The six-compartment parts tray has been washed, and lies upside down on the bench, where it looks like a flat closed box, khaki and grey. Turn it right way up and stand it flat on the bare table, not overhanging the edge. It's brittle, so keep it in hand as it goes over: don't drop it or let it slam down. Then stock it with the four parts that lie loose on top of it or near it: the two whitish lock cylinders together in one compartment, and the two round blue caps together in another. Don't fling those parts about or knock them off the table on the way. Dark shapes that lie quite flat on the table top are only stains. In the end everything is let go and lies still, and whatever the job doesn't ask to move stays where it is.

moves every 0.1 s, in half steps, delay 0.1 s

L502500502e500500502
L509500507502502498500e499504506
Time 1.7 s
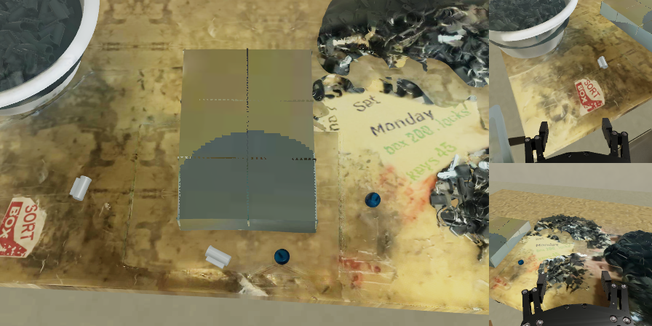C568 R612652278469526591595499533071e594687171 L401685292536557574589502455071e404680178

L518500516504506496500e495508513
L528500523506508495500e494512519
L537498531507510493500e492516523
L548496537509514491500e489518531
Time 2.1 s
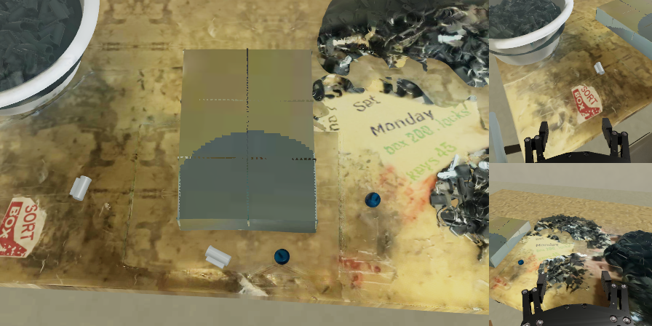C568 R612652278469526591595499533071e594687171 L407685297543552574586500450071e402683182

L554494543509516491500e488520537
L563492546511518491500e486522544
L573488549513520491500e487522548
L579484550513522489500e485520554
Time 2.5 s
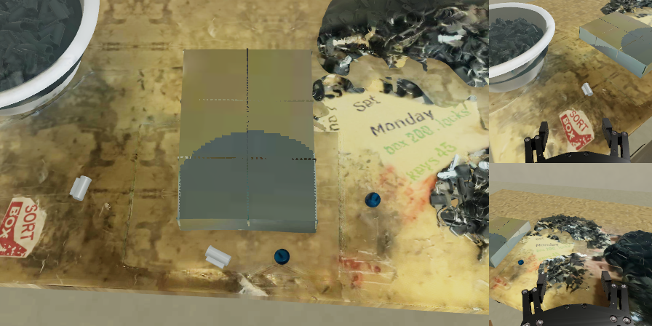C568 R612652278469526591595499533071e594687171 L418683305553544572580499441071e400686189

L587480552513524489500e484520560
L593478549513524491500e482516564
L601474546515526492500e482514566
L605472542513526493500e483510570
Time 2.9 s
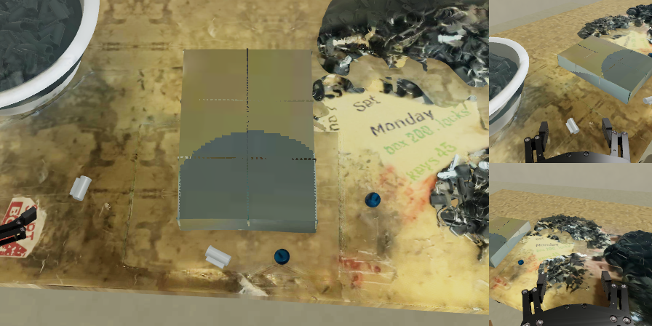C568 R612652278469526591595499533071e594687171 L437679315568533566569501428071e397689201

L608470536513526493500e483504572
L607470530514528495500e483498572
L607474524512528497500e481492574
L606478520510526499500e481486574
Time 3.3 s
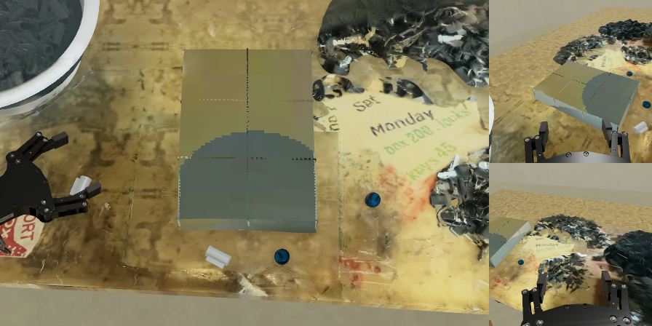C568 R612652278469526591595499533071e594687171 L461673322582524553553505415071e393689217

L604482512508524501500e483482572
L597486507508524503500e483476570
L589492503509522505500e482470566
L581500502507518505500e482464562
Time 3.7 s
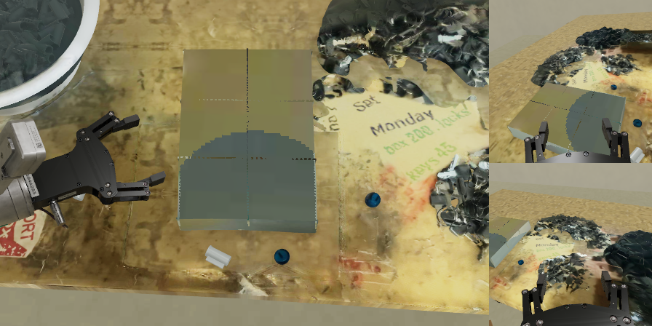C568 R612652278469526591595499533071e594687171 L478671323588523542540511409071e390685229

L572506499505516508500e484460558
L560514500503514510500e483456554
L548518501503512512500e485452548
L537524504501508512500e484450542
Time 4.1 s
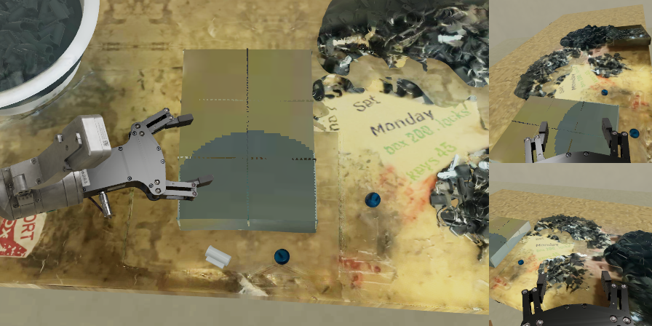C568 R612652278469526591595499533071e594687171 L491673323590528534530515406071e387676239

L525528508501504512500e485448534
L513534511501502512500e485448528
L501536514499498512500e486448521
L490538517499494512500e485448516
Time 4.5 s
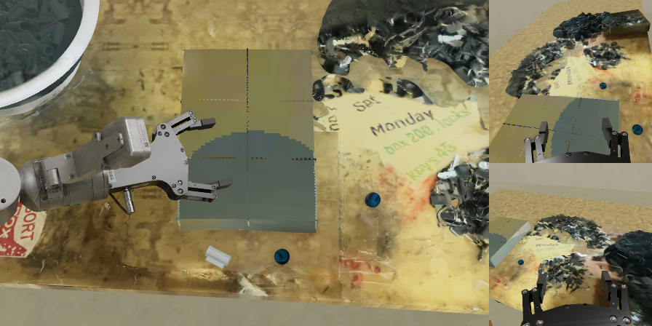C568 R612652278469526591595499533071e594687171 L494680325588534532528517406071e384666245

L480536520499494512500e487450509
L472536523499492512500e488454505
L466532525499488512500e490458501
L460532524499488510500e490460497
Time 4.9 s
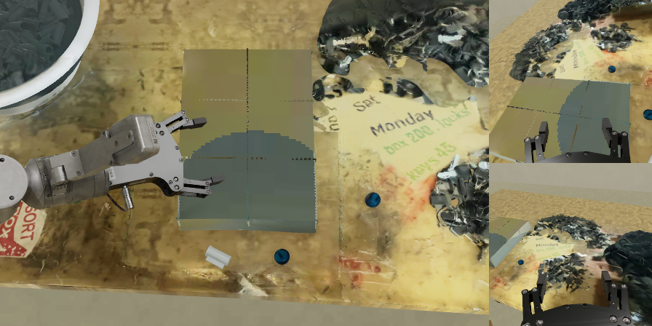C568 R612652278469526591595499533071e594687171 L489687330583542537532519407071e381657246

L454528525499488508500e489462493
L450526527499486508500e491466491
L452522525501486506500e491470489
L452520523500486504500e493474489
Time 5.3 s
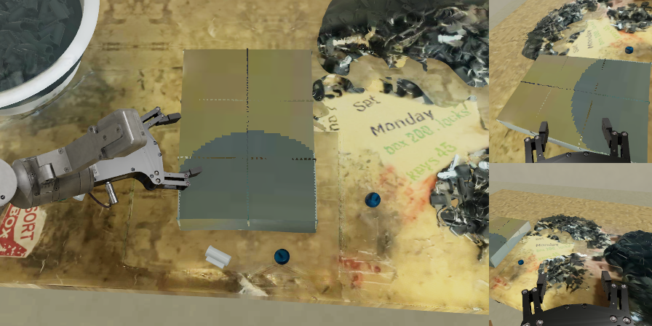C568 R612652278469526591595499533071e594687171 L481693334577546544540520410071e380651245

L454518521498486504500e493478487
L458514518498488504500e495482488
L461512514500490504500e495486488
L465510511500490502500e495488488
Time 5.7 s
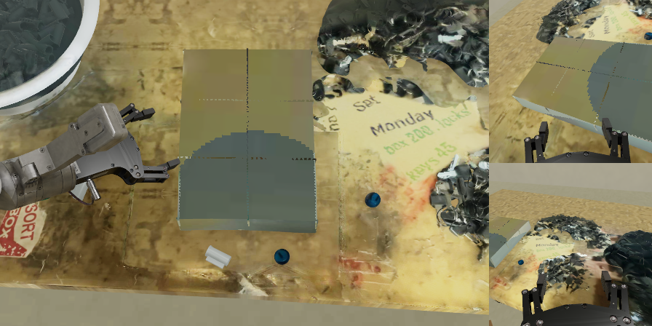C568 R612652278469526591595499533071e594687171 L471696338571548551547521414071e378647243

L473508509500492500500e497490492
L481506508500494500500e497494494
L486504505e500496498
L494502503e500498498
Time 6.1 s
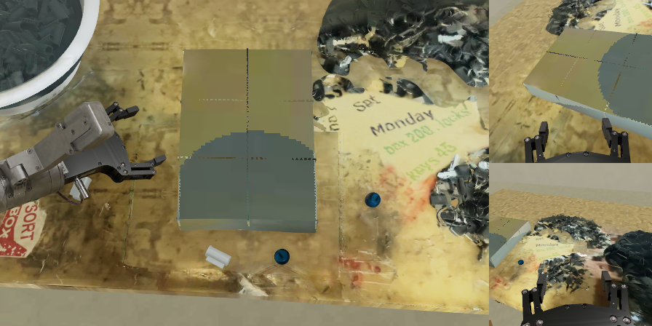C568 R612652278469526591595499533071e594687171 L468697339569548553550521416071e378645242

hold
hold
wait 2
L500520502e502504504
L500558502e505512514
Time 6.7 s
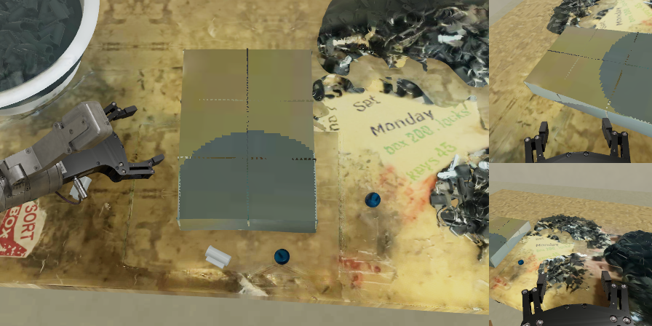C568 R612652278469526591595499533071e594687171 L468698340569548554550521416071e378646242

L500574496e506516516
L499548492e503510508
L500516496
hold
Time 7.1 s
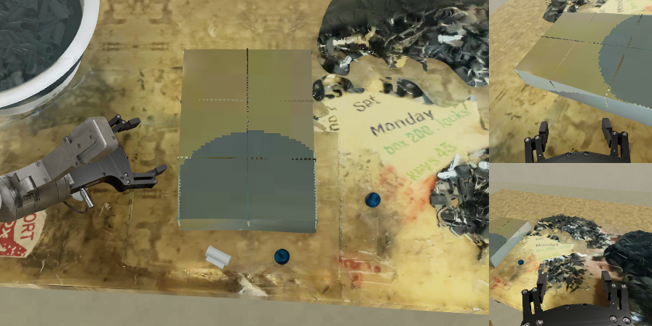C568 R612652278469526591595499533071e594687171 L468707340569548554550521416071e379647244

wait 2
R498500502e500500502
R497500506502498502500e503502506
R491502515502496502500e505506512
R486500523504492504500e508510517
R479500530507490505500e510512523
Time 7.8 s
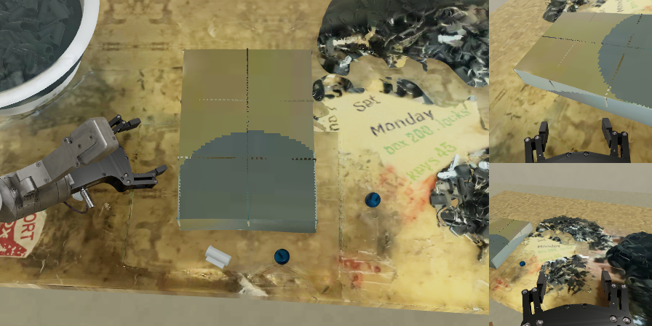C568 R610652281466525591594500535071e595688173 L468707340569548554550521416071e379647244

R473500537509488505500e511514527
R468498543509486505500e513516533
R461496548509484507500e516516541
R453492553511482507500e516516545
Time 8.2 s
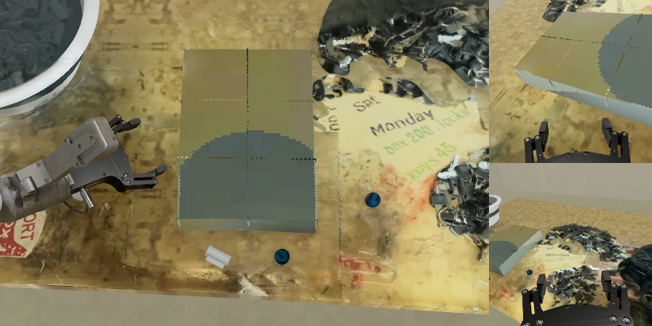C568 R602652290455517588589502545071e598691181 L468707339569548554550521416071e379647244

R447490557511480507500e519516550
R440488560511478507500e519514554
R432486561513478507500e520514558
R423484560513476505500e520510560
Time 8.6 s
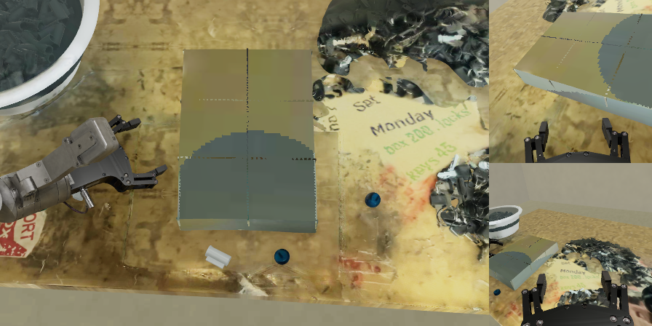C568 R592651301444510582583502556071e601693190 L468707339569548554550521416071e379647244

R415482559510476503500e522506564
R409480557510476503500e523502568
R403480554510474501500e523498570
R400482550510474499500e523494572
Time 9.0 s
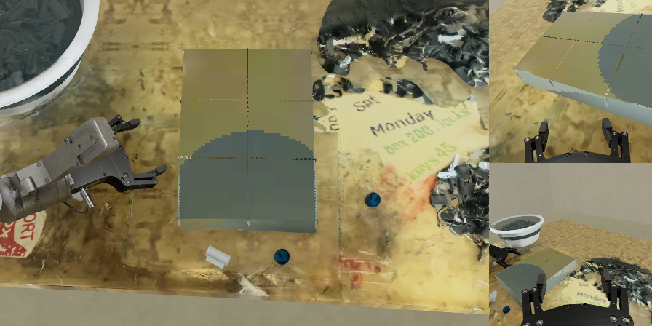C568 R574649312430503571572500570071e605694202 L468707339569548554550521416071e379647244

R396484544508474497500e523488570
R393488541506476497500e523482570
R395490534506476495500e523478568
R396496528505478491500e523472566
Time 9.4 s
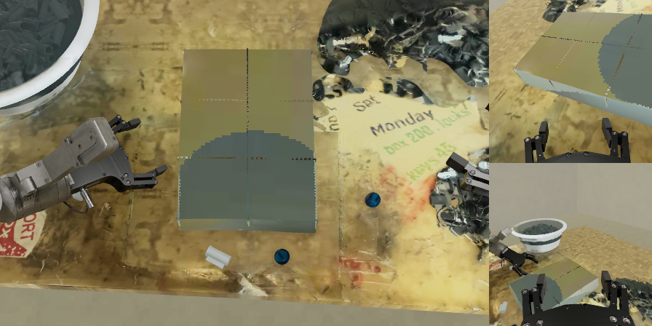C568 R550648321418503557557496582071e610690217 L468707339569548554550521416071e379647244

R398502526505480489500e522468564
R404510522503482490500e522464560
R411518519503484488500e522460556
R419526516501486486500e521456552
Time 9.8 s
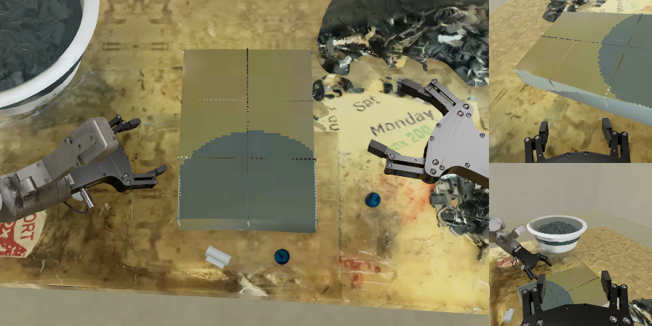C568 R532651325412507548547491588071e614685227 L468707339569548554550521416071e379647244

R429532513500488484500e519454548
R441538514500490484500e518452542
R451544515498494484500e518450536
R463550516498498482500e517450530
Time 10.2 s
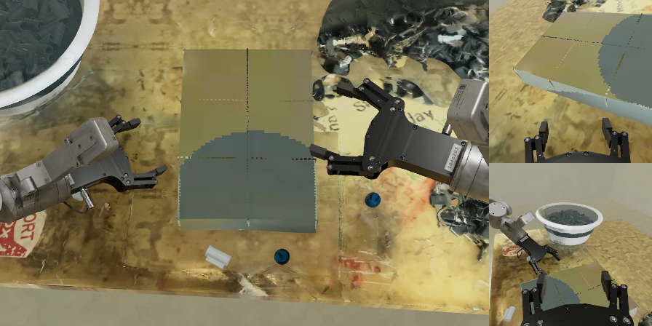C568 R519660328410517541539488591071e617676235 L468707339569548554550521416071e379647244

R475552516498498482500e517450526
R490554517498500482500e516450521
R502554520498504482500e516452517
R510554521498506482500e513454511
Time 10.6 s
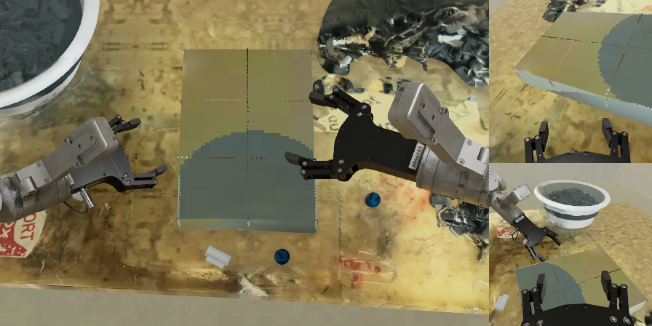C568 R516672331413529540538486591071e620667239 L468707339569548554550521416071e379647244

R518554522498508484500e513454509
R526552522499508486500e513456505
R534550521499508486500e512460501
R540544522499510486500e510464499
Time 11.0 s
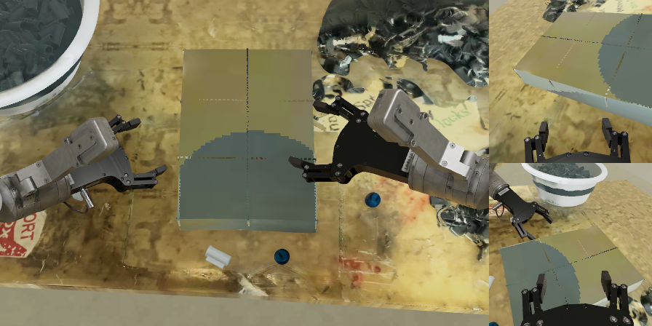C568 R520684334419538544541483590071e622659240 L468707339569548554550521416071e379647244

R542540520499510486500e510468497
R542536518501510488500e508470495
R542532518501510490500e507474493
R542528516499510492500e505478493
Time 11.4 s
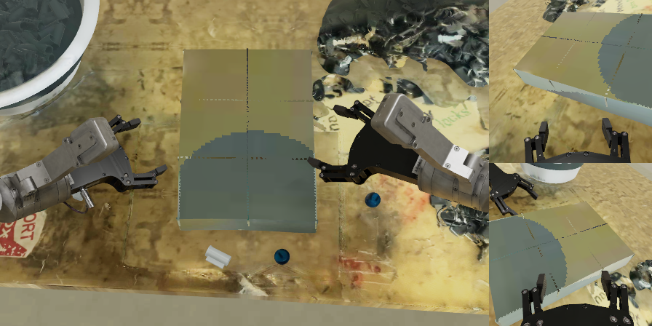C568 R528692337425545549545481587071e624653240 L468707339569548554550521416071e379647244

R538522514499508494500e505480493
R533518511499508494500e503484494
R527514509500506496500e504488496
R519510506500504498500e502490496
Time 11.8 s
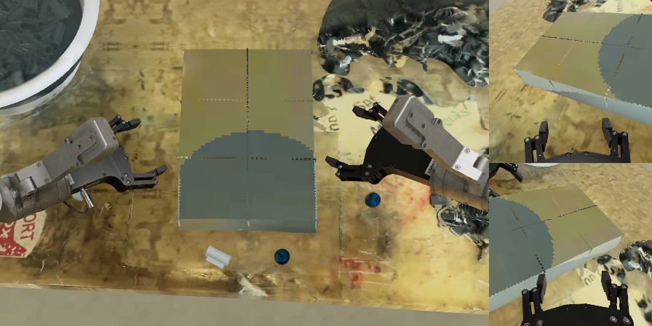C568 R534697339430548552549480585071e625650239 L468707339569548554550521416071e379647244

R513506505e502494498
R508500503e502498498
R504500502
hold
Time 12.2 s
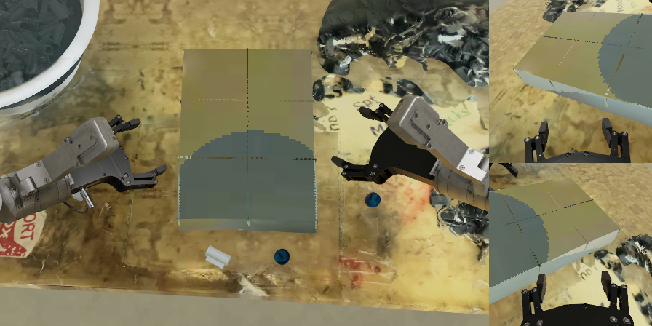C568 R535697340430549553549479585071e625649239 L468707339569548554550521416071e379647244

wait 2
R502520502e498506502
R502558502e495516509
R500574498e493520511
R495550494e495512507
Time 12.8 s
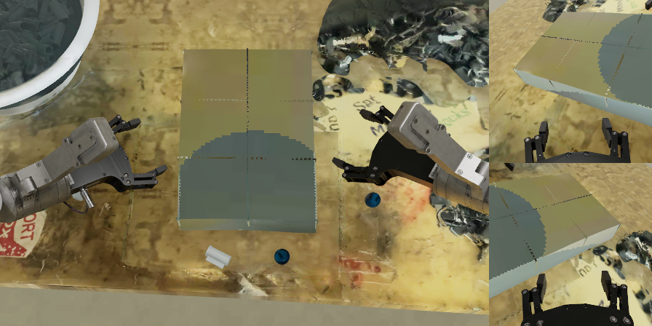C568 R536705340430548553550479584071e625651239 L468707339569548554550521416071e379647244

R496516496
hold
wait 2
R492504501 L506504499
R488506501 L510506501
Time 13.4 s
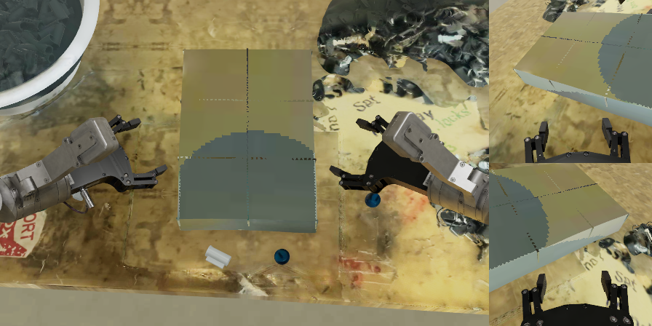C568 R535707340430549553550479584071e624652240 L468707340569548554550521416071e379648244

R486508501 L512508499
R490510501 L510508499
R490510501 L510508499
R492510501 L510508499
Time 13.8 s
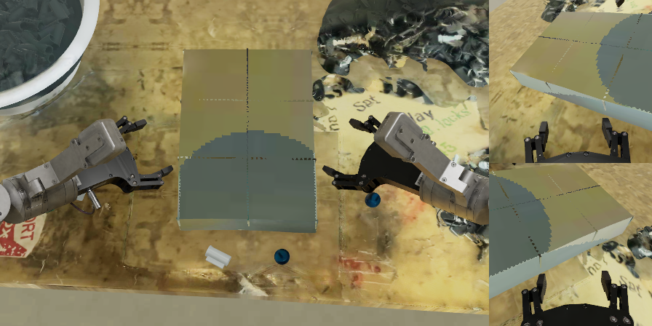C568 R533708340430548553550479584071e623653242 L470709340569548554550521416071e379648245

R492508501 L508506499
R492508501 L506506499
R494506501 L504504500
R496504500 L504504500
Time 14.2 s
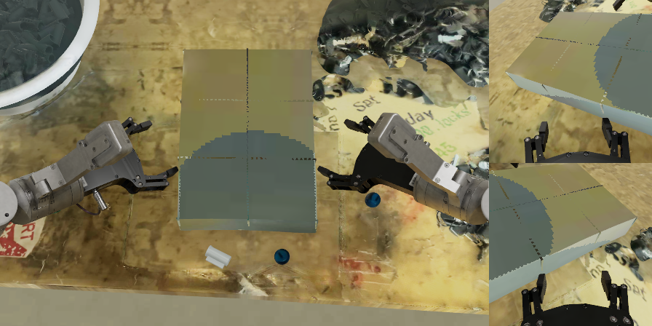C568 R532709341430548553549479584071e623653243 L471710340569548554550521416071e380649246

R496504500 L504502500
R494504499 L506502499
R494504499 L506502499
R492502499 L508502499
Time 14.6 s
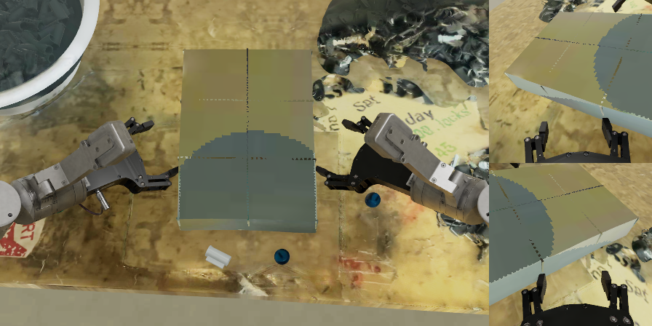C568 R531710341431548553550479584071e622654243 L472710340569548554551521416071e380649247

R492502499 L508502497
R490502497 L510502497
R488502497 L512500495
R485502495 L514500495
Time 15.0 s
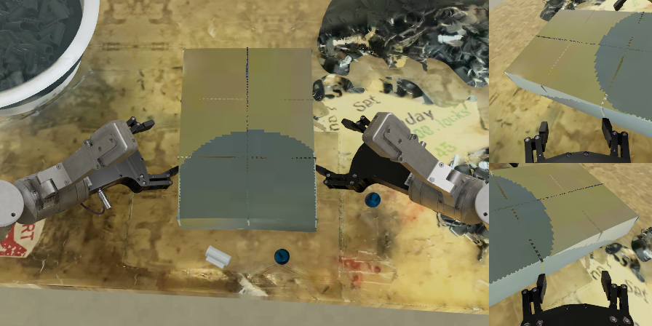C568 R531710342431549554550479584071e622654244 L472710341568549555551522417071e380649247

R483502494 L518500494
R481500492 L517500492
R481500490 L517500490
R481500490 L517500490
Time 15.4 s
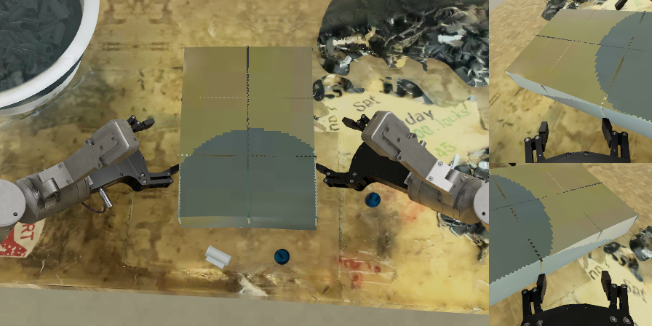C568 R531710342432549555551478583071e622654244 L472710341568548555552522417071e380649247

R481500490 L517500490
R479500490 L517500490
R479500490 L517500490
R481500490 L517500490
R481500488 L517500488
R481500488 L517500488
R481498488 L517498488
R481498488 L517498488
R481484486 L517484486
R482472482 L518472482498502498500
R482446480500494502500 L518446478
R484424479502494502500 L520424476
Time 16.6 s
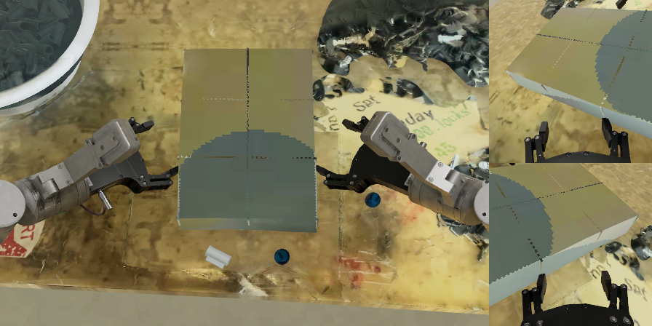C568 R531707340433551554551479584071e623652242 L472707339566550555553521418070e380648246

R484414479502494504500 L520414476
R486416477502494504500 L522416474502504498500
R486416477502494504500 L520416474
R488416477502494504500 L520416474504504496500
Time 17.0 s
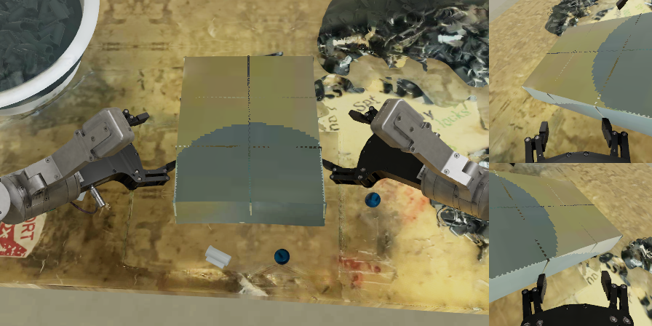C568 R532693337432550553550479584071e625648239 L473693336566551556553521418070e378644241

R486416477502494502500 L520416474
R488418477502494502500 L520420474502502498500
R486418477502494504500 L518418474
R488418475502494504500 L518418474
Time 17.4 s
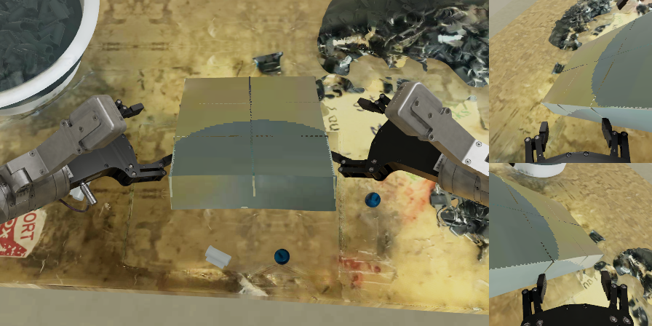C568 R532679335431550553550479584071e626644236 L473679332565550557554521419070e377642237

R488418475502492502500 L518418474
R488420475502494502500 L517420472
R486446479484496502500 L516446476486504497500
R486472481468494501500 L514474483470504497500
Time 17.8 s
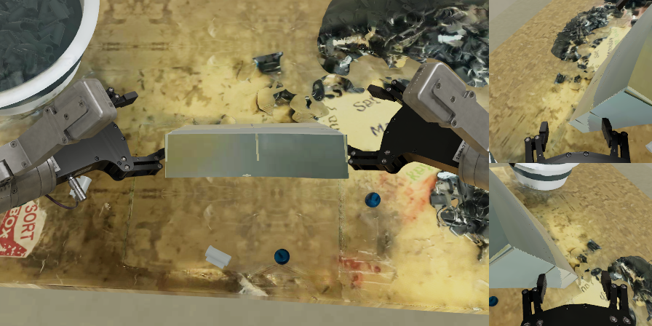C568 R533667331431553550549484586071e626642236 L474667328566553554554517418070e377640237

R485482489464494502500 L515484488463504496500
R485484489464496502500 L513486489463502496500
R485488487462496502500 L513488489463502496500
R485490487462496502500 L513490489461504496500
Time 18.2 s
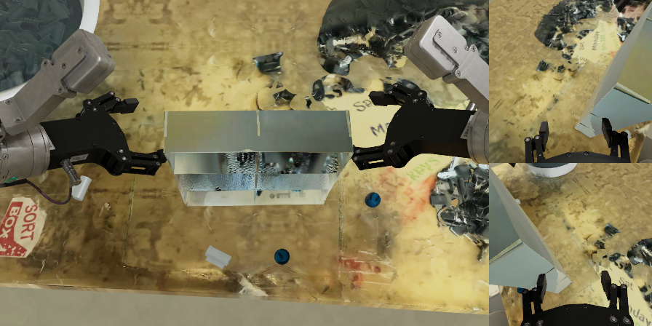C568 R533666329431565533549508587071e623639243 L474666326566565538555492417070e379639245

R485494487462496502500 L513492489461504496500
R483494490462496502500 L513494491463504496500
R483492492476496502500e481468528 L513494493478504496500
R483492492482496502500e484464520 L513494493481502496500e510476517
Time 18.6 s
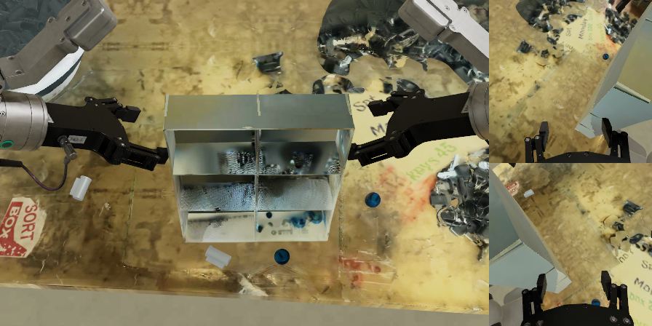C568 R533668328431571516549529582071e619636251 L474667326567571522555472421070e382637252

R487490489480496502500 L515494486477504494500e512472517
R483490488476494502500 L511496487476504496500
R483492490484494502500 L513494491484504498500
R485494491486496501500e481466516 L513494491486504497500
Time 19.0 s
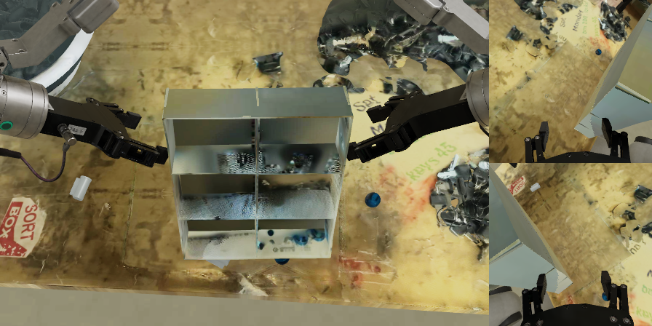C568 R533668328432573506549540577071e616630255 L474668325567573511555461426070e384633256

R485494487480496502500e479460516 L515494486481504496500e513462513
R485490489478496502500 L515494488477502494500
R483490492482496502500 L511492493481502496500
R485494489482496502500 L513492489481504496500
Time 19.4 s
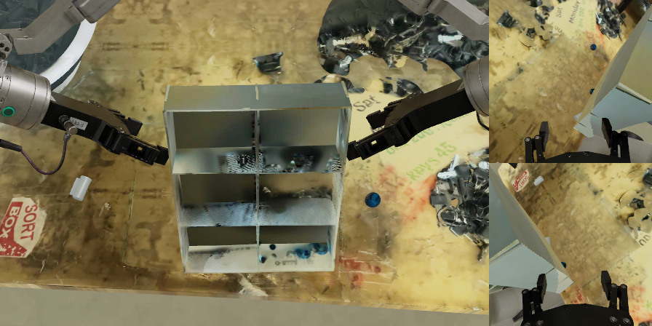C568 R533669327432573496550550571071e612625258 L474669324568573501555450433070e387627258

R485494487478496502500e470460519 L513492487480504496500
R485494487476496502500e466452519 L513492489478502496500
R485488491482496502500 L513490491481502496500
R483486494492496503500 L511490493492502497500
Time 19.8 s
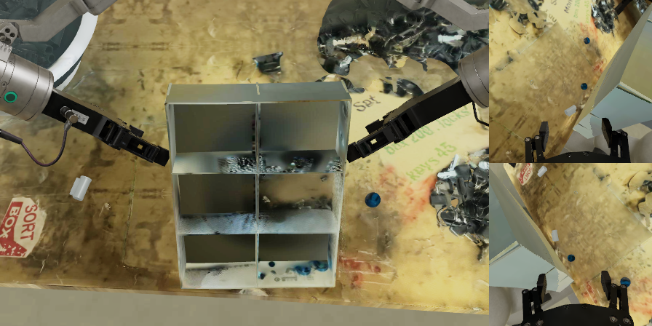C568 R533670326432572485550560563071e608620261 L475670323569572490554441441070e391621261

R483488492 L511488493
R485488491 L513488493
R485490491 L513488493
R485490491 L513488493
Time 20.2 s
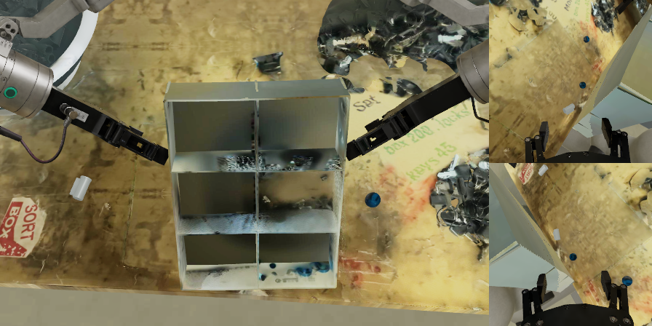C568 R533670326433572484550560562071e607620263 L474670323568572490555440441070e392619262

R485490491 L513488493
R485490491 L513488493
R485490491 L513490493
R484496502502496504500 L514496503502504496500
R483504512506496503500 L513504513506504495500
R483510516506498503500 L514508517506504495500
R481510516505498506500e483484510 L514508517506502495500e517476508
R481508514505496506500e481476508 L516506515506502497500e519468506
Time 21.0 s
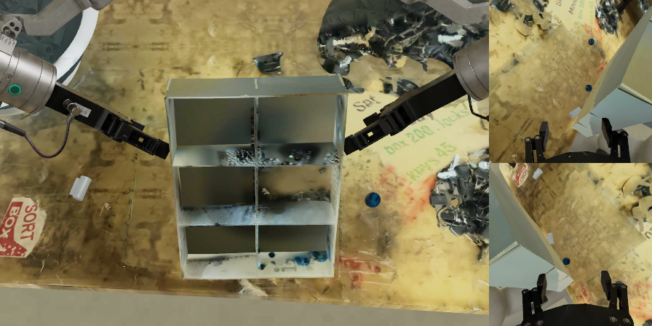C568 R533673330432572488550558565071e606620264 L474674327568573493555443439070e393619263

R483500516508496501500 L514498515508504497500
R482494520508496503500 L514494519508504495500
R480496522509496505500 L514496521508502495500
R480500522509496505500 L514498523510502497500e515488511
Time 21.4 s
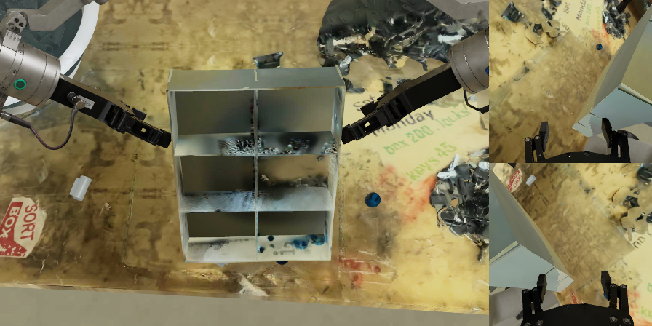C568 R533675335432573492550553568071e603618265 L474675332568573497555446436070e396616265

R482498520507496505500e481488512 L514498521510504497500e515488511
R480498518506496503500e477486512 L514496519506504497500
R480498518506496503500 L512498521506502497500
R480498520506496503500 L512502521506502497500
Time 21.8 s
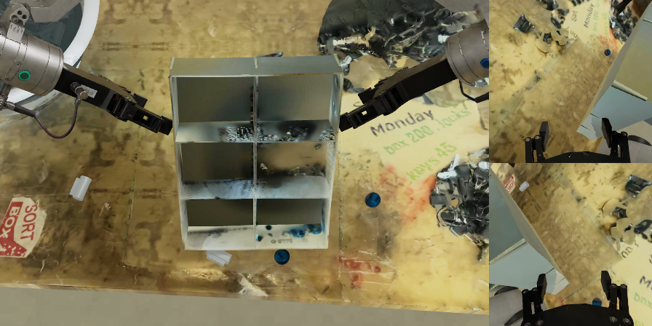C568 R533677341432574496550549571071e600617267 L474676338568574501555451433070e398615267

R480502520506496503500 L514502521506502497500
R480502518506496503500 L514502519506502497500
R480502520507496505500 L514502521508502497500
R480504520509496505500 L514504521508502497500
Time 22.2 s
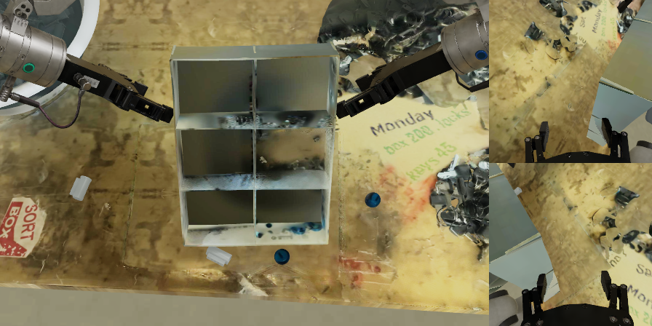C568 R532679346432574500550545574071e598619270 L474679343567574505556454431070e399616269

R480504520509496505500 L514504521508504497500
R480506520508496503500 L514504521510504497500
R480506518508496503500 L516502519508502497500
R480504518513496505500 L514504519512502499500
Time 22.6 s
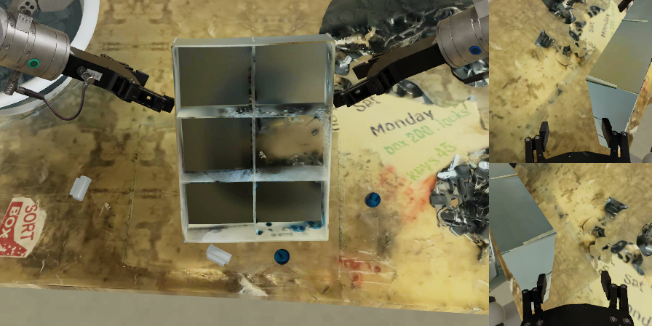C568 R532681351432573505549541577071e597621271 L473682348567574510556459428070e400617270

R480506518517496504500 L516504521516502498500
R482506518517496504500 L516504519516502496500
R481504512513496505500 L517502512514502497500
R479506512517496504500 L515502513518502496500
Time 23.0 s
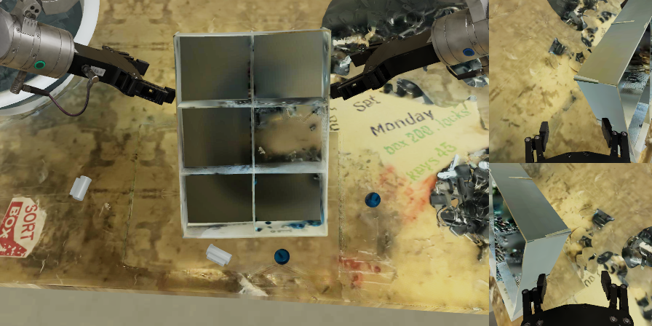C568 R532684357432572513549531581071e598623271 L473684354565573519558468425070e400619270

R479508514523496506500 L517504514522502496500
R479508512523496506500 L517506514522502498500
R481510512523496506500 L517508512522504498500
R479510512527496505500 L517508512524502498500e483524494
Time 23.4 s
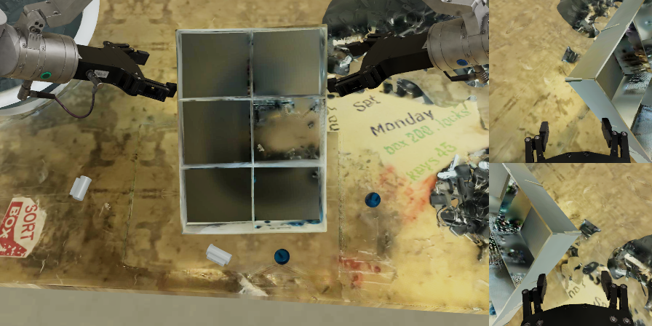C568 R532687362432569525549517586071e601626270 L473688358564570531559481421070e397621269

R479510508523496506500 L517508510522502498500e485524493
R480512506522496504500 L519510508522502496500
R481514508526496503500 L519512508526502495500
R478512504523496506500 L519510504522504496500
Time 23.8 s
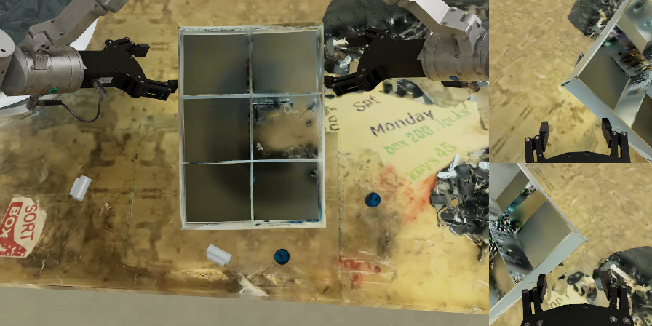C568 R531691366432562538549500587071e604629268 L472691363563564544560496420070e394625268

R478514502521494506500 L518512502520504498500
R478516504524494504500 L519516504522502498500
R478516502522496504500 L518516500520502498500
R480520498519496504500 L520518498518502498500
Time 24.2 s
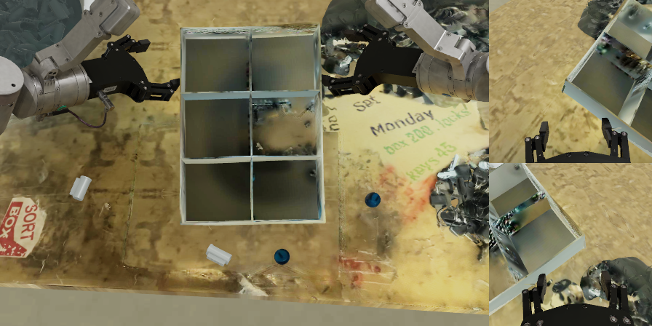C568 R531694369431554548549486586071e606633267 L472695366562557554561509421070e393629267

R480522496519494504500 L520520498518502496500
R480522496519494504500 L520522496516504496500
R477520494514496503500 L520518494514504497500
R479518494510496503500 L520516494510502497500
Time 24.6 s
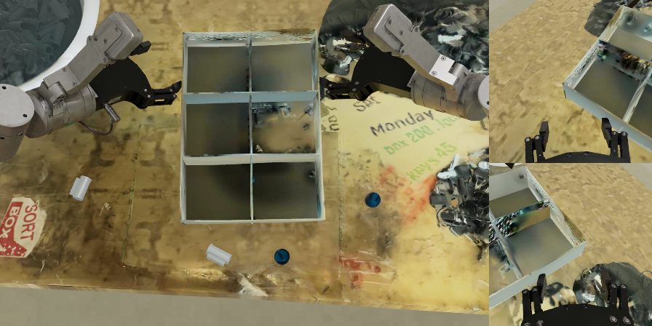C568 R531699371431547555549474583071e607637266 L472700368561549562562519424070e392632267

R479516492510494503500 L519514492510502497500
R479514492510494503500 L521512492510504497500
R479514494508496503500 L521512492508504497500
R479512494506496503500 L521510492506504497500
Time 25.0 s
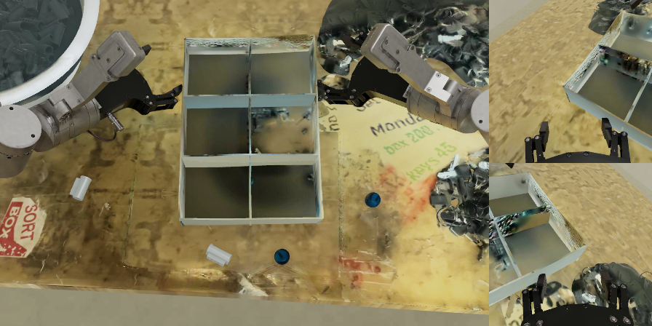C568 R531702371431543558548468582071e607639266 L472703368560545566563524426070e392635268

R479510494506496503500 L520508494506504497500
R479504494504496502500 L520502494504506498500
R479504492504494502500 L520502494504506498500
R479504494504494502500 L520502494504504498500
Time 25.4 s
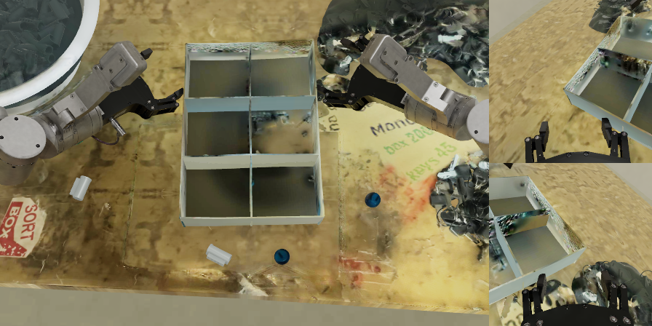C568 R531704372430541559548465580071e607641267 L472705368561543567563526427070e393636268

R479506494504496502500 L519504492504504500500
R477504494504496502500 L519502492
R479504492502496504500 L519502492502504498500
R479504492502496504500 L520502494504504498500
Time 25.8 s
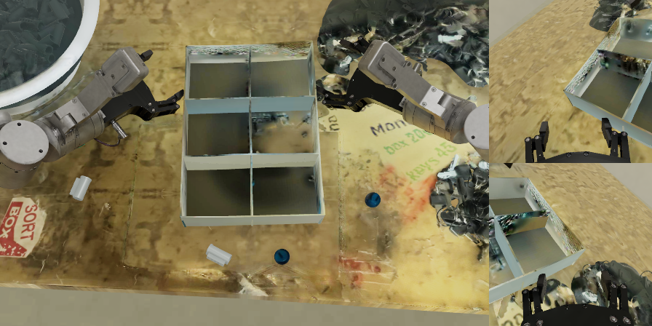C568 R531705372431539561549463579071e607642267 L472706369560542568563528428070e393637269

R479506492 L520504494504506498500
R477506490502494500500 L519506492
R477504490502494500500 L519506490
R479506490 L519506490
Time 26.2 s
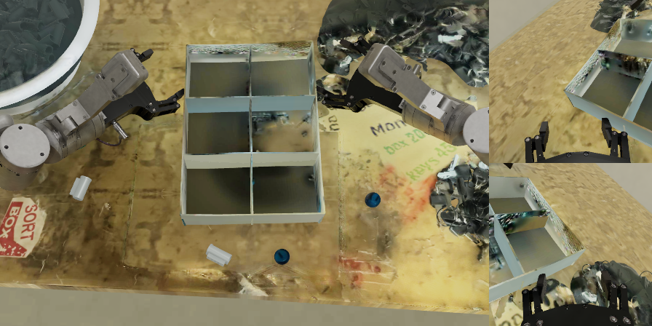C568 R531706373431538561549462578071e607643267 L472707369560540569563529428069e393638269

R479508490 L519506490502504500500
R479510490500494502500 L519506490e500512500
R479510490 L519508488e500514500
R479510490502496502500 L519506490
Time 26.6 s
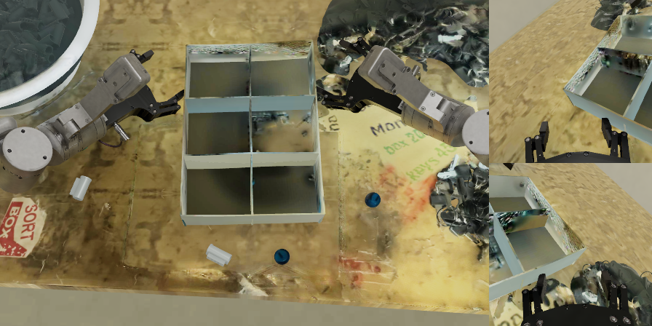C568 R531707373430537561549461578071e606644267 L472708369560539570563531429069e394639269

R479508490 L519506490500506498500
R479510488 L519504490
R479508488 L517504490502504498500
R479506488 L517502490
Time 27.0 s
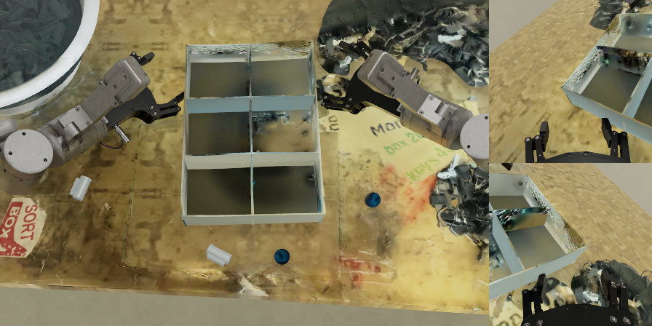C568 R531708373430536562549460577071e606645267 L472709369560538570563531429069e393640269

R479504488 L517502490
R479504488 L517502490
R479504488 L519502490
R479504488 L519502490
R479504488 L517502490
R479504488 L517502490
R479504488 L517502490
R491502489500494500464 L507502489498504500465
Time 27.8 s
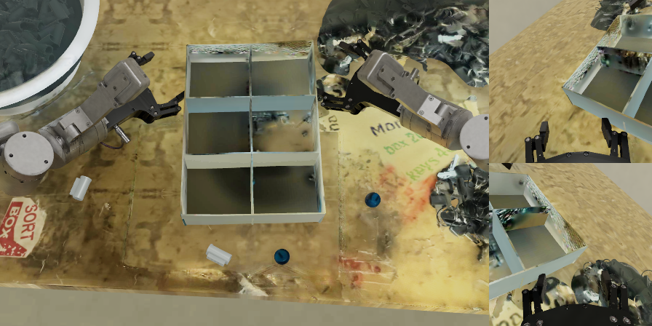C568 R531708373431536562549460577071e606645267 L472709369560537571563531429069e393641269

R503502490500494500464 L495502488498504500465
R510500495500498500475 L487498493498504500475
R515496490498500500493 L485492489498500500493
R512490481 L490486481
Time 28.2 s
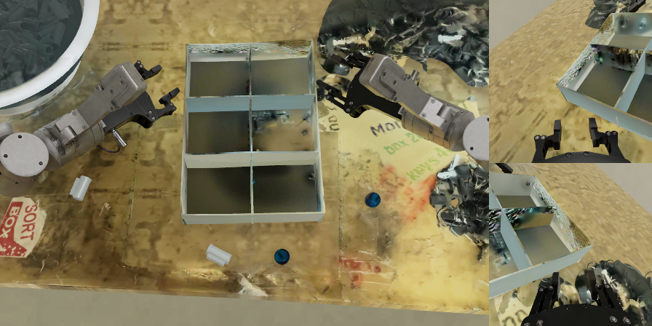C568 R531708371428536560547461579036e607644266 L471709367562539568562530427036e392640268

R512484477496500500500 L491484475496500498500
R512484477496502498500 L492484477
R512482477496500498500 L492484477496500500500
R513462452490500499500 L493464450490500501500
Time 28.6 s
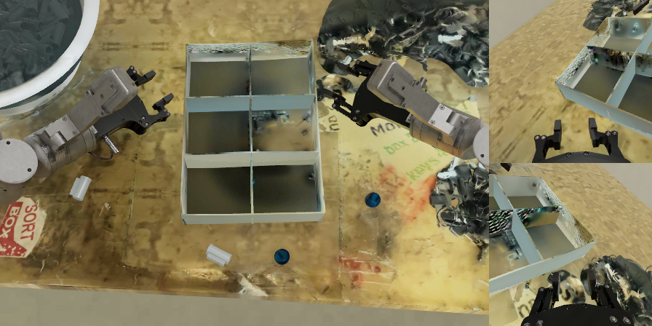C568 R533706366429538559547463580036e612641261 L470707362562540567562528426036e388638262

R517442428484500500500 L493442424484500500500
R542416454492500501500 L488428443478492504500
R567406489 L483430472473484511500
R561432506 L491442489483490508500
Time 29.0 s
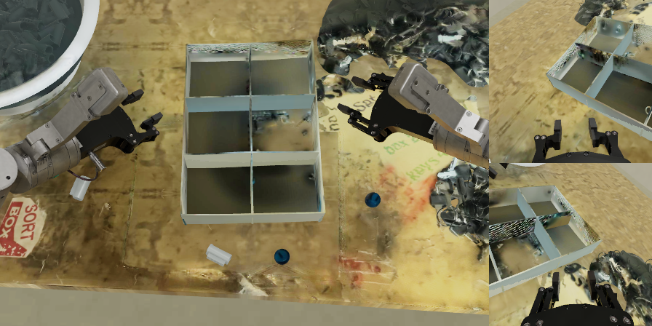C568 R540693356428543555546469583036e618635253 L466697351556555562565518426036e383634253

R541458506 L493464493492496503500
R528478503 L489484489492496503500
R528480503 L491484491492494503500
R528478503 L493482491494496503500
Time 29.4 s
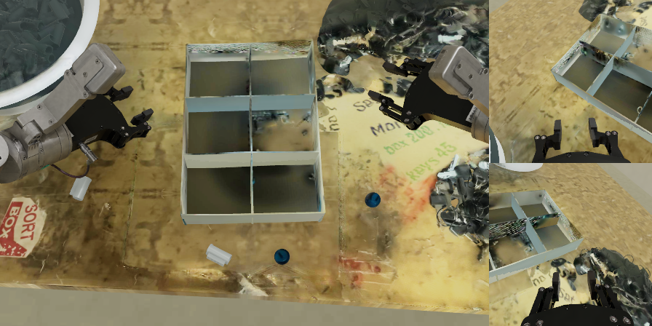C568 R547688356429542556546469583036e621633248 L464692349552560561568515428036e382631250

R528478503 L493484491494496503500
R528478503 L491484491492496503500
R528480501 L491484491492496505500
R518486502 L489482489492494505500
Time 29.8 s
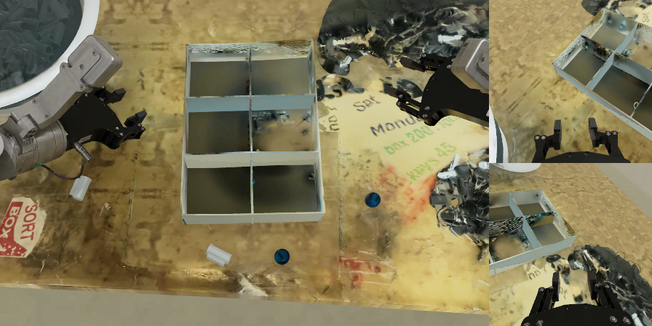C568 R552685356429542556546469583036e622633246 L462691347548565558569513429036e381630249

R508492503 L486482485490494505500
R500494502 L486480485490494503500
R500496502 L489480489492494503500
R500496500 L491484491492496505500
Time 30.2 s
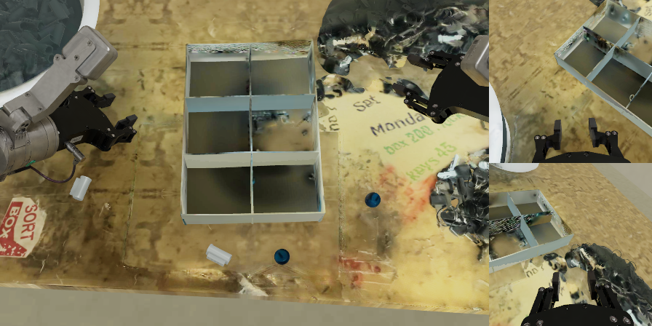C568 R553684357429542556547468583036e622633245 L459688344543571556572510432036e381629247

L491486491492496505500
L493486493494496503500
L493486495496496500500
L493488495496498502500
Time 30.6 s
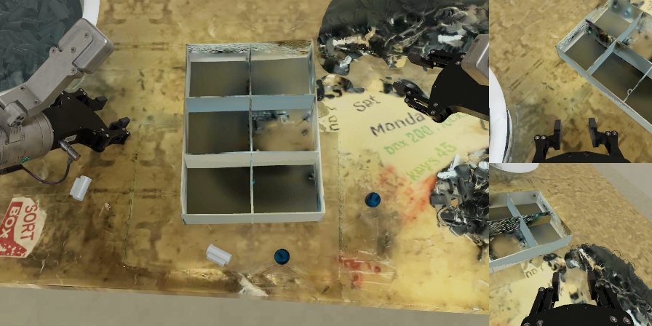C568 R553683357429542556547468583036e622633245 L458686342540575553574508433036e381628247

L493490495496498502500
L495490494496496502500
L495490494496496502500
L497490494496498502500
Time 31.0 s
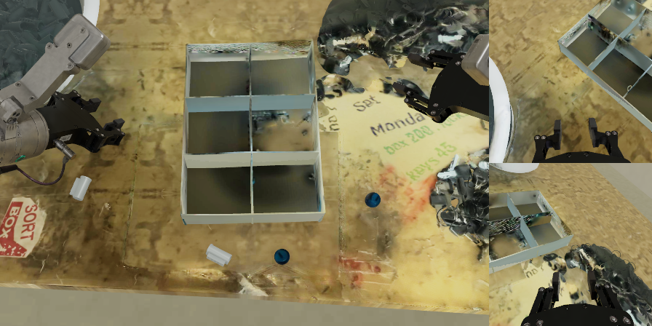C568 R553683357429542556547468583036e622633245 L456685341537578551575507435036e381627247

L498490496
L496492496498500500500
L496492496496498500500
L496492496
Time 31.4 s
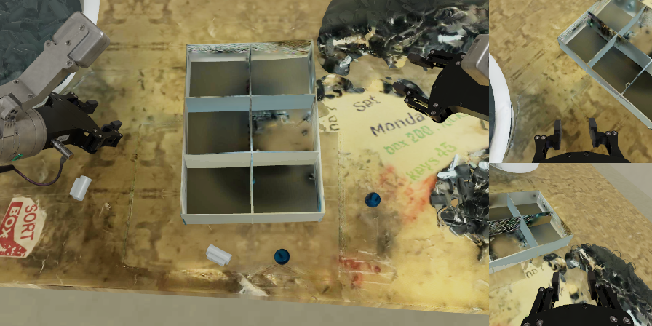C568 R553683357429542556547468583036e622633245 L455684340536579549576506435036e381626247

L498492498498498502500
L498494496
L498492496498500500500
L498492496498498500500
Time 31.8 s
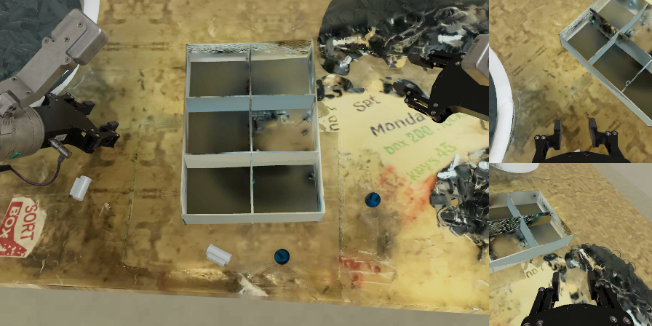C568 R553683357429542556547468583036e622633245 L455684339534580548577506436036e381626247

L498492498498498500500
L498494496498500502500
L498494496496500500500
L498492496
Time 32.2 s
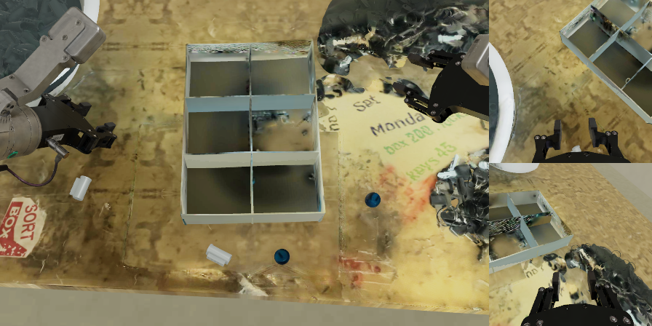C568 R553683357429542556547468583036e622633245 L454683338533582547577505436036e382625247

L500494498
L500496500e502488500
Le504488500
hold
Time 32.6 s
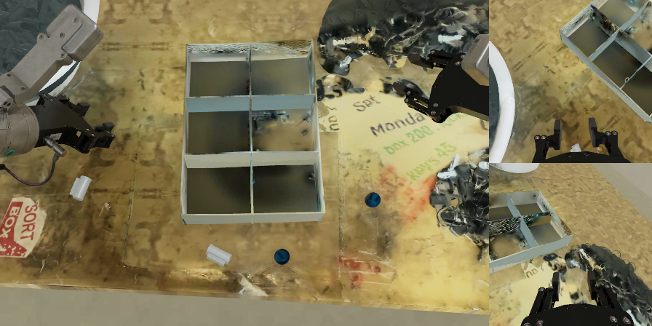C568 R553683357429542556547468583036e622633245 L454683338533582547577505436036e382624247

hold
hold
hold
L487524487490494505500e502494502
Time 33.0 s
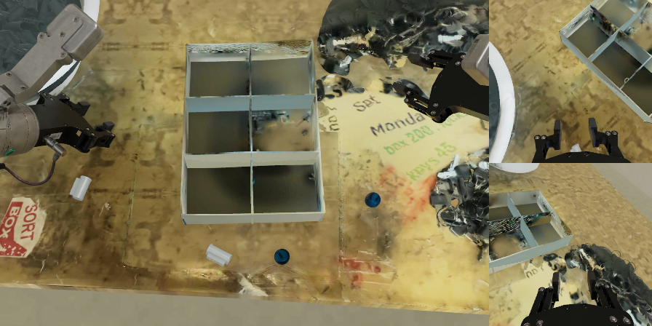C568 R553683357429542556547468583036e622633245 L454682338534582547577505436036e382624247

L453578456473482513500e504488500
L426614427460476520500e504486498
L433596430464482520500e502488498
L469542467483494510500e502494500
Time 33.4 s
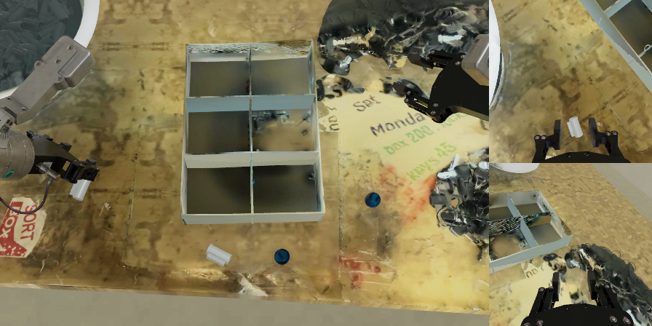C568 R553683357429542556547468583036e622633245 L443700327519593530585500447036e382622246

L493508493
hold
hold
hold
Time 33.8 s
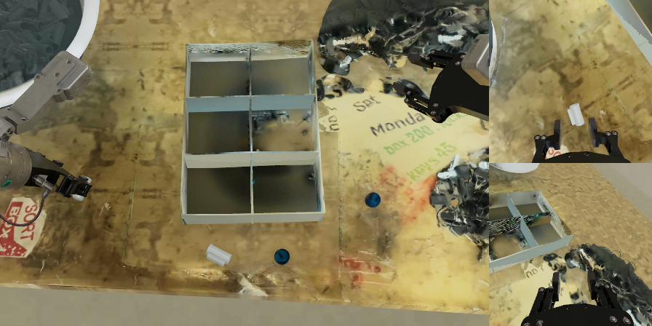C568 R553683357429542556547468583036e622633245 L442701326518594529585500447036e382623247

L500526500500498500500e501506506
L504574500500494500500e502520516
L505590491500492500500e502524520
L505554487e501514512
L501516494
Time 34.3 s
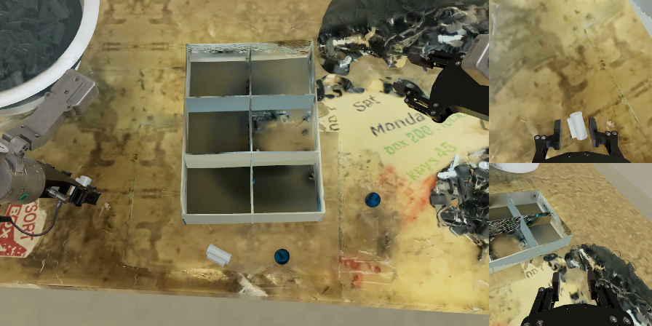C568 R553683357429542556547468583036e622633245 L442713325517594530587500451036e383625249

hold
hold
hold
L502500500500502500464
L502500500500502500464
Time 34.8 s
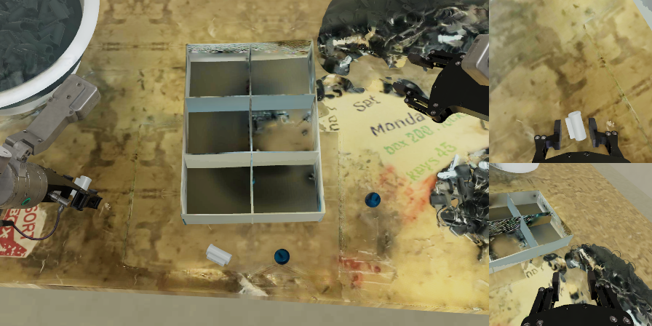C568 R553683357429542556547468583036e622633245 L442713325517594530587500450025e383625249

L500500500500500500476
L500500500500500500487
L500500500500500500487
L500500500500500500487
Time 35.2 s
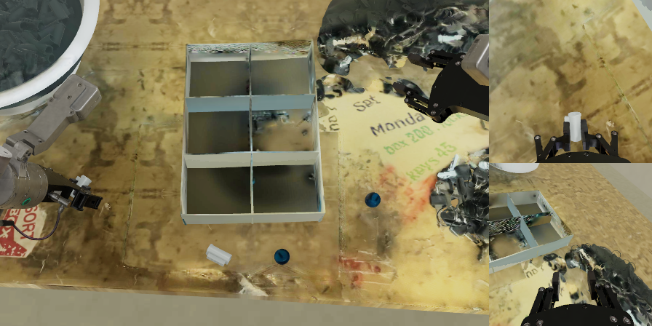C568 R553683357429542556547468583036e622633245 L442713325517594530587500450013e383624249

L500486500
L500470500
L538450500496510500490
L574442497490522499490e528472543
L590436499490528499490e542462554
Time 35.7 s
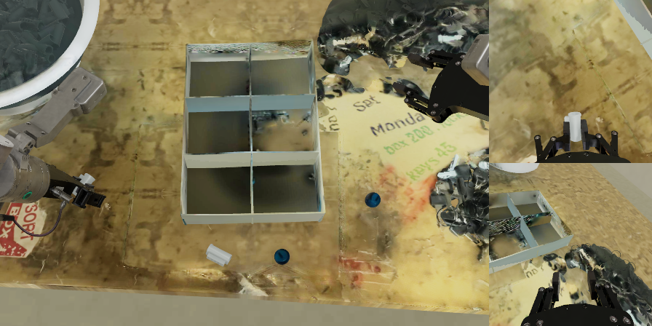C568 R553683357429542556547468583036e622633245 L449705324519595524583498444013e386621253

L590440497490526499490
L590440497490526501490
L590438497490526499490
L590440497490526499490
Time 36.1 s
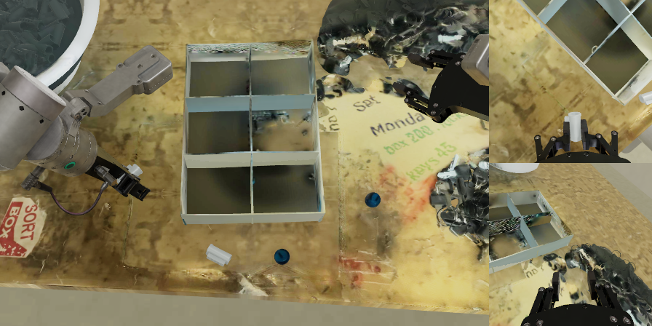C568 R553683357429542556547468583036e622633245 L470692323524596510569490429013e399611264

L588442497490526499490e580442540
L590442497488526499490e588438538
L585440502490526503490
L588440497490526501490
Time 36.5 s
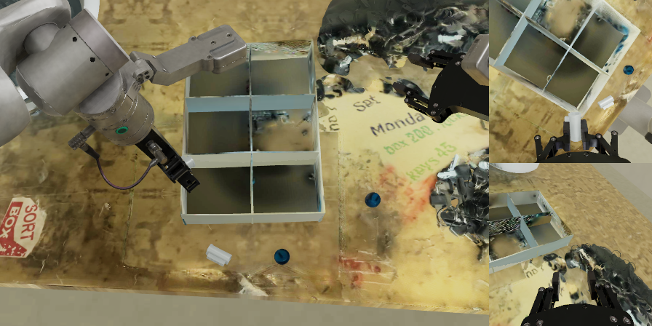C568 R553683357429542556547468583036e622633245 L488680321526597496554482418013e414602271

L590438497490526499490
L550464501496514500490
L514490503e524486498
Le506490495
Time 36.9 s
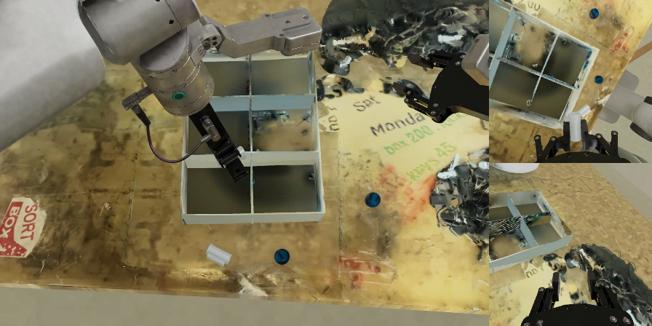C568 R553683357429542556547468583036e622633245 L497674321526596491547480414013e425598274

hold
hold
hold
L500522502e503506506
L501572506500502500490e508520519
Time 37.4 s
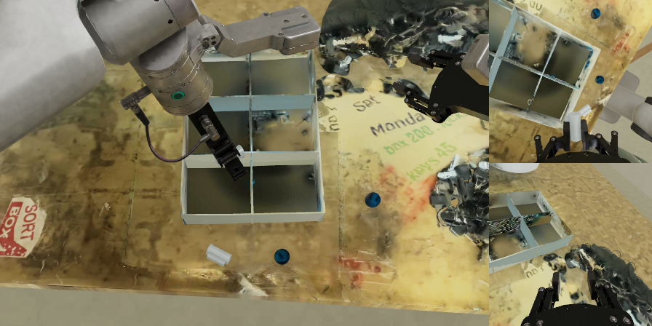C568 R553683357429542556547468583036e622633245 L497675321526596492547480414013e426599275

L497632506498504502490e513538535
L496664498e516550543
L497654488e514550537
L494606484e509536525
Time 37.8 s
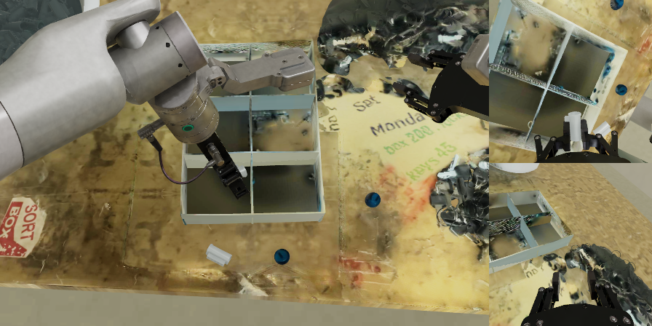C568 R553683357429542556547468583036e622633245 L498703322525596492546480413013e427604280

L495548490e503516510
L500512498
hold
hold
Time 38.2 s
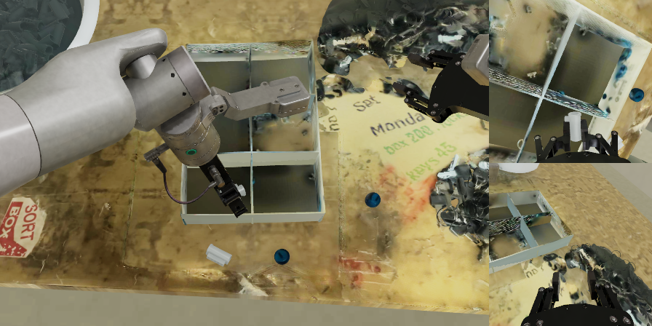C568 R553683357429542556547468583036e622633245 L497709321525596490545480413013e428608282

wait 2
L498500502500498500522
L498498502500498500522
L498464500500500500519
L498430500500500500506e486474481
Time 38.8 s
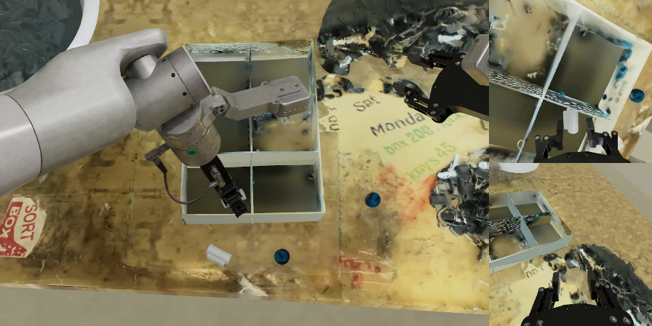C568 R553683357429542556547468583036e622633245 L497705321524596490546479414034e428606281

L500428502506516501500e494472482
L502448500508532503500
L501464486508538503500
L499470474508538503500
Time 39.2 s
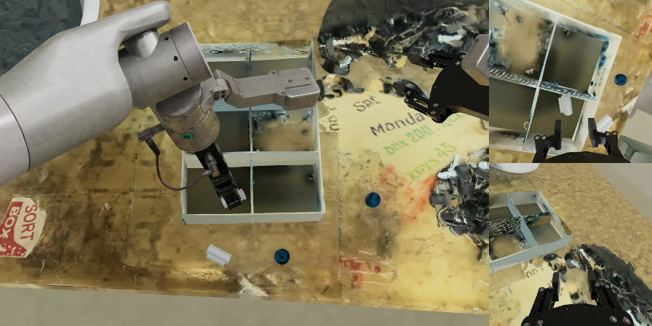C568 R553683357429542556547468583036e622633245 L496695319520597490526485405034e428602278

L498484480504522504500
L499494494502506502500
hold
hold
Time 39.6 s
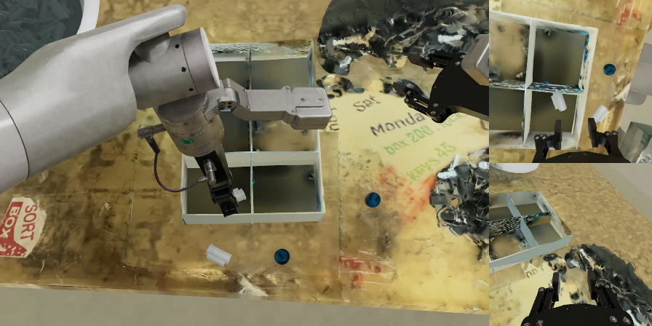C568 R553683357429542556547468583036e622633245 L496694318518598491520487403034e429599277

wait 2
L500502498502506502500e502498498
L501508490510524503500e505490493
L504514478517548504500e513480489
L502520462521566508500e519472484
L495524448519578512500e520470480
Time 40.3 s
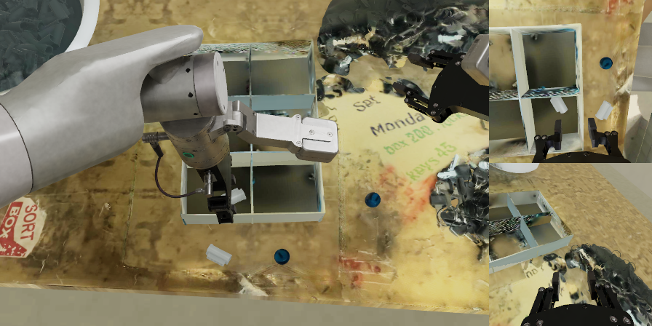C568 R553683357429542556547468583036e622633245 L497697314514599497490498401034e431596275

L488524437514582515500e522470480
L480522436508576517500e520472480
L474518444504562516500e516478482
L480512464501538510500e511486489
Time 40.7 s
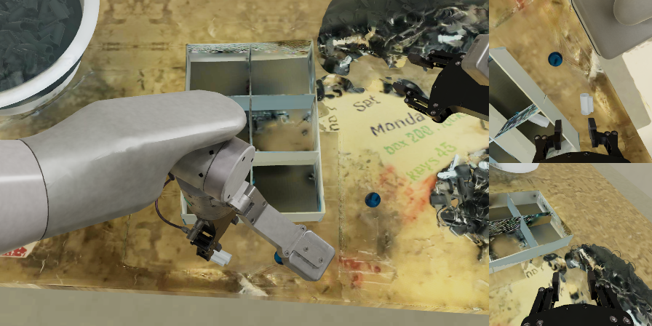C568 R553683357429542556547468583036e622633245 L493701302502600500440502420034e434591271

L490506485500514504500e504494496
L498502496
hold
hold
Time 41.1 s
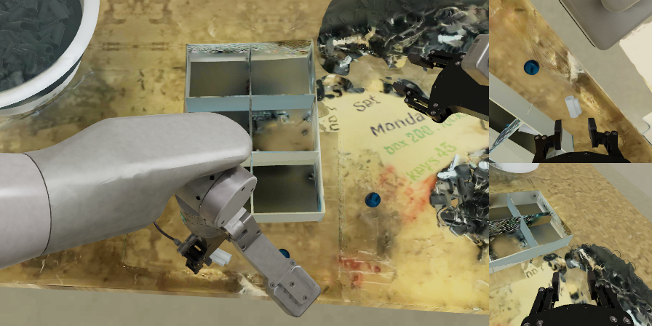C568 R553683357429542556547468583036e622633245 L492702301501600500435501424034e435591272

hold
L500526502e505512514
L498574504500498500500e516536537
L496588498e516544545
L495552492e511528525
L500514496
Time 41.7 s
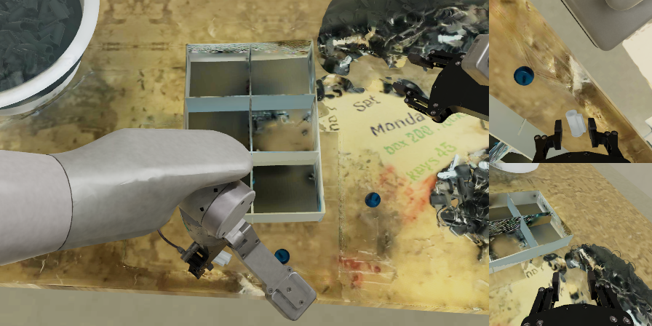C568 R553683357429542556547468583036e622633245 L492714301501600500435501424034e437595276

hold
hold
hold
L500500500500498500465
L500500500500498500465
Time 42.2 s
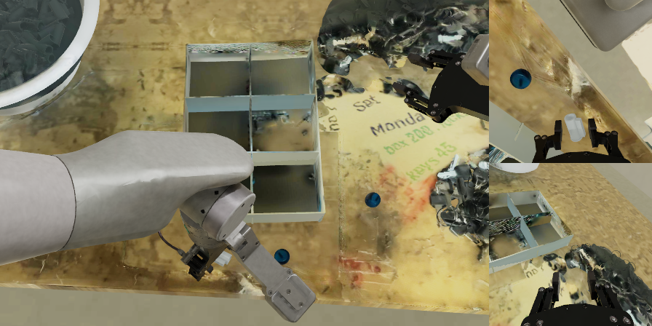C568 R553683357429542556547468583036e622633245 L492714301501600500436501423024e437596276

L500500500500500500476
L500500500500500500488
L500500500500500500488
L500500500500500500488
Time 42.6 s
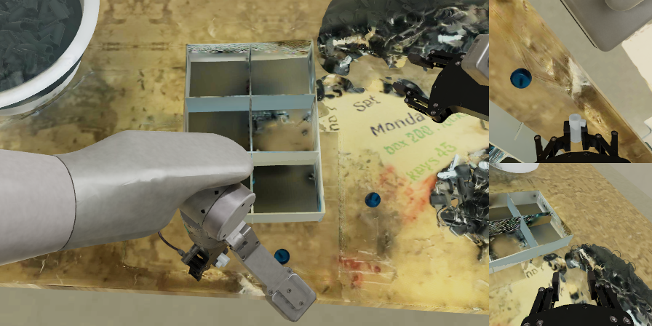C568 R553683357429542556547468583036e622633245 L492714301501600500436501423013e437596276

L500486500
L500470500
L500428504494490505490e477488486
L500396504487480509490e480484482
L502396536487476507490
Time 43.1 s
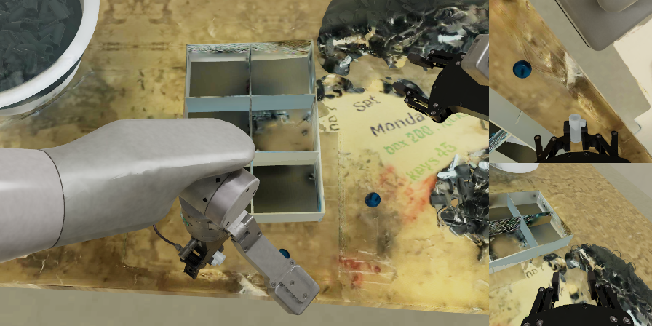C568 R553683357429542556547468583036e622633245 L491702300496600494442493419013e436594274

L494410561487478507490
L494450545494486505490
L500484518
hold
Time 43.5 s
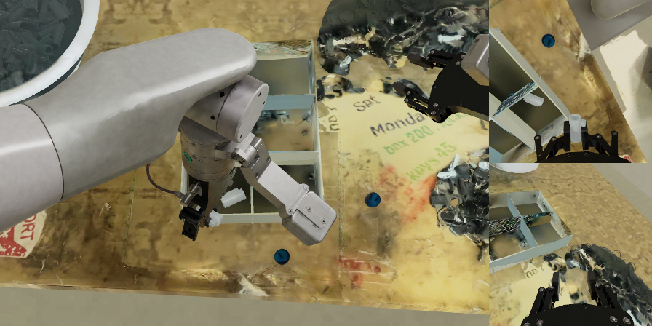C568 R553683357429542556547468583036e622633245 L490690308493599488450487414013e437593274

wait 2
L498504516e507506505
L491514555e516520521
L482522582e525532530
L481522570e521528526
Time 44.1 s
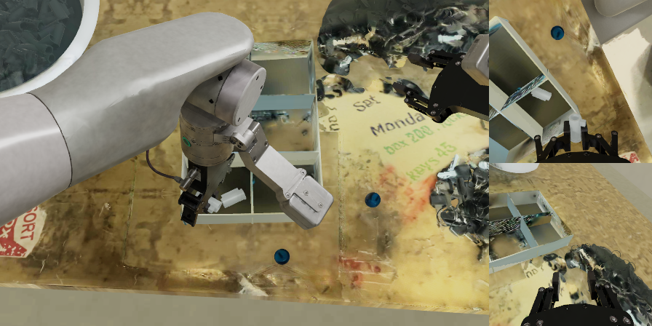C568 R553683357429542556547468583036e622633245 L488693319494599488450487414013e439595276

L487512533e511514513
L497504508
hold
hold
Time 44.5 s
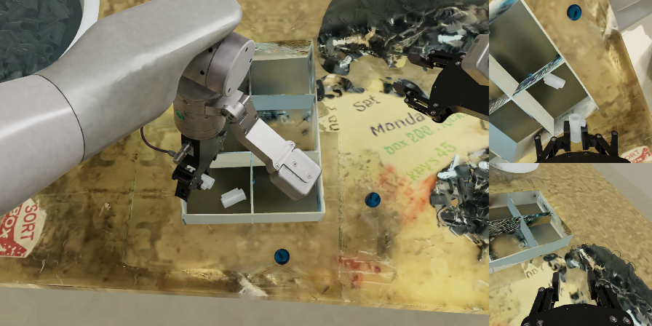C568 R553683357429542556547468583036e622633245 L487694322493599489451487414013e441599279

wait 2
L500532500e501516512
L502590498500496500490e501544532
L501606494e502554536
L499562488e502532520
L500516496
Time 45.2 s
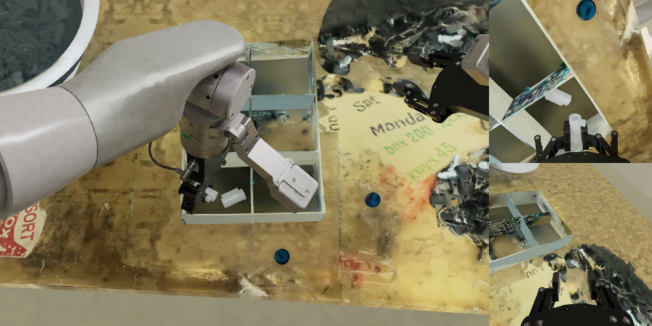C568 R553683357429542556547468583036e622633245 L487709321494599488452487413013e441604282

hold
hold
hold
L500498500500500500523
L500498500500500500523
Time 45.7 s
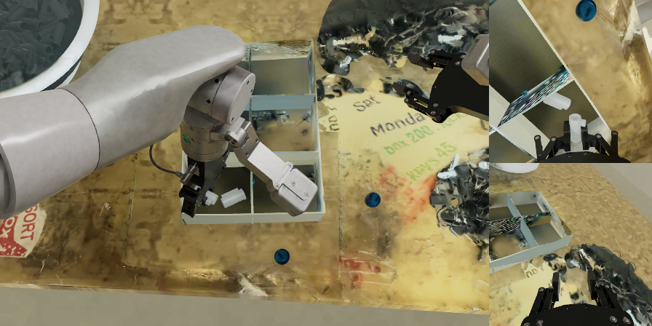C568 R553683357429542556547468583036e622633245 L487709321494599488452487413015e441604283

L500464500500500500520e481498496
L500430500500500500505e477484488
L476410502
L444410505
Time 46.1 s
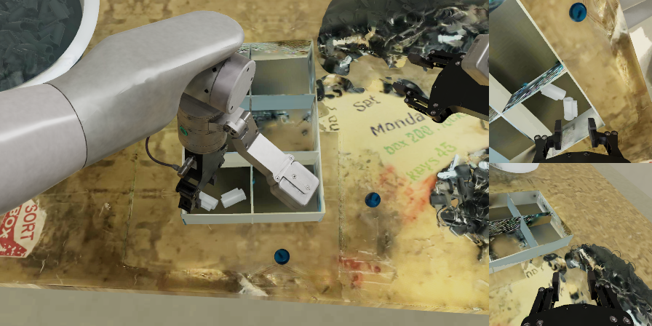C568 R553683357429542556547468583036e622633245 L485698321493599488452486413034e436601280

L416420504
L404430503
L440460502
L482486502
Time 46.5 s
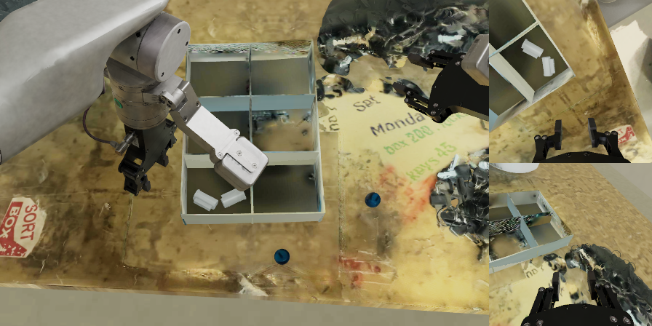C568 R553683357429542556547468583036e622633245 L470685321494599488452487413034e426596273

hold
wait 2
R499506490495498494500 L489496495500492496500
R496512478491494489500 L481492490501486492500
R493512473489492487500 L475490488503482490500
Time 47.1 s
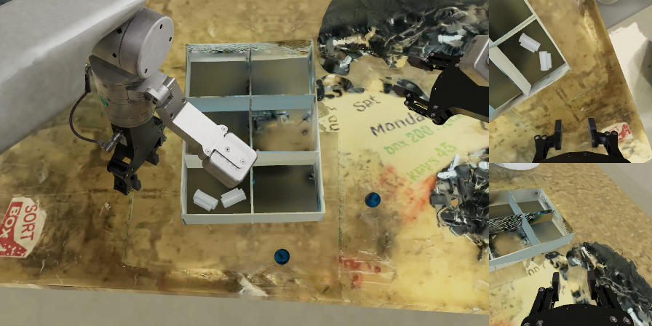C568 R552685354429547553544470585036e622632245 L468684320497599488456488411034e423595271

R496508478491492487500 L479490490501484492500
R494510478493492487500 L479490490501484492500
R492512477491492487500 L477490490503484490500e447514477
R491514473488492485500 L475490488503482488500e441518474
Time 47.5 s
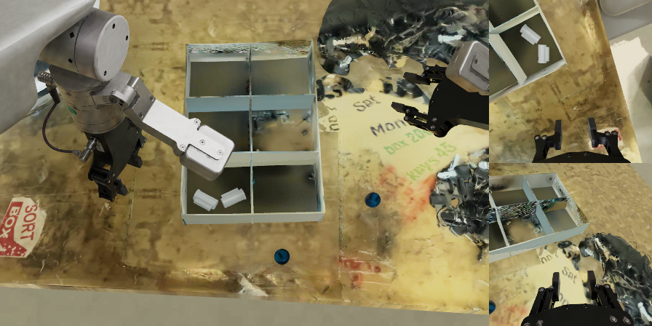C568 R552688350432557546537472589036e622630245 L463682318504599490466492406034e414595266

R494510477493492487500 L481490490501484490500
R492508477493492487500 L481490490501484492500
R493512475491492487500 L479490490503484490500
R491512473491490487500 L477490488503482488500e447524469
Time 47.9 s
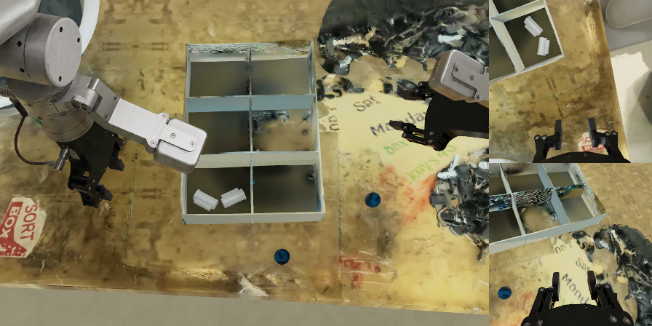C568 R551690345435566539530475592036e621628245 L459681316512599492476495403034e405598261

R494512477491492487500 L479490490501484490500e453528474
R492512479491492487500 L481490490501486490500
R491512475490492485500 L479490490503484490500
R493514473488490485500 L477488490503482490500
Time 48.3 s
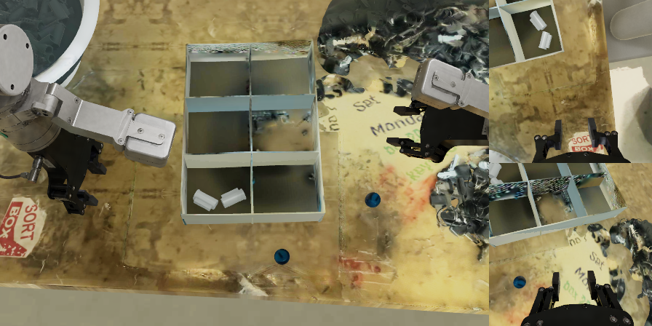C568 R550693340440574530523479595036e620625247 L455679314520598495487498401034e396603255

R494510477491492487500 L479490490501484492500
R494510480493492487500 L479490490501484492500e461538472
R493512475491492487500 L477490490503484490500e457546470
R493514475491492487500 L481490488503484488500
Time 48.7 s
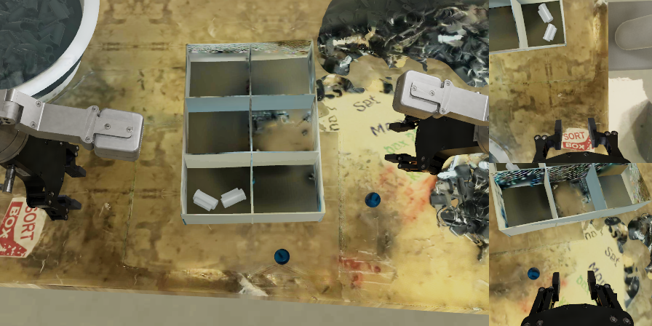C568 R549695335446581522516484598036e618623249 L450677312526597499498499400034e389608248

R494512477491492487500 L481490490501486490500
R495506486495494492500 L489494495499492494500
R495506488495496492500 L489496495502492496500
R498510484493496491500 L487494493501490494500e478536482
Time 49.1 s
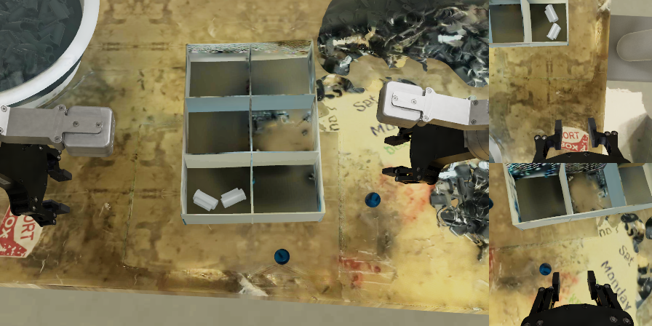C568 R548697331451586515511489599036e616620251 L447676310531595502506500400034e384615243

R494510482493494491500 L485494493501488494500e476542480
R496508484495494490500 L489494493501490492500
R496508484495494492500 L489494493501492494500
R497506486495494492500 L489494495502492496500
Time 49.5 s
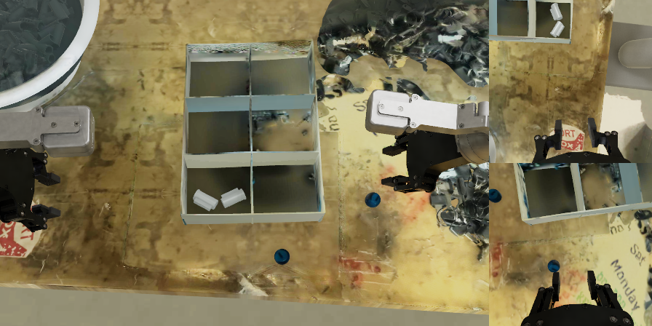C568 R548699328456589510506492599036e615619253 L444674309535594505513501401034e381620239

R497506488495496492500 L489496495500492496500
R497506490495496494500 L491496495500492496500
R497506490495496494500 L492496497500494496500
R499506492497498494500 L492496497500494496500
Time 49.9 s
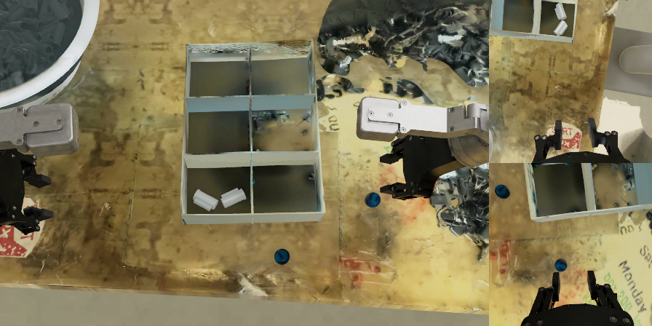C568 R547699326459591506504495600036e613618254 L443674308536593507517500402034e379622237

R499504494497498494500e498504504 L494496497502494496500
R499504494 L494498497
R495504492498498498500 L494498497500496498500
R499506492498498496500 L494498499
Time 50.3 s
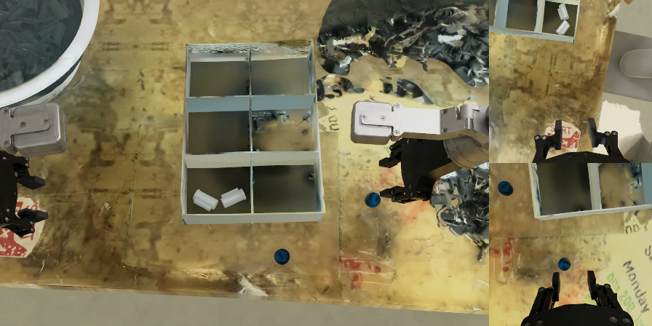C568 R547700325461592505503496600036e613618255 L441673307538592509520501402034e378624234

R499506494 L496498496500496498500
R497504494496498496500 L496498496500496496500
R499504492496498496500 L496498496500496496500
R499504494498498496500 L496496498500496498500
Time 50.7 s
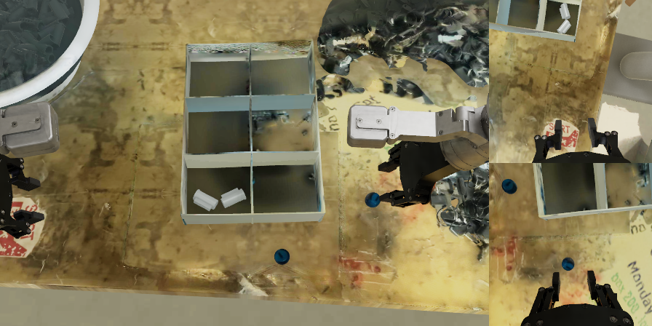C568 R547700323463593503502498600036e612618255 L440673307539591509523500403034e378625233

R499504494498498496500 L496496498502496498500
R497504494 L496498496500496498500
R499504494498498496500 L496498496500496498500
R499506494 L496496496500496498500
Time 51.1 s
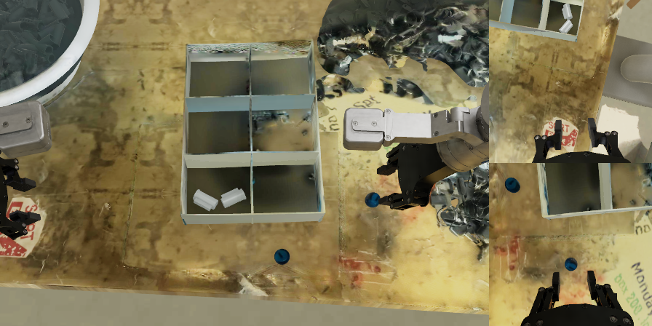C568 R547701322465594501501499600036e612617256 L439673307540591511525501403034e377626231

R500504496
hold
hold
hold
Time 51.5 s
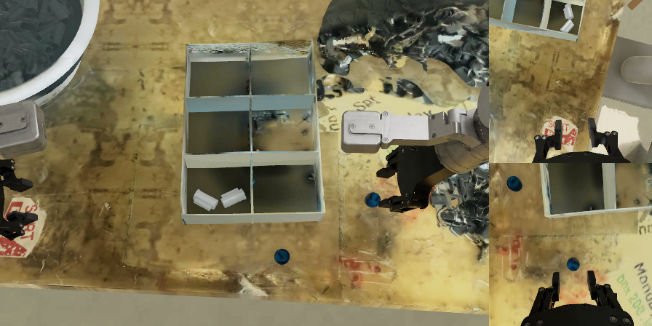C568 R547701322465594500500500600036e611618257 L439672306540591511526500403034e377626231

R496524502500498498500e493506511
R488570503e488522525
R486584499e489530527
R493554493e494520517
R498516496
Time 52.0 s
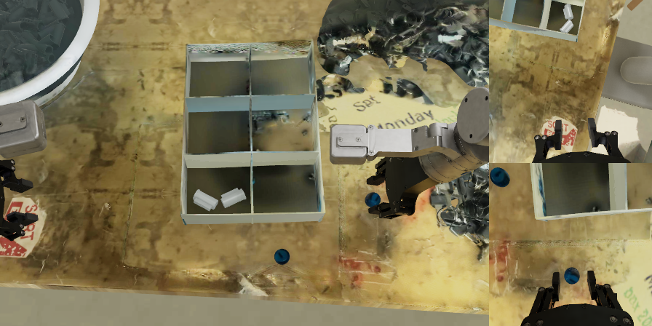C568 R545713322466594500500500600036e610621260 L439672306540591511526500403034e377626231

hold
hold
hold
R500502500500500500464
R500502500500500500464
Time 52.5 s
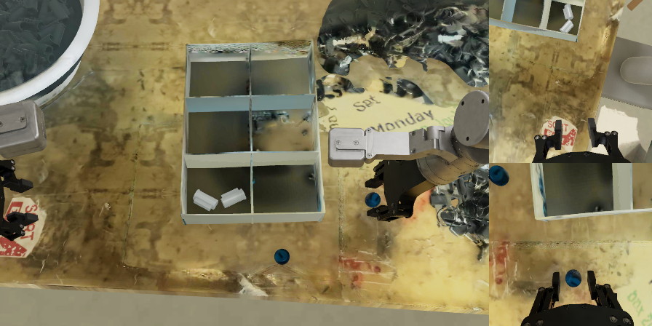C568 R545713322466594500500500600021e610621260 L439672306540591511526500403034e377626231

R500502500500500500477
R500502500500500500482
R500500500500500500482
R500500500500500500482
R500486500
R500470500
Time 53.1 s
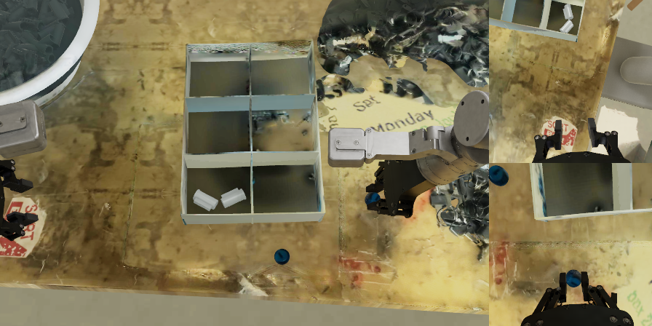C568 R545713322466594500500500600019e609620261 L439672306540591511526500403034e377626231

R468444505503500490490
R437426512508500481490
R409422513512496477490
R407428515514496477490
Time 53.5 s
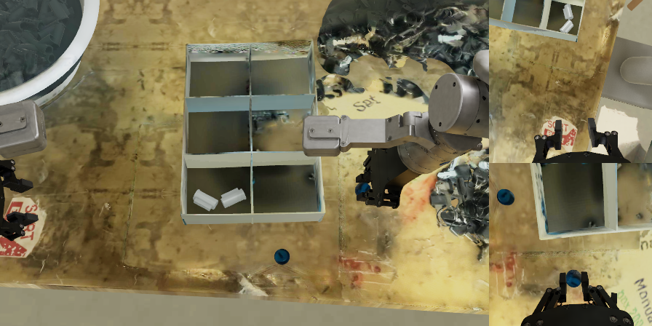C568 R536701324477597503501497600019e601613264 L439672306540591511526500403034e377626231

R403432514514496477490
R405434515512496477490
R403434516512496477490
R403434514512498475490
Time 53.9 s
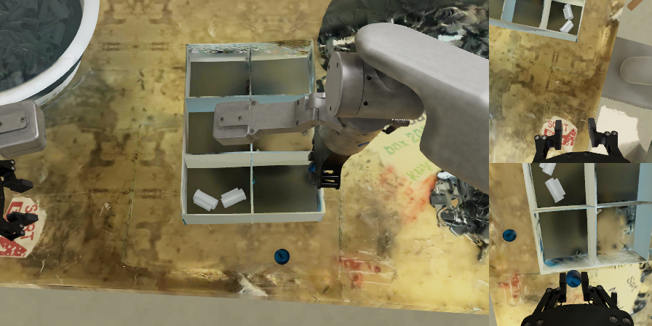C568 R518689327493599511499489599019e584604270 L439672306540591511526500403034e377626231

R438458506509498485490
R474482503504496496490
R500496502
hold
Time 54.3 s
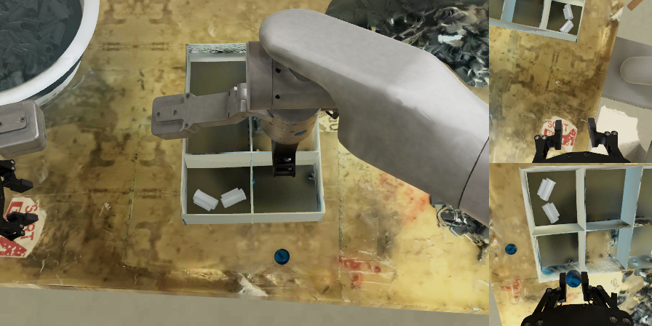C568 R510684328500599514497486599019e572600272 L439672306540591511526500403034e377626231

hold
hold
R498530502e501518512
R497600506500502500490e504562538
R494658497e507600554
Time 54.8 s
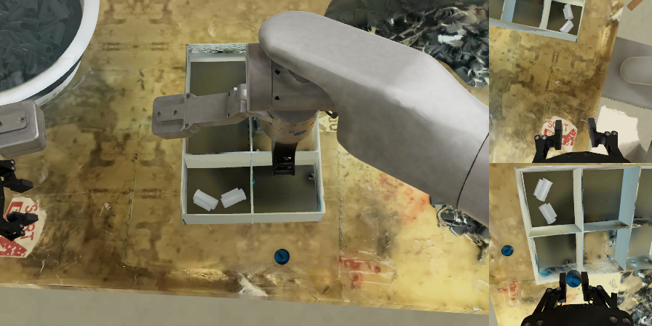C568 R510691330500599516497484599019e573604274 L439672306540591511526500403034e377626231

R494644482e506592544
R494576480e504550520
R497520492
hold
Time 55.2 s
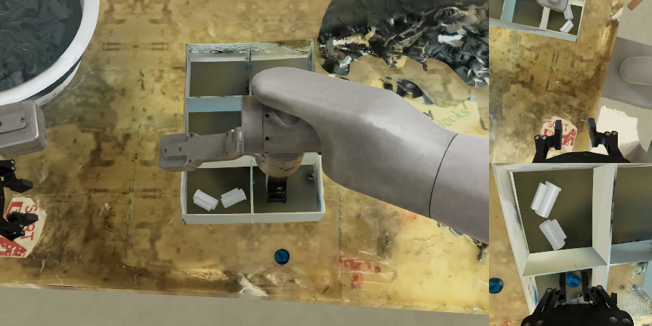C568 R509709328500599514497486599019e573615280 L439672306540591511526500403034e377626231

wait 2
R500498500500502500517
R500498500500502500517
R498464500500500500515
R500430500
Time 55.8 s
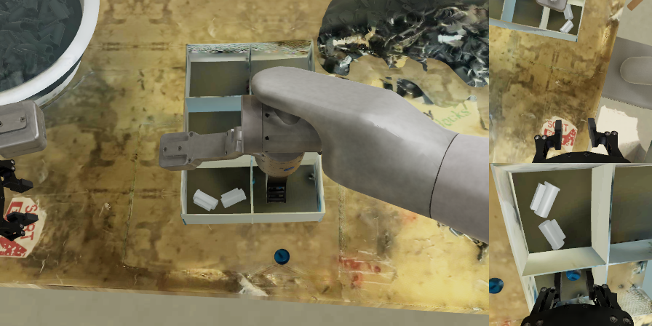C568 R509707327500599513498487599034e573613279 L439672306540591511526500403034e377626231

R500426502500484500500e487432471
R500444502500468498500e485440471
R509460491499462494500
R508468479498462496500
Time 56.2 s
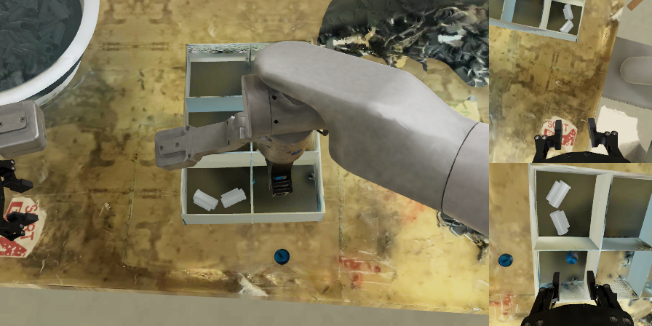C568 R509696326498599511479489597034e572605275 L439672306540591511526500403034e377626231

R506484483498480498500
R506492497
hold
hold
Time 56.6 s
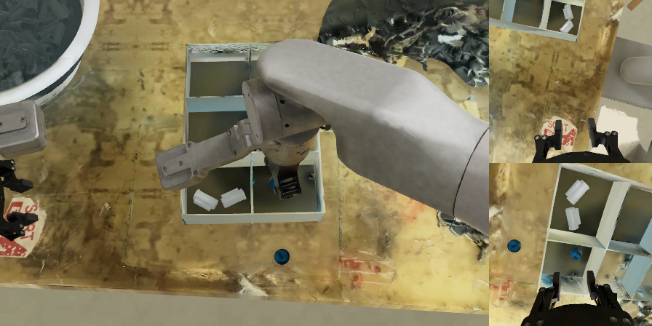C568 R510693324498599510470490595034e573602273 L439672306540591511526500403034e377626231

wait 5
R499504494500494500500e502500500
R498510478498478498500e510504499
R500518458494460499500e520508500
R500524436492444499500e530514499
R509528425492436497500e536516498
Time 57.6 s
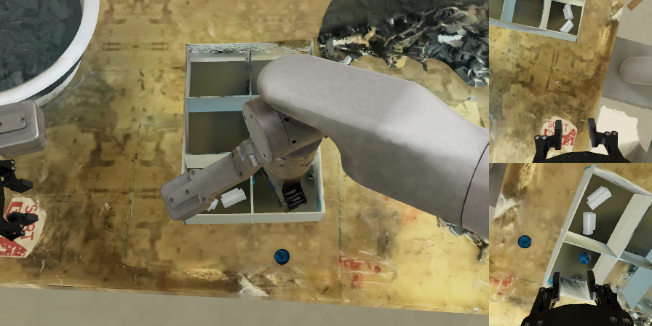C568 R510697317498600507446493584034e576603273 L439672306540591511526500403034e377626231

R514526420490436497500e536516496
R519522428491440495500e534516497
R519516444493452495500e528514497
R510510463496470498500e518510498
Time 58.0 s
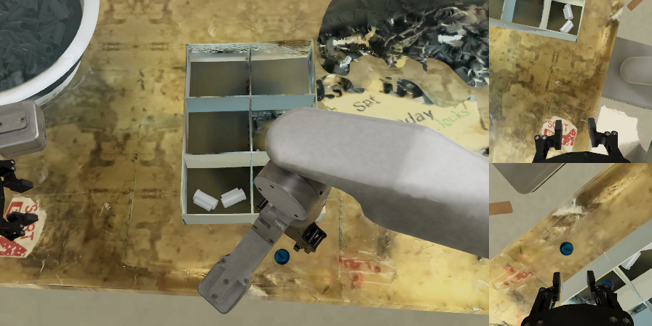C568 R514701303500600501416500554034e582605272 L439672306540591511526500403034e377626231

R503504486498488500500e508504499
hold
hold
hold
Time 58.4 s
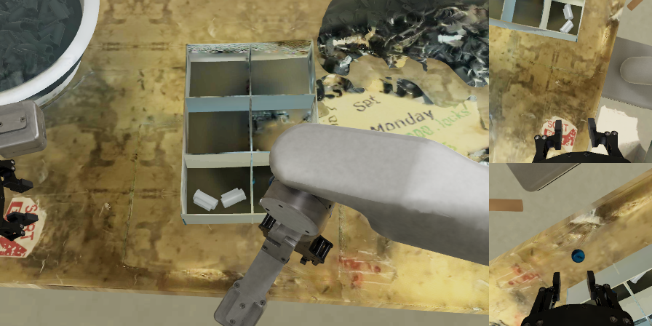C568 R514701301500600500413500550035e583607273 L439672306540591511526500403034e377626231

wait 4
R496526502e493510509
R488574505e476530526
R488590501e471536531
R493554495e482522518
R498516498
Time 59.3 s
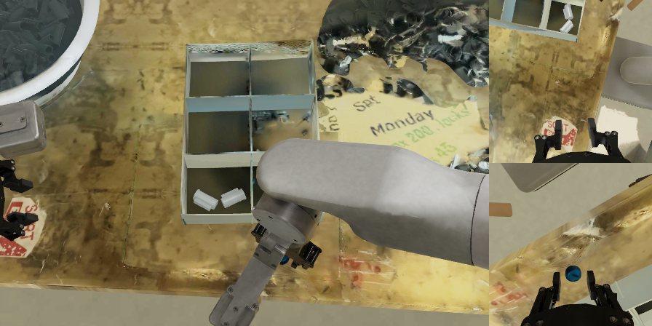C568 R512714301500600500413500550035e580611276 L439672306540591511526500403034e377626231

hold
hold
hold
R500500500500500500465
R502500500500500500465
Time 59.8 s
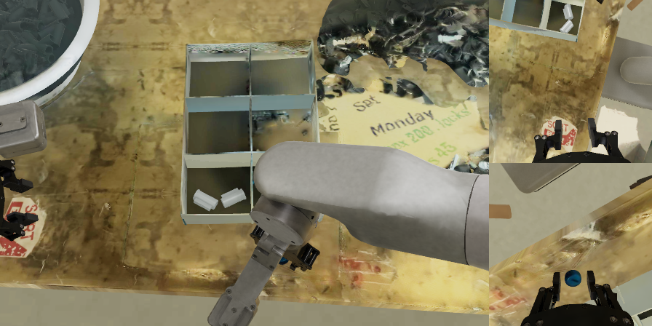C568 R512714302500600500413500550023e579611276 L439672306540591511526500403034e377626231

R502500500500500500477
R500500500500500500482
R500500500500500500482
R500500500500500500482
R500486500
R500470500
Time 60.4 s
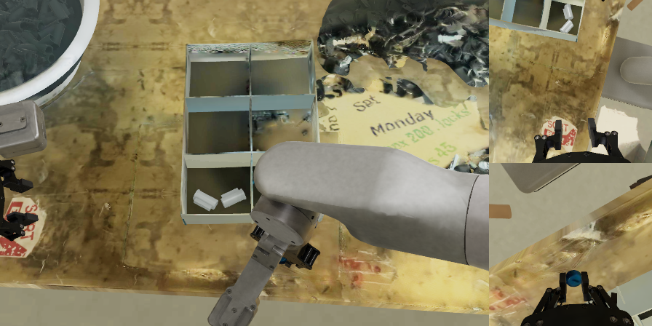C568 R512713302500600500413500550019e580610276 L439672306540591511526500403034e377626231

R501440510500514500490
R504418522502528500490e499448470
R507418548504536502490e491446471
R514428565504536500490
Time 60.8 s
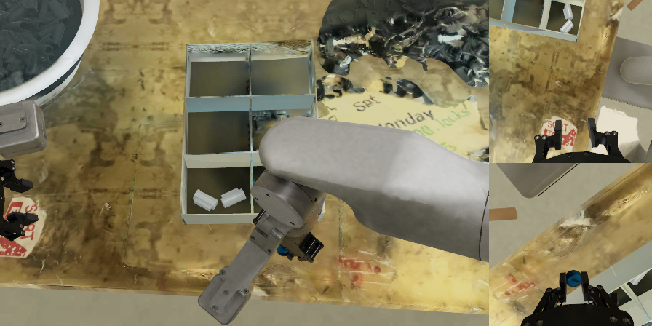C568 R513700305500600499423500563019e580605273 L439672306540591511526500403034e377626231

R517440573502534500490
R515448575502534500490
R516450577502536500490e463474494
R515450575500536500490e455472494
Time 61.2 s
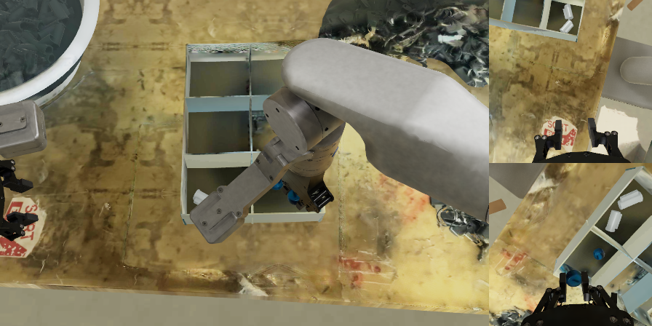C568 R516690319499600499441501581019e577601271 L439672306540591511526500403034e377626231

R511464551504520498490
R504486516
R500498498
hold
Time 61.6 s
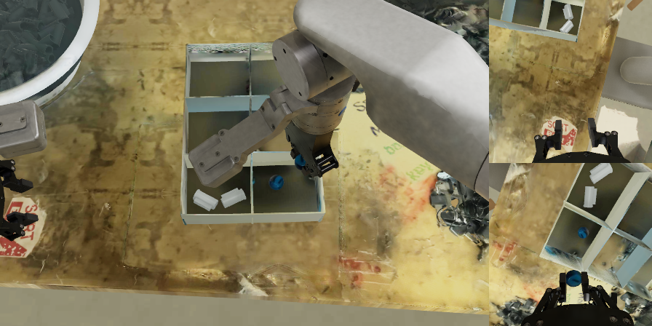C568 R518686326500600501449499586019e573601272 L439672306540591511526500403034e377626231

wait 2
R500546502e499520514
R500632502e498558538
R501660492e499572546
R500598482494498499490e497546528
R499530490
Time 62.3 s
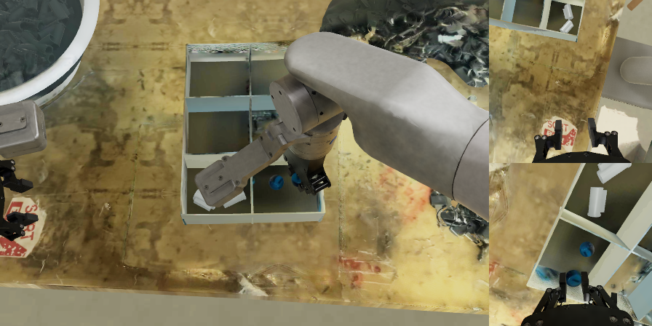C568 R518707325500600500449500586019e573607276 L439672306540591511526500403034e377626231

hold
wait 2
R498500500500498500517
R498498500500500500517
R500468500500500500514
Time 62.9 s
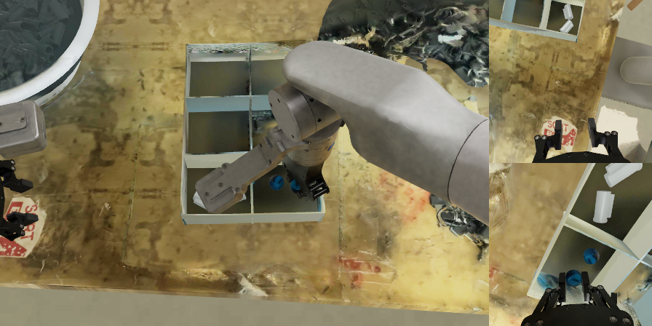C568 R518708325500600500448500585031e573607276 L439672306540591511526500403034e377626231

R500438500
R526414503
R557408506
R585416506
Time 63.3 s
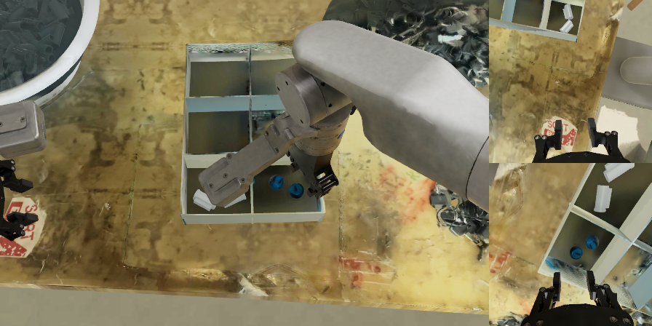C568 R523694325501600499447501585034e577602272 L439672306540591511526500403034e377626231

R597426507e555460446
R563456504e531474465
R522478504
R500496498
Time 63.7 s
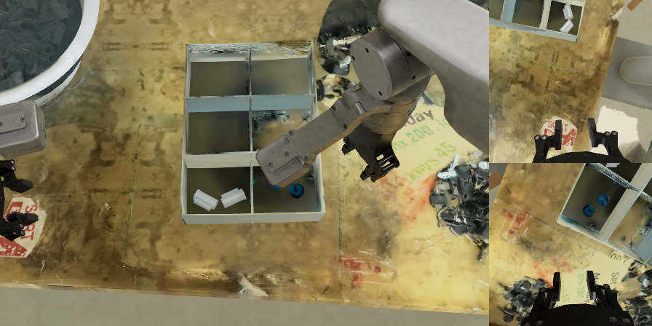C568 R535685325500600501448500585034e584597265 L439672306540591511526500403034e377626231

R500498500
hold
hold
hold
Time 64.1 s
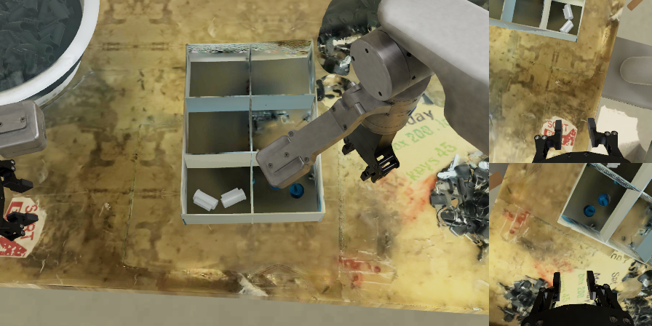C568 R535685325500600500448500585034e584597265 L439672306540591511526500403034e377626231

hold
hold
hold
hold
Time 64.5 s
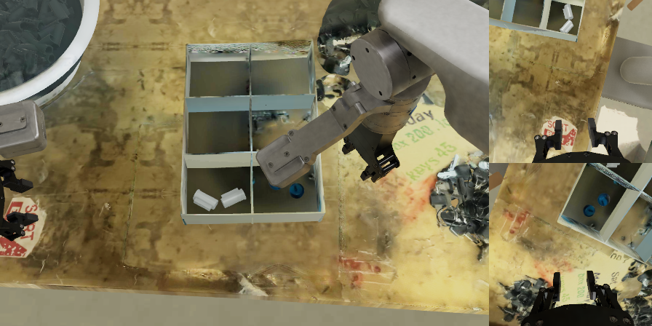C568 R535685325500600500448500585034e584597265 L439672306540591511526500403034e377626231

hold
hold
hold
hold
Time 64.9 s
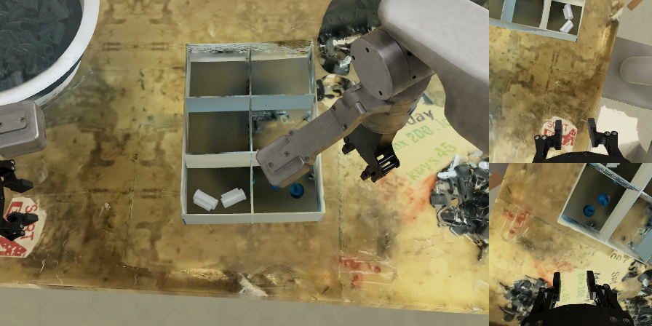C568 R535685325500600500448500585034e584597265 L439672306540591511526500403034e377626231

done
